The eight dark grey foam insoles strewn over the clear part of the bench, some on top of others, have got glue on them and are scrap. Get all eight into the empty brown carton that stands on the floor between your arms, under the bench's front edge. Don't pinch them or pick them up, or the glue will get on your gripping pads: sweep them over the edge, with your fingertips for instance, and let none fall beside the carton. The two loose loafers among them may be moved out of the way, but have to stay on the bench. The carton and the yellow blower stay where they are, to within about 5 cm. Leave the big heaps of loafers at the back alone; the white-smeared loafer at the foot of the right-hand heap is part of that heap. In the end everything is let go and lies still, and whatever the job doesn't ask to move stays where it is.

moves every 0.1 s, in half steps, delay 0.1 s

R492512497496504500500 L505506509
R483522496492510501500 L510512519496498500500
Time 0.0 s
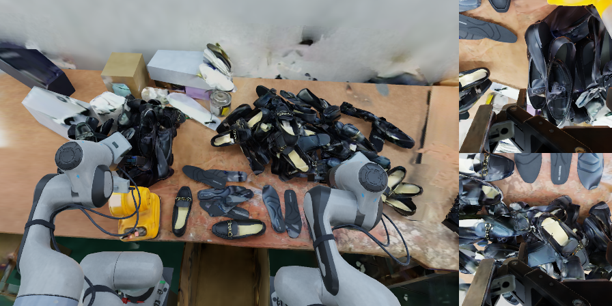C556 R591717364504589546400501506088e567673216 L412712379505586551400502506088e416673228

R459554491482524502500 L526530547490496501500
R436582486472538505500 L541544576486494502500
R413612480461552509500 L562562611480492500500
R401632478455560511500 L577572636474492499500
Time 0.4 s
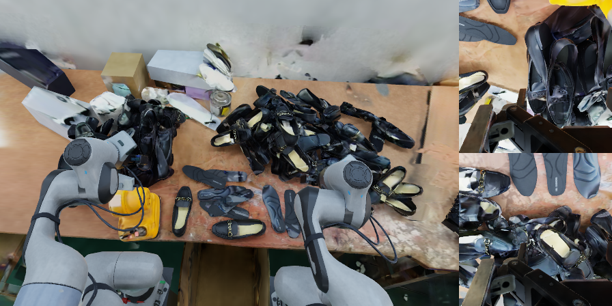C556 R583727362508593536402500519088e565670220 L415717384502588547400500504088e417666236

R397642478452566518500 L585578655469490498500
R395646478452568522500 L588582665469490498500
R395644478455570526500 L589582669469490498500
R395642478459572527500 L589582667469490496500
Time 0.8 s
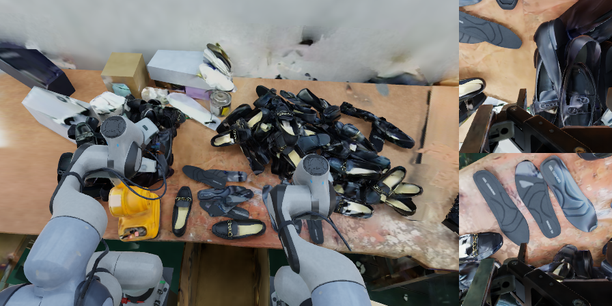C556 R568746358508599515411500546088e561662229 L425728400499593536400499500088e419653258

R396634476471576524500 L584582663471486495500
R397628478480582520500 L580582660473482495500
R402622472490586513500 L572590646477470497500
R407616465495590507500 L565598635480458498500
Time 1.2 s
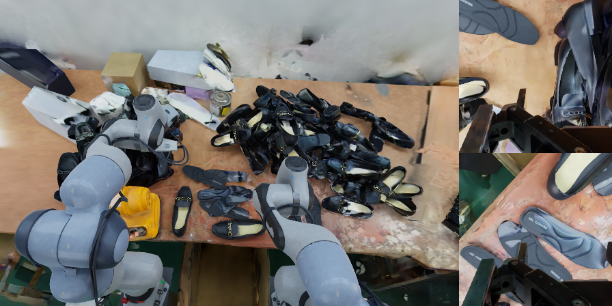C556 R552766354498600498435500576088e559654244 L438741422500597523400502493088e422647292

R415606462500590498500 L553610619486438502500
R419598459503590494500 L545618605490424503500
R434576468503574492500 L537622586498410504500
R451556474503558494500 L529622575503402506500
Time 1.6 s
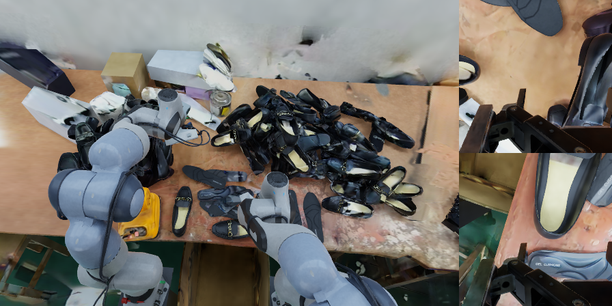C556 R540782348498600499475501597088e556652251 L446759437495599515408501462088e424653318

R470532485502536498500 L519614560509400509500
R485516496500522502500 L510606551512402513500
R494508501500512502500 L503580540510422513500
R496504502500510502500e488502499 L500556532509440511500
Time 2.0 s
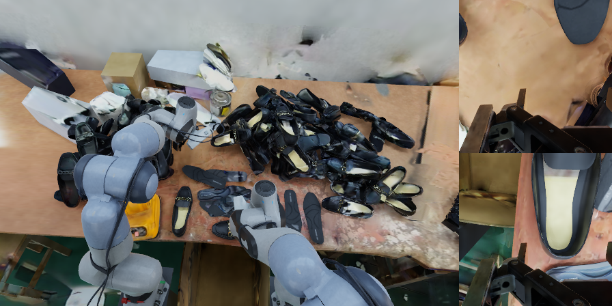C556 R535787345501600499491501600088e554652253 L450778443485598511438499421088e429661333

R496504502500508502500e488504499 L495524525507464509500
R498502504500506502500 L488502520505480507500
R498500504 L488490514503492508500
R497498504 L487486510503496506500
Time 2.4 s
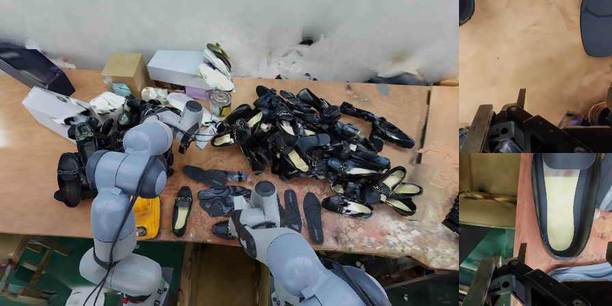C556 R535788345501600499493501600088e553652253 L451785446481598510454501411088e432665338

R497498504 L489488507501498506500
R497498504 L491490505501498506500
R497498504 L491490505501498506500
R497498504 L493490505501498506500
R497498504 L493490505501498506500
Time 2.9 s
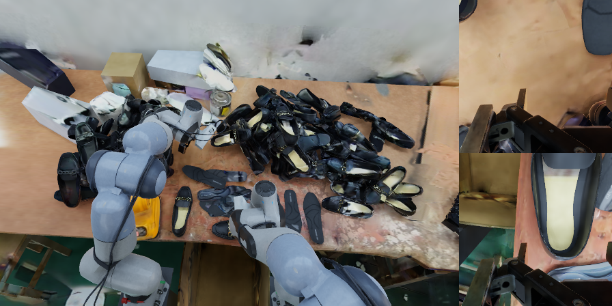C556 R535788345501600499494501600088e553652253 L450784447481598511455501411088e432665338

R497498504 L492492503501498506500
R497498504 L492492503501498506500
R498496504 L492492503501498506500
R498498504 L492492503501498506500
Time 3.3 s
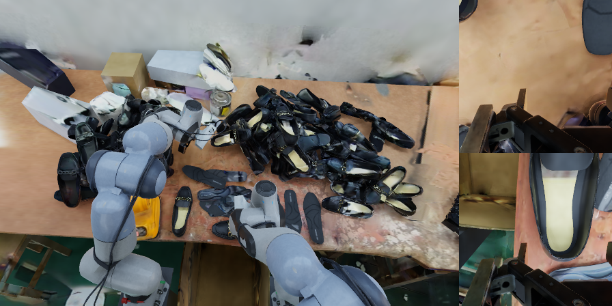C556 R535788345500600499495501600088e553652253 L450784447481598511455501411088e432665338

L492492503501498506500
L492492503501498506500
L494494503
L498496502
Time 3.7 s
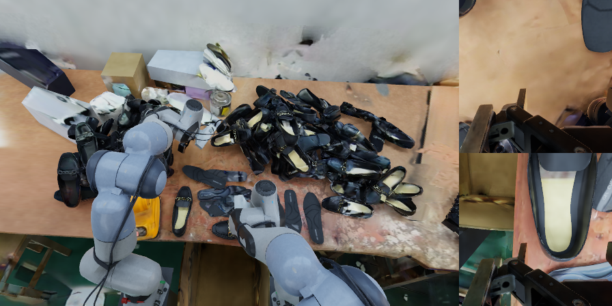C556 R535788346500600499495501600088e553652253 L450784447479597511455500410088e432665338

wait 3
R500506500
R500512500
R500530500
R500548500500498500500
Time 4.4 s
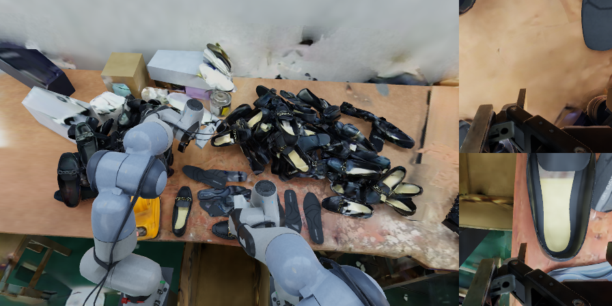C556 R535788346501600501495499600088e552651255 L449783447478597511456500410088e433665338

R500564498498496500500
R499574494
R499576494494496503500
R499574494494496501500
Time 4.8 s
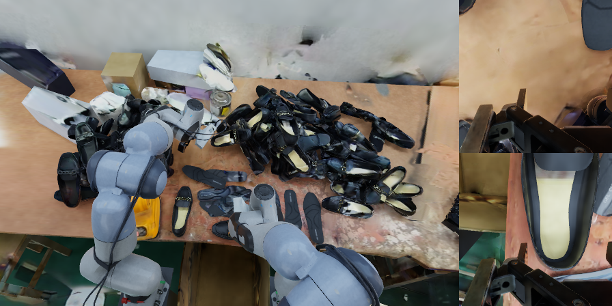C556 R534795347501600502493498600088e552650263 L449783447478597511456500410088e433665338

R501562494494494501500
R499550492496496500500
R497532492496500500460
R495518493498500498460
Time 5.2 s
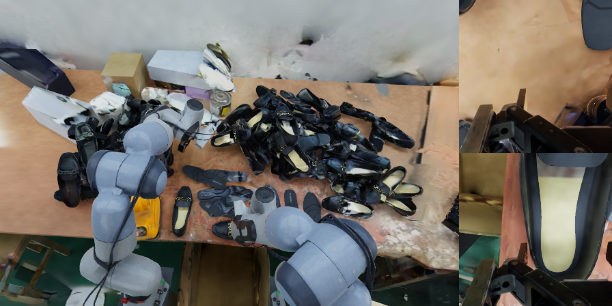C556 R535803348499600501491499600087e554648277 L449783447478597511456500410088e433665338

R497510492498500496460
R496504497500500496460
R496504497500502496460
R495504495500502496460
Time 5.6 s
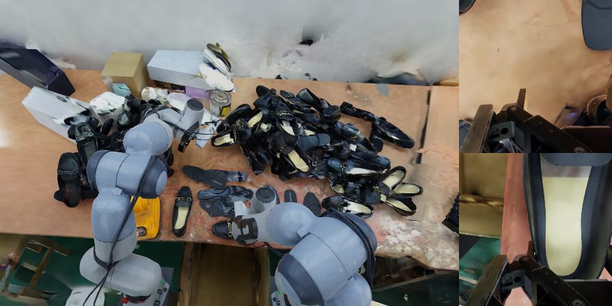C556 R535804347498600500490500600072e555648280 L449783447478597511456500410088e433665338

R496504497
R495504495
R495504495
R495504495
R498484496
R498466498
R500420502
R503376506
R507366509505498495490e469536292
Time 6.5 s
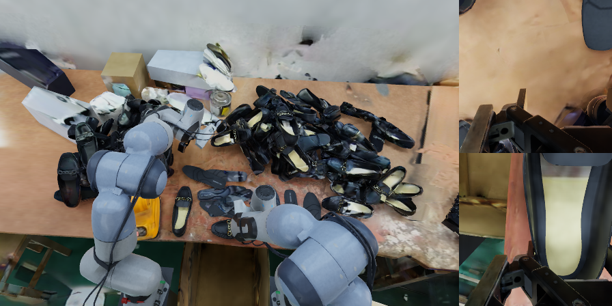C556 R534801347498600496492503600072e554649276 L449783447478597511456500410088e433665338

R509372509509498495490e473542306
R510412501511498495490
R511448495507498495490
R509476491
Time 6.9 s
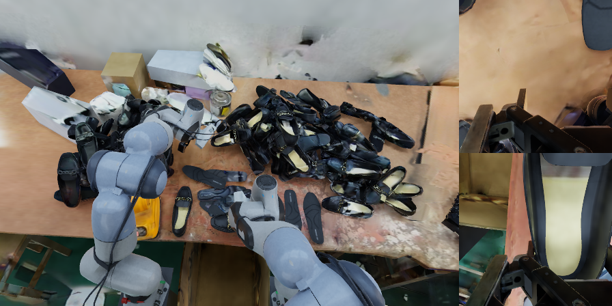C556 R534786349499600499491501600072e551652256 L449783447478597511456500410088e433665338

R509490489
R507496487
R507494489
R507494489
R505494489
R505494489
R505494489
R505494489
R505494489
R505494491
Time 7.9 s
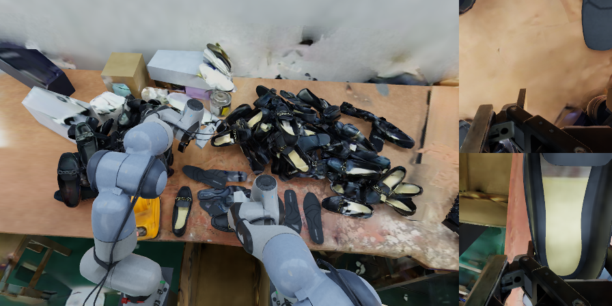C556 R535785349500600500491500600072e550653252 L449783447478597511456500410088e433665338

R503492494
R503492496
R504492498
R506494499
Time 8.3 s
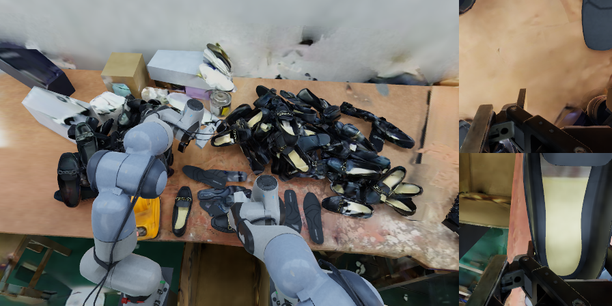C556 R535784348499600499491501600072e551653252 L449783447478597511456500410088e433665338

R506494499
R506494499
R506494499
R506494499
R506494499
R504494500
R502496500
hold
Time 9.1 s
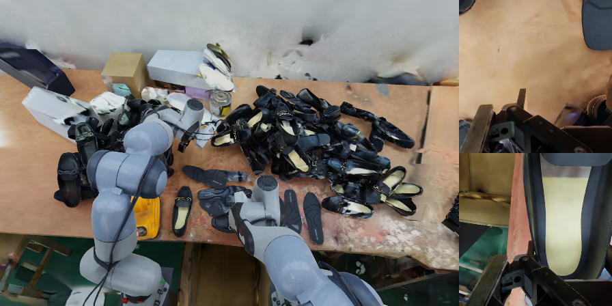C556 R535784348500600500491500600072e551653251 L449783447478597511456500410088e433665338

hold
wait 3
R513500505
R527500511
R570498528500504500490
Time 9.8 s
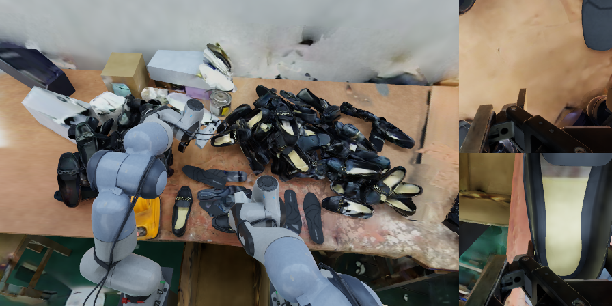C556 R536784348500600500491500600072e550653250 L449783447478597511456500410088e433665338

R608496543
R654494560500506498490
R686496572500506496490
R702500568500506496490
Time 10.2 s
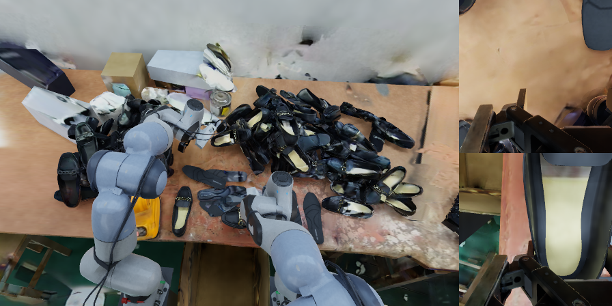C556 R550782353498600500493500600072e550653253 L449783447478597511456500410088e433665338

R701506562498506496490
R698512553496506498490
R693514547496506500490
R695518533494504503490
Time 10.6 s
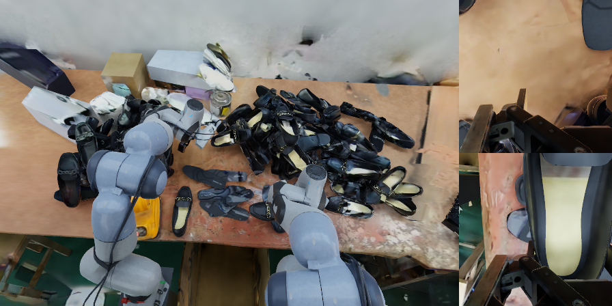C556 R584780360501600502498498600072e551650264 L449783447478597511456500410088e433665338

R700520522494504503490
R702522506494504503490
R705524494496504502490
R703526478496504500490
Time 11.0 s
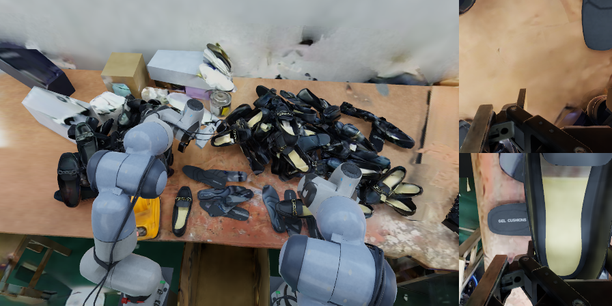C556 R609779359500600502501498600072e558647274 L449783447478597511456500410088e433665338

R701528466
R702530456496502500490
R702532452496502500490
R705534447496504500490
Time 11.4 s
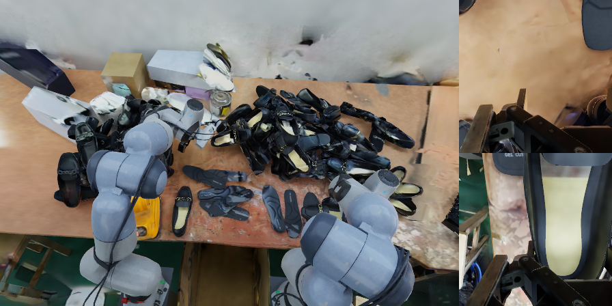C556 R637779352500600502504498600072e569647281 L449783447478597511456500410088e433665338

R707536445494504501490
R695538448494502501490
R684542452492500501490
R645562464492500501490
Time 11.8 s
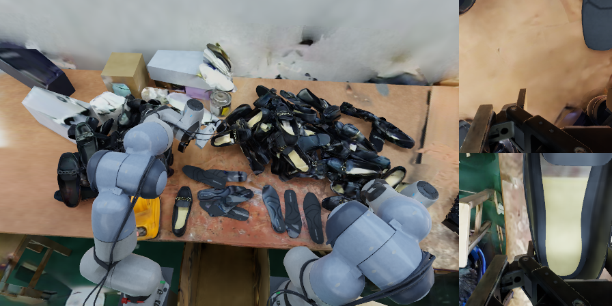C556 R664779342501600503508497600072e583648285 L449783447478597511456500410088e433665338

R612580472492500503490
R571606485492498503490
R546626495492496501490
R532622500494496499490
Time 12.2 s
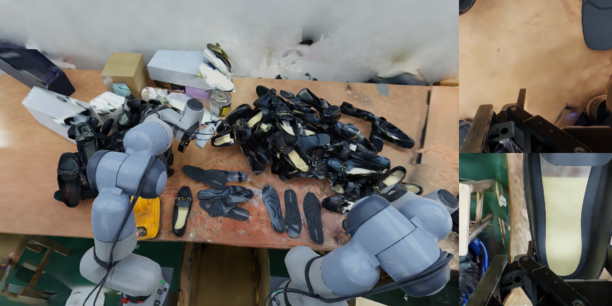C556 R679788338500600503509497600072e596652290 L449783447478597511456500410088e433665338

R524612499494496499490
R522592499494498499490
R520576500494498499490
R520556500496498498516
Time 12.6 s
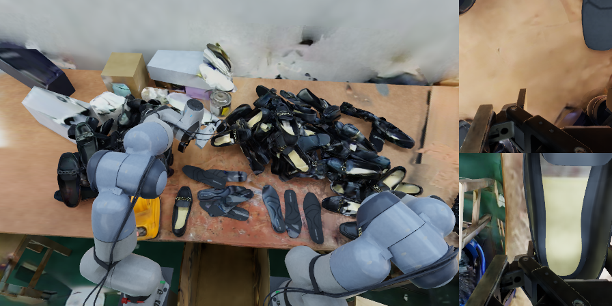C556 R679799338499600502508498600072e604655293 L449783447478597511456500410088e433665338

R518544500496500498516
R518536498496500498516
R516534498496500498513
R514536496
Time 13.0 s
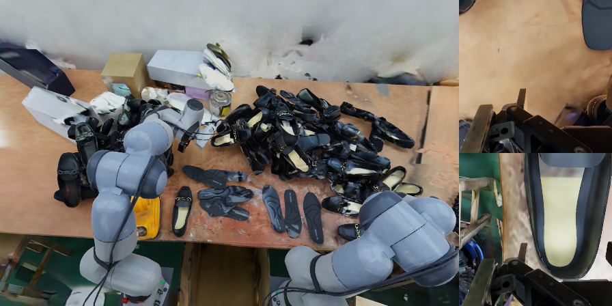C556 R680800338499600502508498600087e605656294 L449783447478597511456500410088e433665338

R512538497
R509538495
R509538495
R509538495
R509538495
R509538495
R510518497 L498512500
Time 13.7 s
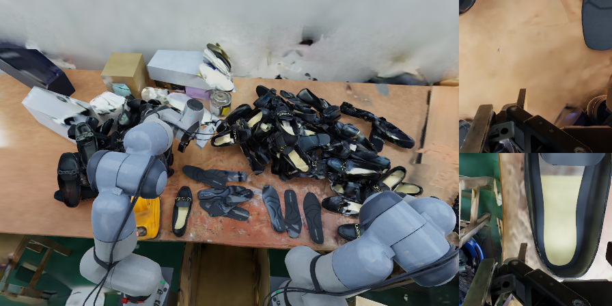C556 R681800338500600502507499600087e606656294 L449783447478597511456500410088e433666339

R510496499 L494522503
R506448501 L491548505502500500500
R502404500 L485570510
R476388501 L481586512504500498500
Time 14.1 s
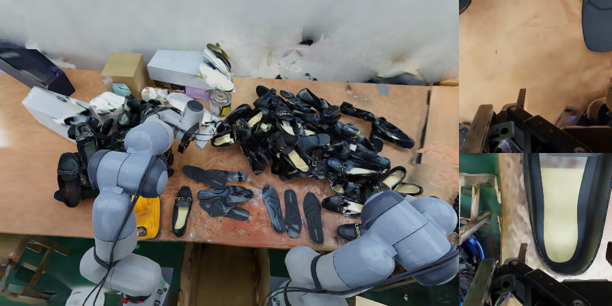C556 R683800339500600501507499600087e606656294 L449786447478597510456499410088e433667340

R452384502 L477596511
R400416510 L479590509506502497500
R359452517 L479582509506502499500
R318484524 L484562498
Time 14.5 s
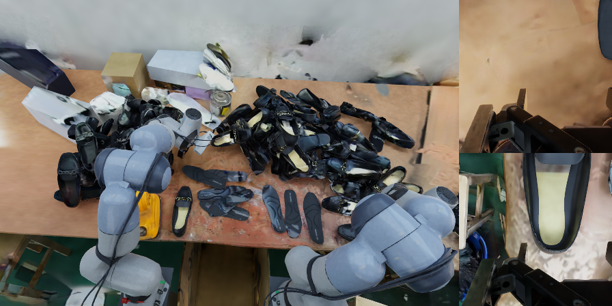C556 R680786340501600500507500600087e597652291 L446800449479597511455500411088e434672345

R298498526 L488544487
R294500527 L491528479
R296498527 L493520475
R307496521 L493514473
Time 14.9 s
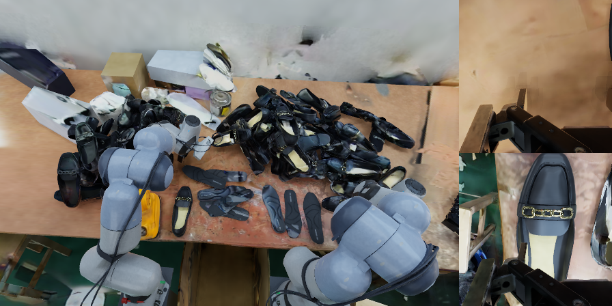C556 R654787346499600498506502600087e584648288 L445808448479597512455501411088e434675348

R317496518 L492510471
R356494509e417494446 L492506471
R392494503e436496451 L493502473
R435492496 L493496475
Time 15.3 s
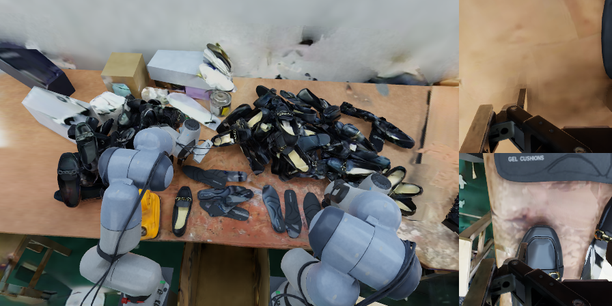C556 R629788351500600498506502600087e572647284 L444811445479597512455501411088e434675348

R465492490 L493494477
R482494488504504502500 L493496475
R489494489504504502500 L493496475
R487494492 L493496475
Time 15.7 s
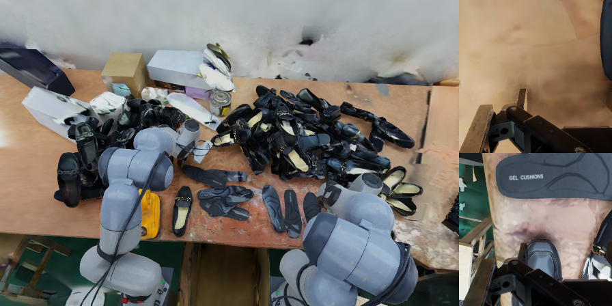C556 R625787351500600498506502600087e570646281 L444811445480597513454502411088e434675348

R487494492 L493496475
R487494492 L493496475
R487494492 L493496475
R485494492 L496496480
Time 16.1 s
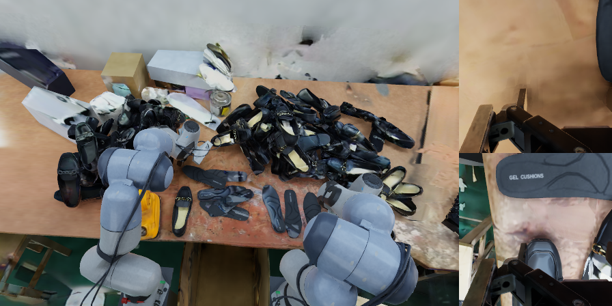C556 R625787351500600498506502600087e570646281 L444811443479597513455502411088e434674347

R485494492 L499496488
R487494493 L500496498
R487494493 L500496504
R487494493 L501496506
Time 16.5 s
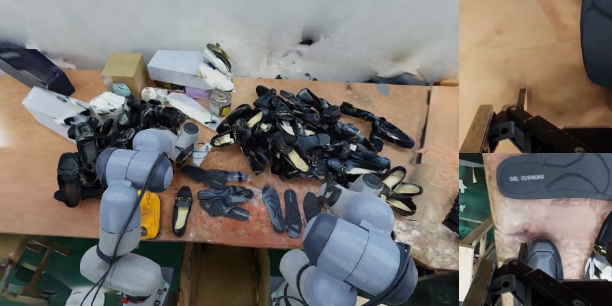C556 R625787351500600498507502600087e569646281 L443811441479597513455502411088e434673346

R487494493 L501496506
R487494495 L501496506
R489494495 L501496506
R491494495 L501496506
R493494495 L501496506
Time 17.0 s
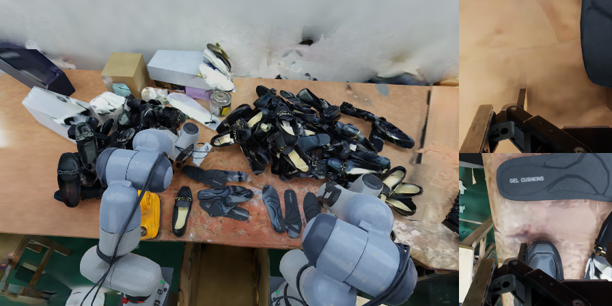C556 R624787351500600499507501600087e569646281 L443811441479597513455502411088e434673346

R493494495 L502496504
R494496497 L502496504
R494496497 L502496504
R494496497 L500496504
R494496497
R494496497
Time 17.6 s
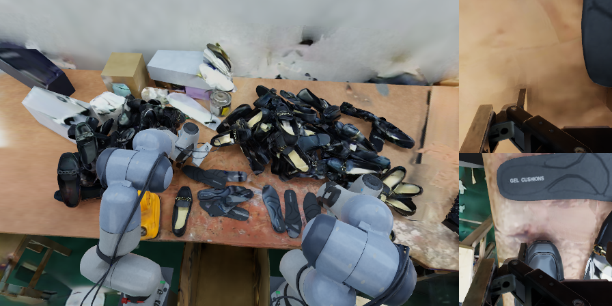C556 R624787351500600499508501600087e568646280 L444811441479597513455502411088e434673346

R494496497
R496498497
R498498496
hold
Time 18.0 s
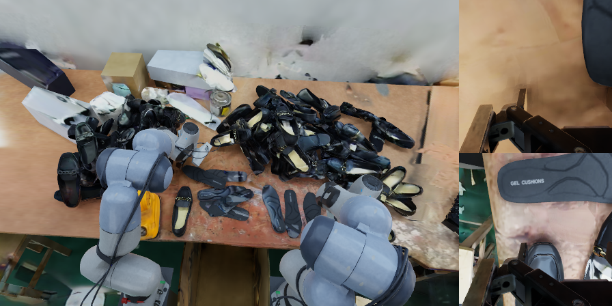C556 R623787351500600500508500600087e568646279 L443811441479597513455502411088e434673346

hold
hold
hold
hold
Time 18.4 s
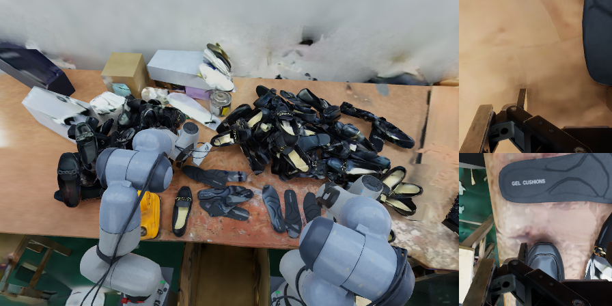C556 R623786350500600500507500600087e567646279 L444811442479597513455503411088e434673346

R498514502 L504502498
R498526502 L507502495
R494552503 L519502488
R490574503 L528502481
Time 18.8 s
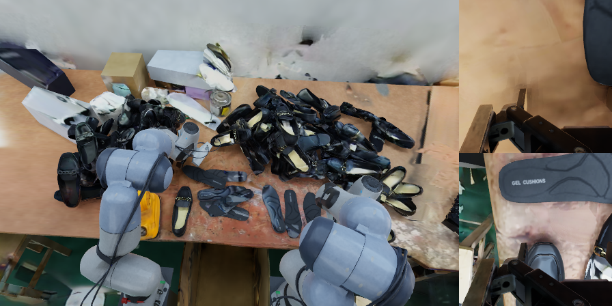C556 R623788350501600501507499600087e568647280 L444811442479597514455503411088e435673346

R487594506 L539502471
R485604508 L544502464
R485602510 L547502456
R487596512494502503500 L547500454
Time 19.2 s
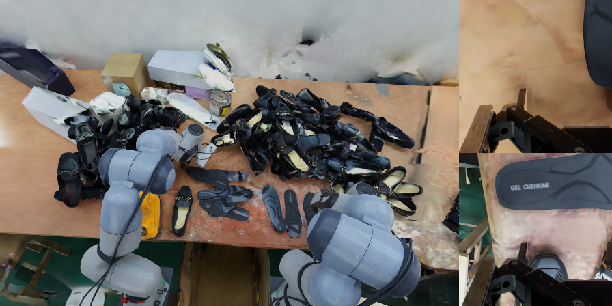C556 R621798349501600502506498600087e575647286 L451811439480597514454503411088e437673345

R493578511494502503500 L545498452
R497560510 L542498451
R501546512 L542498449
R506536513 L540498451
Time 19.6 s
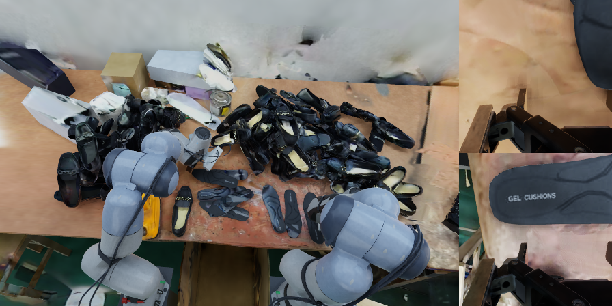C556 R620806349500600501506499600087e582649293 L458811435480597514454503411088e440672343

R506532513 L542500449
R505530511 L542498451
R505530511 L542498451
R507528511 L544498450
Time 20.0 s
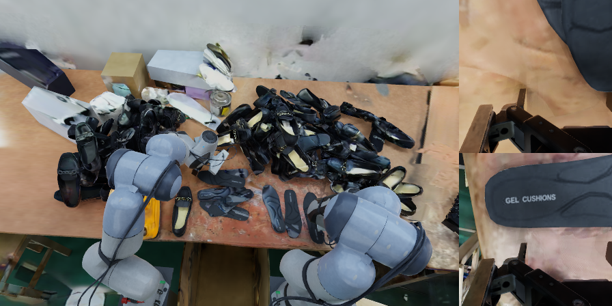C556 R620808349500600501506499600087e585650295 L466811430480597514454503411088e443671341

R505528511 L527498460
R505526511 L513498470
R503524512 L500500480
R503522512 L492498485
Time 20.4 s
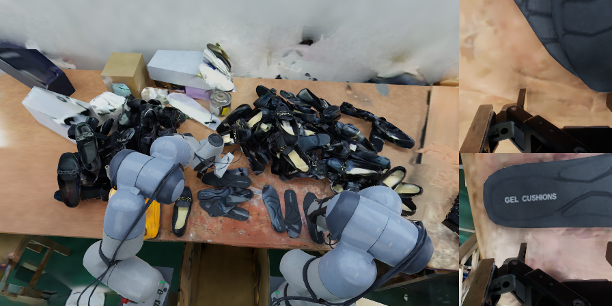C556 R620809349500600500506500600087e586650296 L471811427480597514454503411088e445670339

R503520512 L492498487
R503520512 L492498487
R503520512 L492498487
R503520512 L492498487
R503520512 L492498487
R503520512 L492498487
R503520510 L495498491
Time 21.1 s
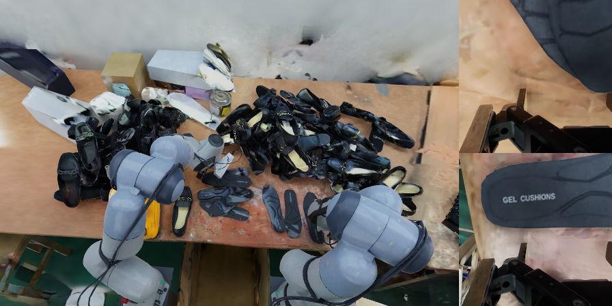C556 R620810350500600500507500600087e587651296 L471811426479597513455503411088e445670339

R503516506 L497498494
R500510502 L498498496
R500504500
hold
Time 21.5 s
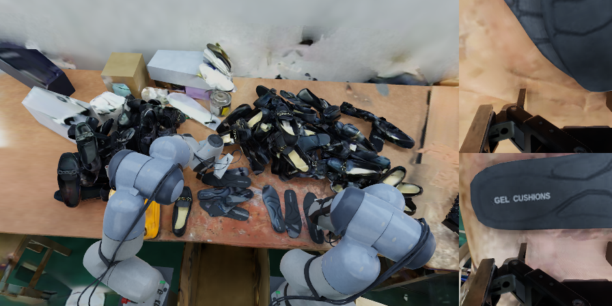C556 R620812351499600500507500600087e589652298 L470811425479597513455502411088e444670339

hold
hold
L498486502498504498500
L498470504498508500500
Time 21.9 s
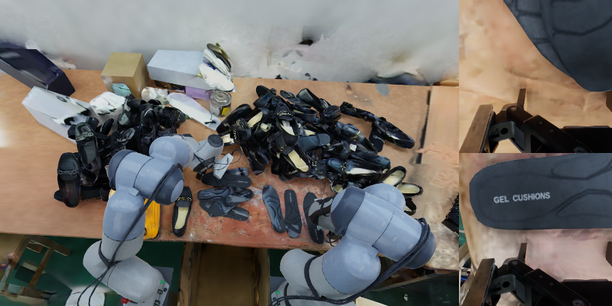C556 R621812351499600500507500600087e590652299 L470811425479597513455502411088e444669338

L511448511496524500500
L526428517494542501500
L558436529492568499500
L584452542492586497500
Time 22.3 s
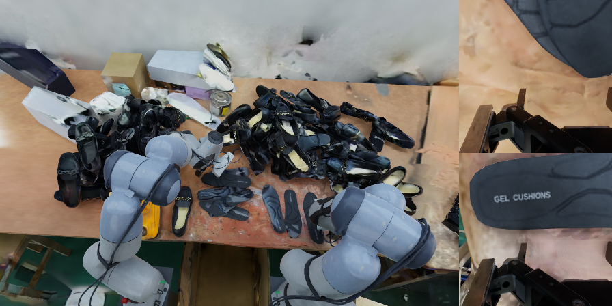C556 R621812351499600500507501600087e590652298 L472802427481597515441501419088e442667336

L607476554491598495500
L620496560491604495500
L625516566489604495500
L629534571489602495500
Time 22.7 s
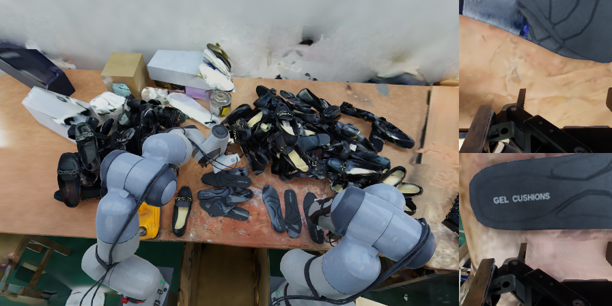C556 R620812351499600500507500600087e590652299 L485796431488597519412499452088e441666337

L613558567489582495500
L598578561491562495500
L565580539493538495500
L543574519495522495500
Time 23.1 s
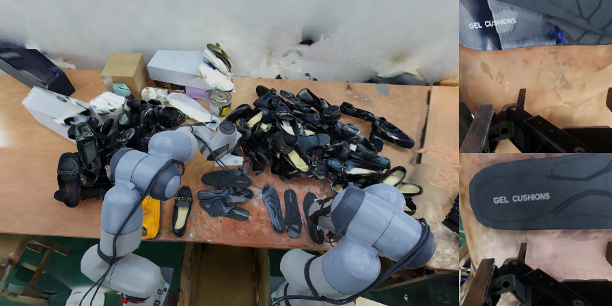C556 R620812351499600500507500600087e590652298 L499800437496598519401498490088e442673344

L525560507497512494500
L518546502499508494500
L516534498500506496500
L513530494502506496500
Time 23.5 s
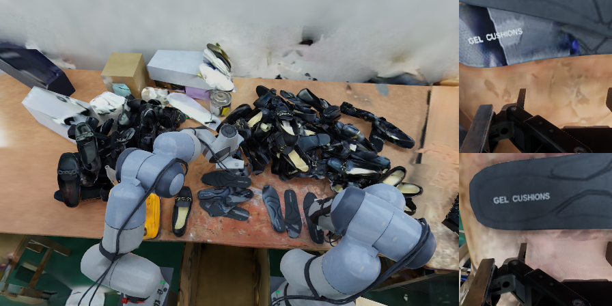C556 R620812351499600500507500600087e590652298 L501807437497599517400498494088e444678347

L513530490502506496500
L513528488502506496500
L511526491
L509520495
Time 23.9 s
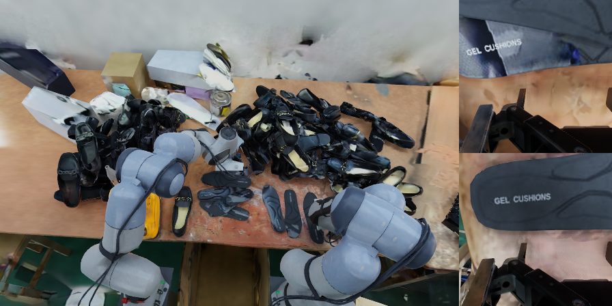C556 R620812351499600499507501600087e590652298 L501809434498599517400499496088e444678347

L510516499
L510514501
L510512503
L510512503
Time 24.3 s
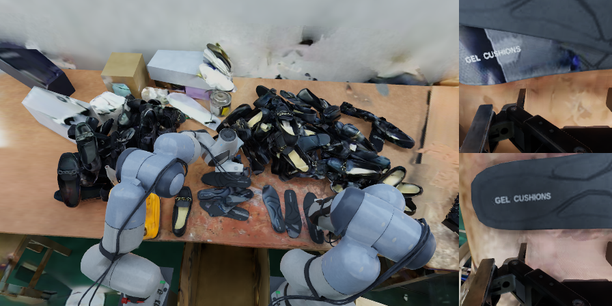C556 R620812351500600500507500600087e589651298 L501810434498599516400499496088e444678347

L510510503
L510510503
L508510503
L506510503
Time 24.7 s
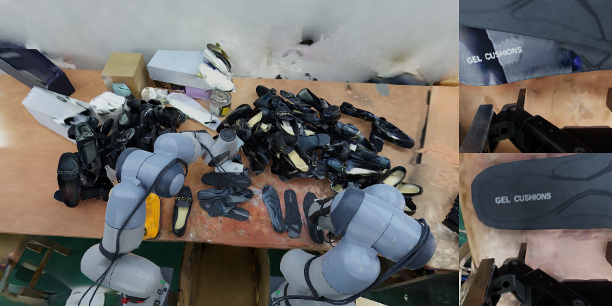C556 R620812350500600500507500600087e589651298 L501810434499599517400499497088e444678347

L506510503
L506510503
L504510503
L505510505
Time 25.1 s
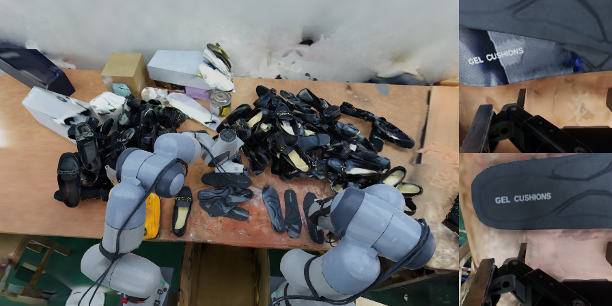C556 R620812350500600500507500600087e589651298 L502810434499599517400500497088e444678347

L505510505
L505510505
L505510505
L505510505
L504510503
L504508503
L502506504
L502504504
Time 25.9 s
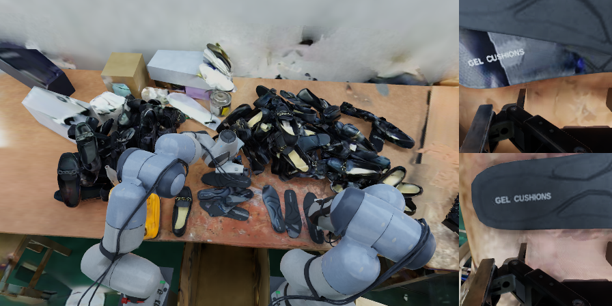C556 R620812350500600500507500600087e589651298 L502811434499598517400500497088e444679348

L503502506
L502502504
L502502504
L502502504
L502502504
L502502504
L502502504
L502502504
L502502504
L502500504
L502500504
L502500504
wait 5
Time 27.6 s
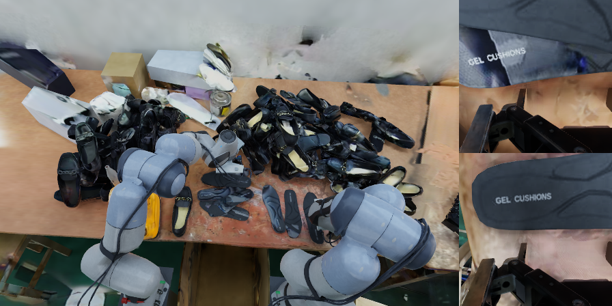C556 R620812350500600500507501600087e589651298 L502811434500598518400500497088e444679348

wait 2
L500500496
L499500492
L500500480498502500500
L498500468496504500500
L498500450494504501500
L496498434494506501500
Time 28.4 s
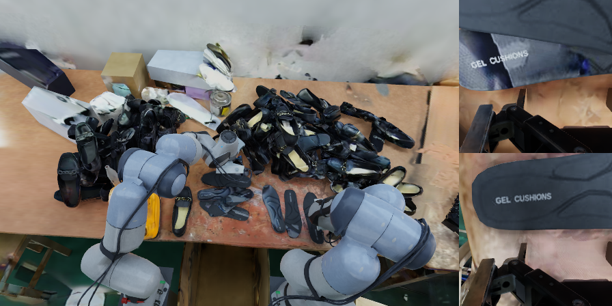C556 R620812350500600500507501600087e589651298 L503812433500599517400500499088e445679348

L496496420492506499500
L495496406492506499500
L500500500500500500500
L500500500
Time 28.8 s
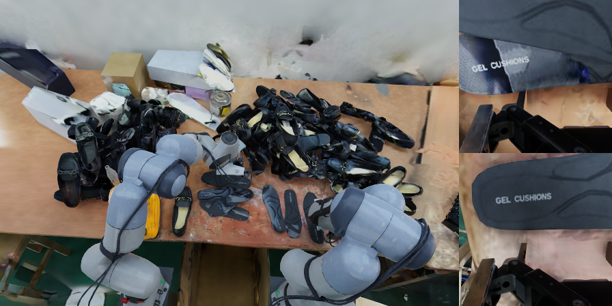C556 R620812350500600500507501600087e589651298 L504812431500599517400500500088e445679347

L499500510
L499500506
hold
hold
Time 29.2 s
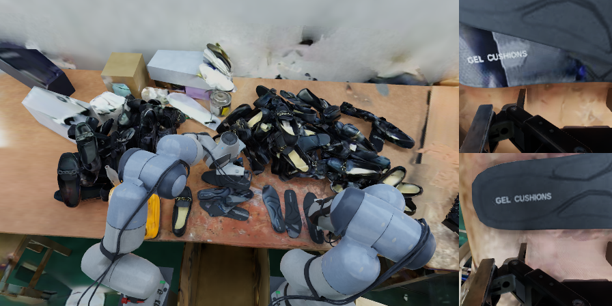C556 R620812350500600500507501600087e589651298 L504812432500598518400500500088e445678347

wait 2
L502496496
L502492496
L501492492
L501494488498500498500
L499494474
L499494462496502498500
L499494444494504499500
L497494428494504499500
L495494412492506499500
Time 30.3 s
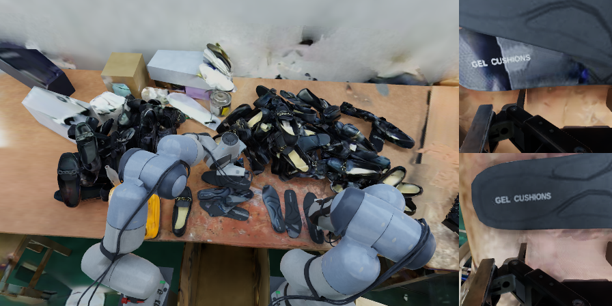C556 R620812350500600500507501600087e589651298 L504812430500599517400500501088e445678346

L492494402490506499500
L490494397490506499500
L488492397490504499500
L486494397490504499500
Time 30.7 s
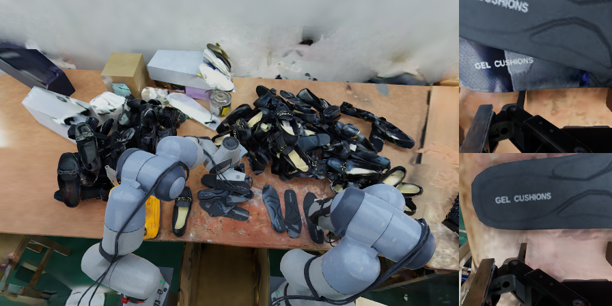C556 R620812350500600500507501600087e589651298 L505812421500599514400500504088e445675344

L486494397490504499500
L484494397490502499500
L484492399490502499500
L484492397492502499500
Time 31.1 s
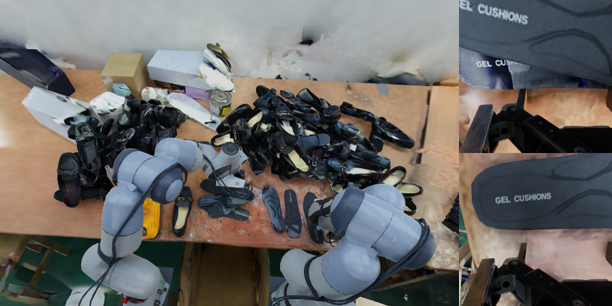C556 R620812350500600500507501600087e589651298 L505812412500599511400499506088e444671341

L484494397492502499500
L484494397492500499500
L482494397492498499500
L482494397492496499500
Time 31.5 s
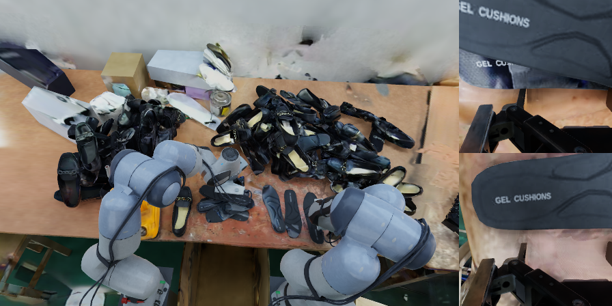C556 R620812350500600500507501600087e589651298 L505812402500600509400499508088e444668337

L482494397492496499500
L482496397490496499500
L482496397490494499500
L480496398492494499500
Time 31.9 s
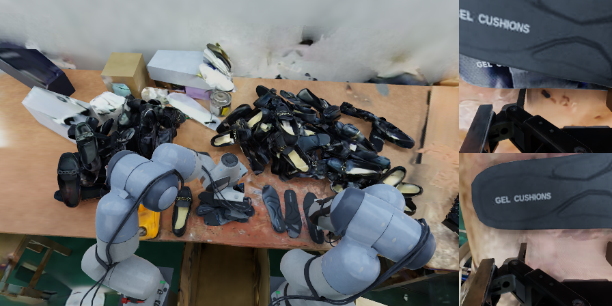C556 R620812350500600500507501600087e589651298 L504812391500600505400500509088e443665333

L480494400492494499500
L478494398492494499500
L478494398492494499500
L478494398494494501500
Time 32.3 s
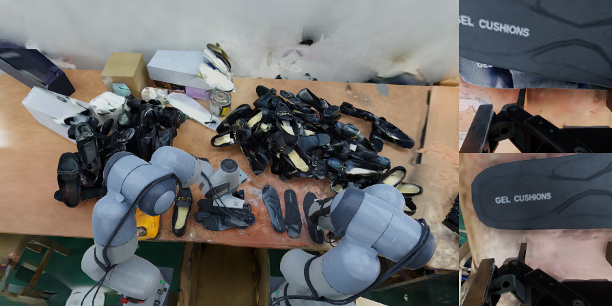C556 R620812350500600500507501600087e589651298 L504812381500600501400500509088e443662330

L478494400494494501500
L476494402494494501500
L476494402494494501500
L476494402494494501500
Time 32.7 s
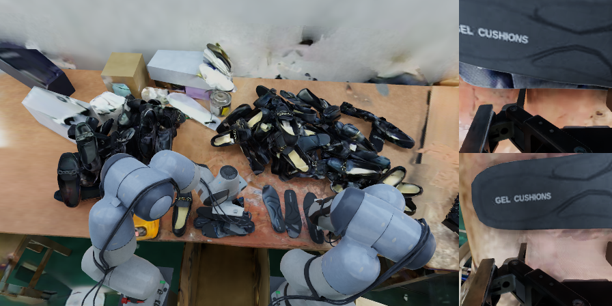C556 R620812350500600500507501600087e589651298 L503812372500600499400500510088e442660326

L476492402494494501500
L476492402494494501500
L476492404494494501500
L475490406496494500500
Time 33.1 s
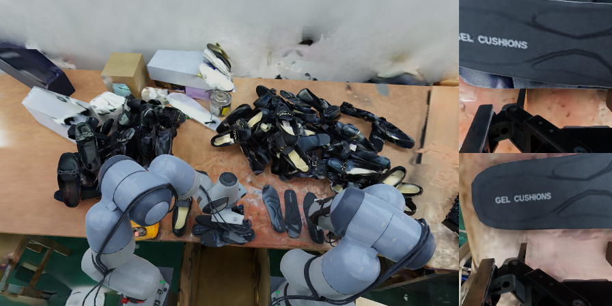C556 R620812350500600500507501600087e589651298 L503812360500600495400501509088e442658322

L473490411
L473488413
L472488415
L473488413504494502500
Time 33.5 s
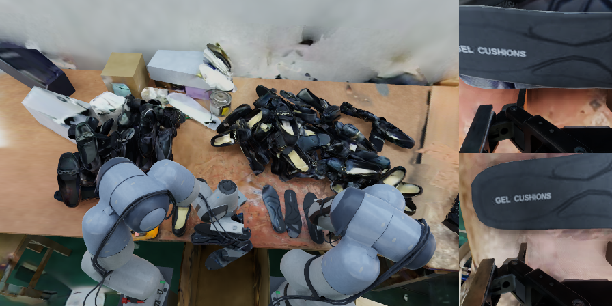C556 R620812350500600500507501600087e589651298 L502812352501600493400501509088e442656320

L500500500500500500500
L500500500
L498500516
L493502513
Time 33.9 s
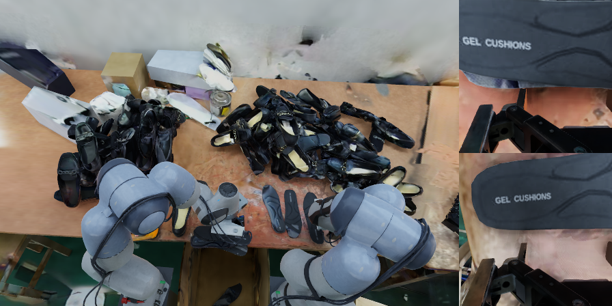C556 R620812350500600500507501600087e589651298 L504811350501600493400502510088e442656318

L493504505
L492506499
L492506497
L490504497
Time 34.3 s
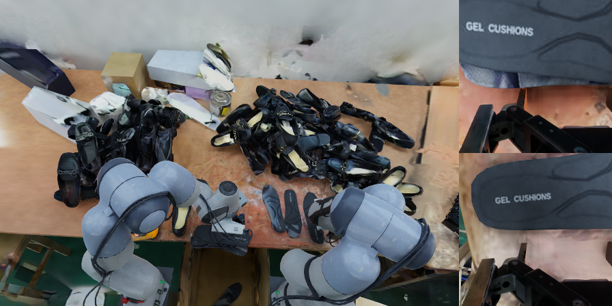C556 R620812351500600499507501600087e589651298 L504811352502600493400502509088e442656319

L490504497
L490502497
L490502497
L490498497500500504500
L489492495501498506500
L489492491501498506500
L488494485501498506500
L487494473
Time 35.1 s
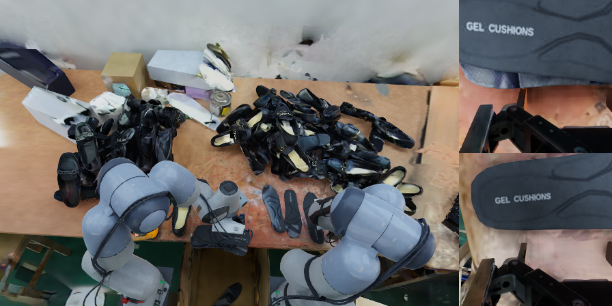C556 R620812351500600499507501600087e589652298 L504811351501600493400502509088e442656319

L483492460502496504500
L479492446502496504500
L474490437502496504500
L474488431
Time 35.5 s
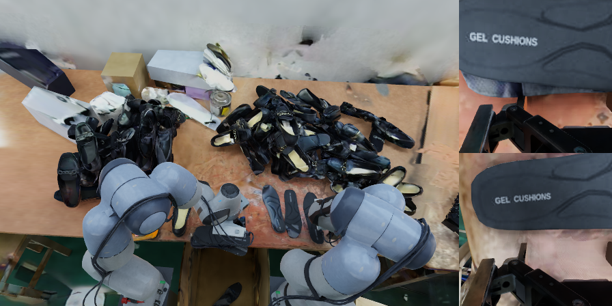C556 R620812351500600499507501600087e589652298 L504812347500600492400500510088e443656318

L471486425504496502500
L471486423504496502500
L469486425504494502500
L469456443504494502500
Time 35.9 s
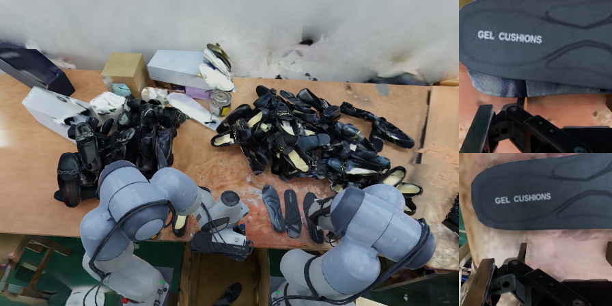C556 R620812351500600499507501600087e589652298 L504812338499600492401500510088e443654313

L472428465504494502500
L455382495508498501500
L432350522510500503500
L391336551513500505500
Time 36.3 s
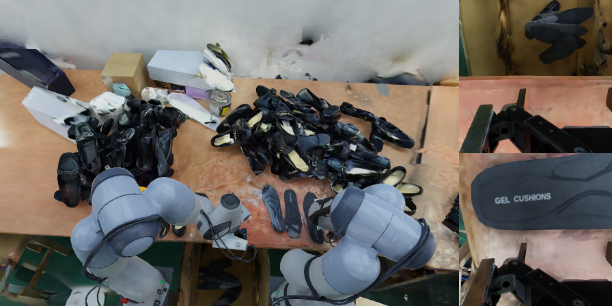C556 R620812351500600499507501600087e589652298 L505804333501599489400502508088e439651303

L361338569515500504500
L340348580514498502500
L334362580512498501500
L338372576510498501500
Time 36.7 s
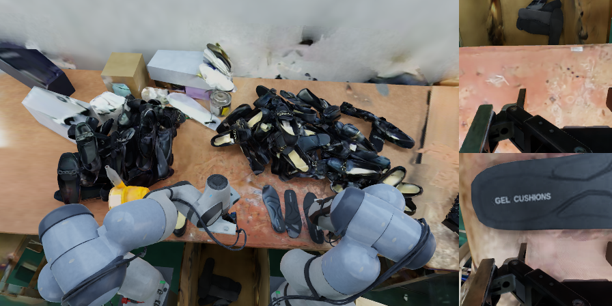C556 R620812351500600499507501600087e589652298 L491781344499600493400500509088e426647278

L343378571508498501500
L346380573508498503500
L346378575509500505500
L352378574509500507500
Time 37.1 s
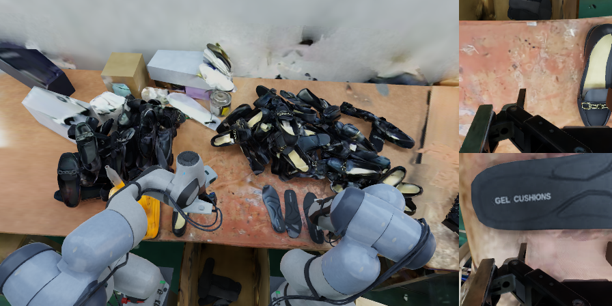C556 R620812351500600499507501600087e589652298 L471762357502600495400502508088e417650263

L360380573507500507500
L386406556505500507500
L410430539503500508500
L442462517501500508500
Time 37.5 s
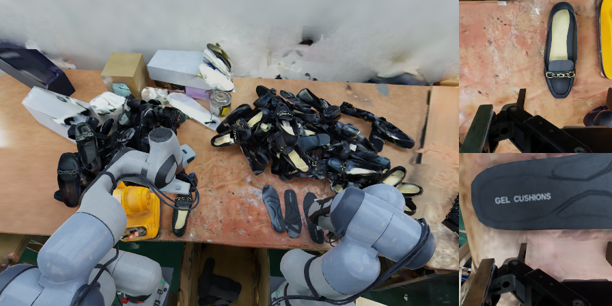C556 R620812351500600499507501600087e589652298 L454745368503600499400503508088e415652258

L460484503501500508500
L471496495501500508500
L473500493501500508500
L473500493501500508500
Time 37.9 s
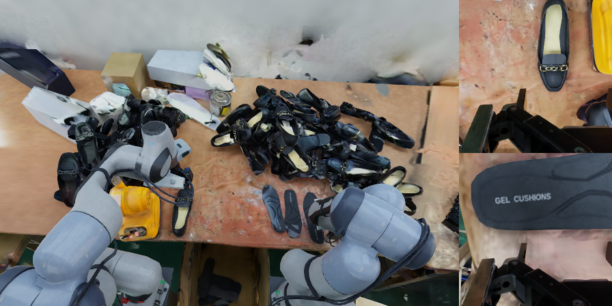C556 R620812351500600499507501600087e589652298 L451742370503600499400503508088e415652258

L473500493501500508500
L473500493501500508500
L473500493501500508500
L477500495501500506500
L483500494
L489498493
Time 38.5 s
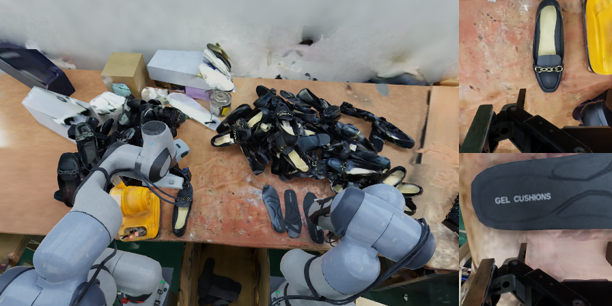C556 R620812351500600499507501600087e589652298 L449742370501600499400501508088e416652257

L493498495
L495498495
L495500495
L495500495
L495500495
L495500495
L495500495
L495500495
L495500495
L498500496
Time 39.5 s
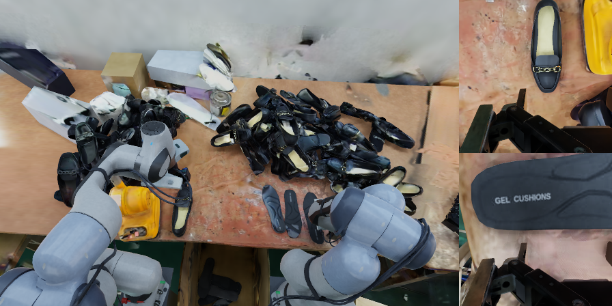C556 R620812351500600499507501600087e589652298 L448742370500600499400500508088e416652257

hold
hold
hold
hold
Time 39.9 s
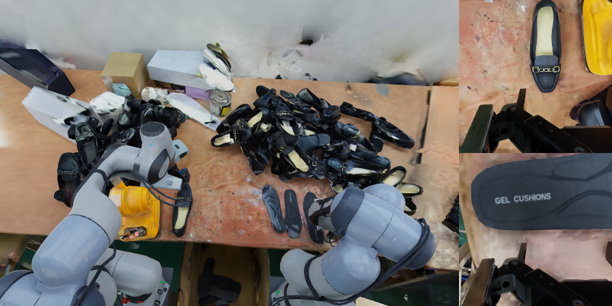C556 R620812351500600499507501600087e589652298 L447742369500600500400500508088e416653256

hold
R496500502
R493498505
R483498510
R474498515
R460498523
R449498528
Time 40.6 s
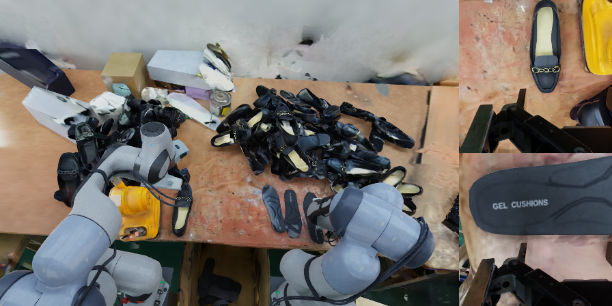C556 R618812352499600500506500600087e588652299 L447742369500600500400500508088e416653256

R439498531500498500500
R433498532500494498500
R431498530500492498500
R431500528500490498500
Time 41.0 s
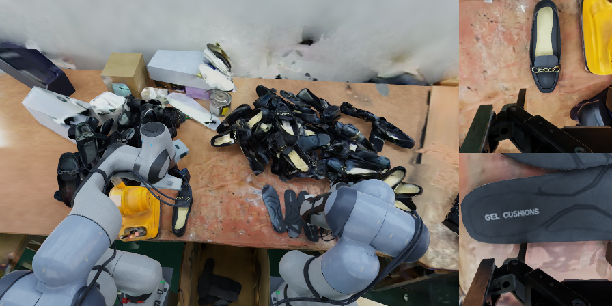C556 R609812357499600500503500600087e586651300 L447742369500600500400500508088e416653256

R432500524500488498500
R434500522500488498500
R434500518500486498500
R433500516500484498500
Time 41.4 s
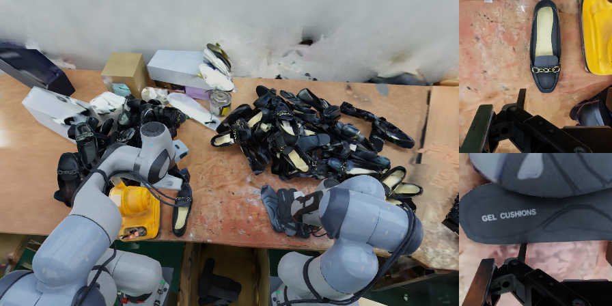C556 R597811362499600500496500600087e583651302 L447742369500600500400500508088e416653256

R433500514500482498500
R431500512500480498500
R431500508500478496500
R430500506500476496500
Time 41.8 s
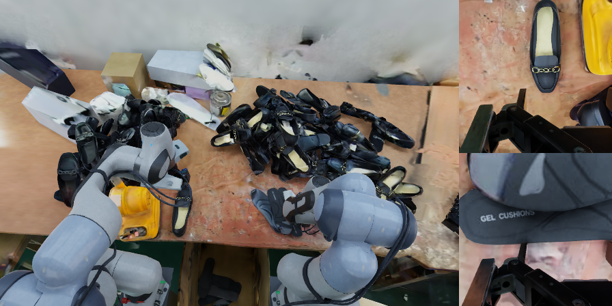C556 R587811364499600500486500599087e580651303 L447742369500600500400500508088e416653256

R430502502500476496500
R430502500500476498500
R429502498500476498500
R429502496500476498500
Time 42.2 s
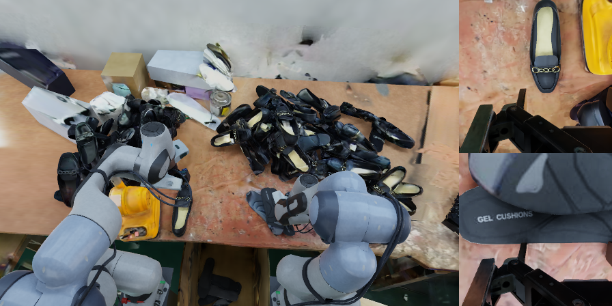C556 R577811366499600500475499597087e578651304 L447742369500600500400500508088e416653256

R431502494500476498500
R428504490498474498500
R424504485498474496500
R421506481498474496500
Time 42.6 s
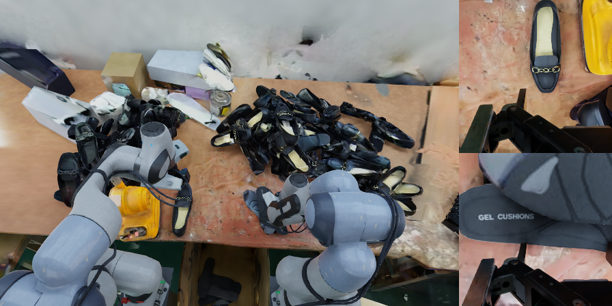C556 R567811366499600501464499593087e575651304 L447742369500600500400500508088e416653256

R423506477498474496500
R422508475496474498500
R424508471496474498500
R426508469496474497500
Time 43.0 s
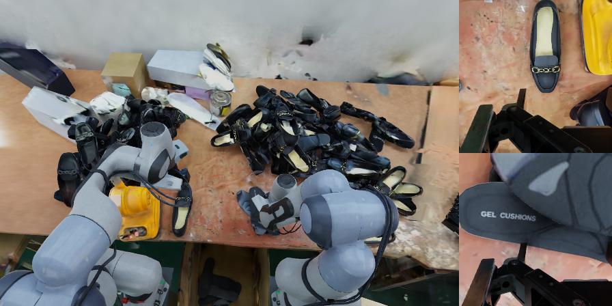C556 R555810366499600501452498588087e572651304 L447742369500600500400500508088e416653256

R427508466496474497500
R429510464498474496500
R431510460498474496500
R430510458496474497500
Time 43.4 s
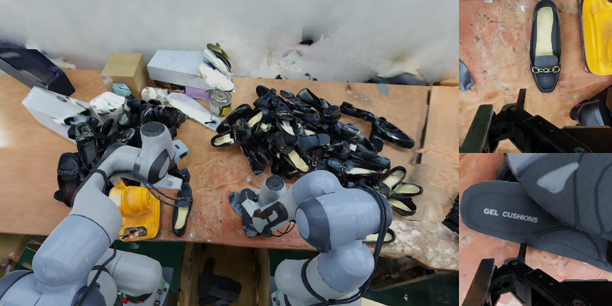C556 R545810363499600502441498581087e569651304 L447742369500600500400500508088e416653256

R430510456496474498500
R432510454496474498500
R434512452496474497500
R435512449496474497500
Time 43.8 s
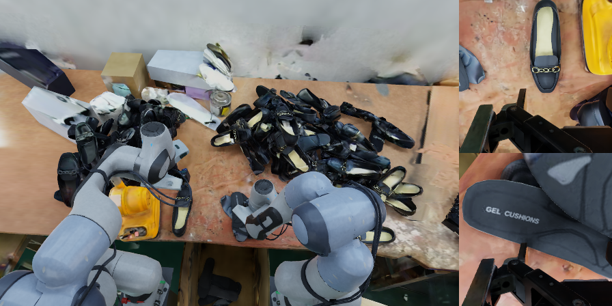C556 R534810359499600501432498573087e567651303 L447742369500600500400500508088e416653256

R437512447496474497500
R437512445496474497500
R439512443496474497500
R440514441496474497500
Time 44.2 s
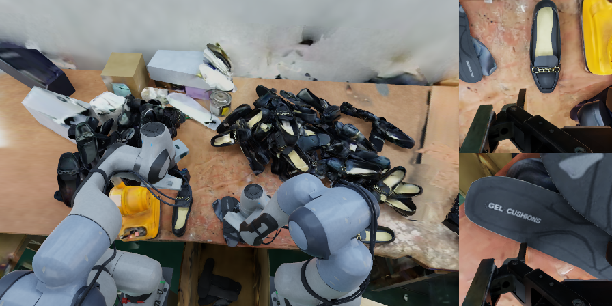C556 R524810354499600502423498564087e564651303 L447742369500600499400500508088e416653256

R442514438496474497500
R444514436496474497500
R446514434496474497500
R447514432496474497500
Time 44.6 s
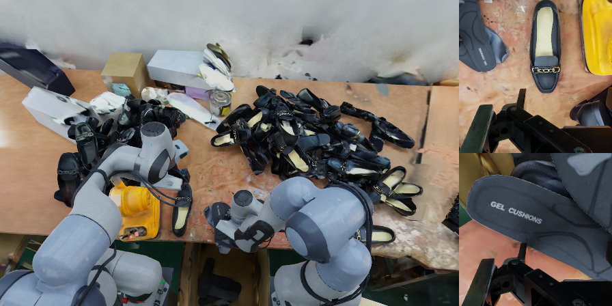C556 R515809348499600502415498553087e561651302 L447742369500600499400500508088e416653256

R449514432496474497500
R451514429496474497500
R453514427496474497500
R455514427496474497500
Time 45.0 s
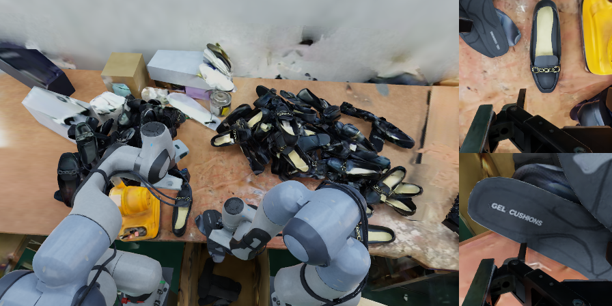C556 R507809340499600502409498541087e559651300 L447742369500600499400500508088e416653256

R457516425496474497500
R459516424496474497500
R475474445496482497500
R490432467496490497500
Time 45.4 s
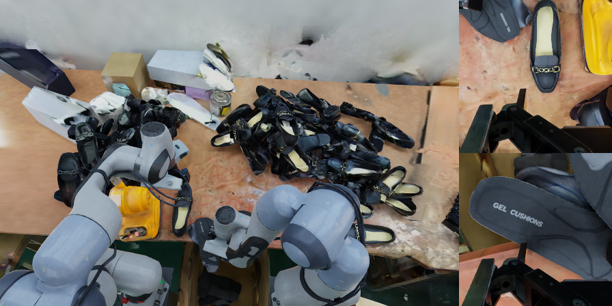C556 R499809332499600502405498530087e556651298 L447742370500600499400500508088e416653256

R524390515496494497500e495476273
R559350569503494496500e511480237
R587324620511494495500e521486240
R598306647516494498500e526494265
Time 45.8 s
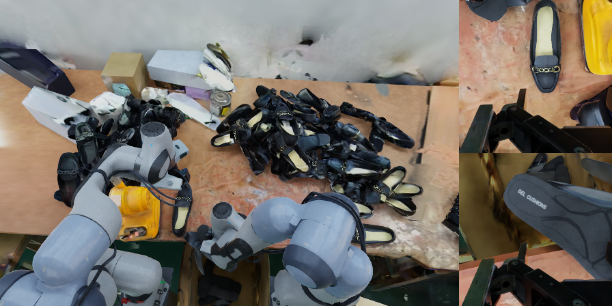C556 R499804330500600493404502528087e555649288 L447742370500600500400500508088e416653256

R586328633518496500500
R572374598514498498500
R548436549506498497500
R529476521
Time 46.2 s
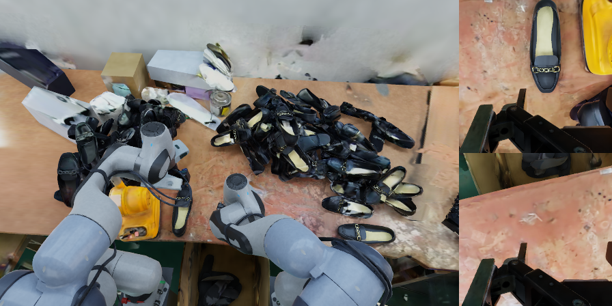C556 R510780349499600500404499527087e558648263 L447742370500600500400500508088e416653256

R522492512
R519496510
R517496510
R517496510
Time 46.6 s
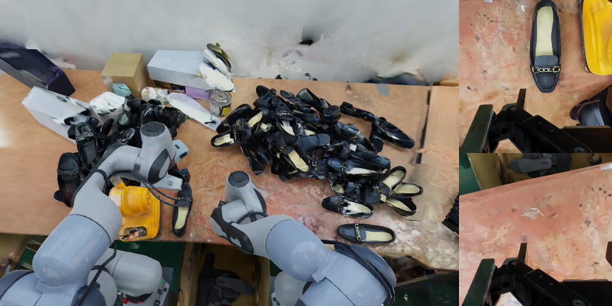C556 R511779349499600500404499526087e559649262 L447742370500600500400500508088e416653256

R517496510
R517496510
R517496510
R515494510
R511494509
R507494505
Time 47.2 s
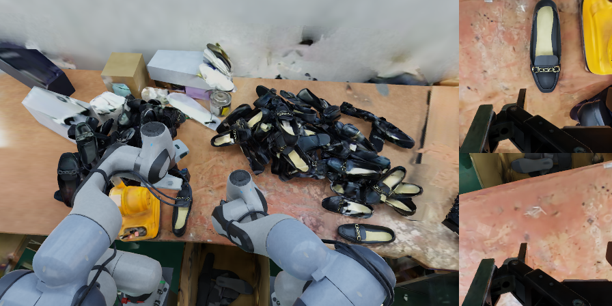C556 R512779350499600499404500526087e558649262 L447742370500600500400500508088e416653256

R504496503
R504496502
R504498502
R504498502
R504496502
R504496502
R504496502
R504496502
R504496502
R504498502
R504498502
R506498501
R506498501
R506498501
R506498501
R504498502
R504498502
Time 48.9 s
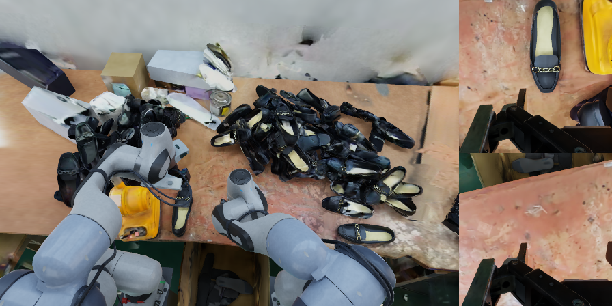C556 R513778350500600499403500526087e558649262 L447742370500600500400500508088e416653256

hold
hold
hold
hold
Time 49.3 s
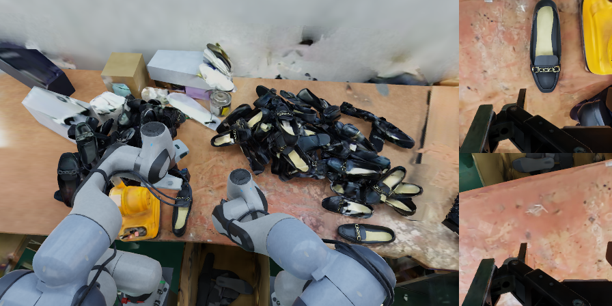C556 R513778351500600499403500526087e558649262 L447742370500600500400500508088e416653256

done
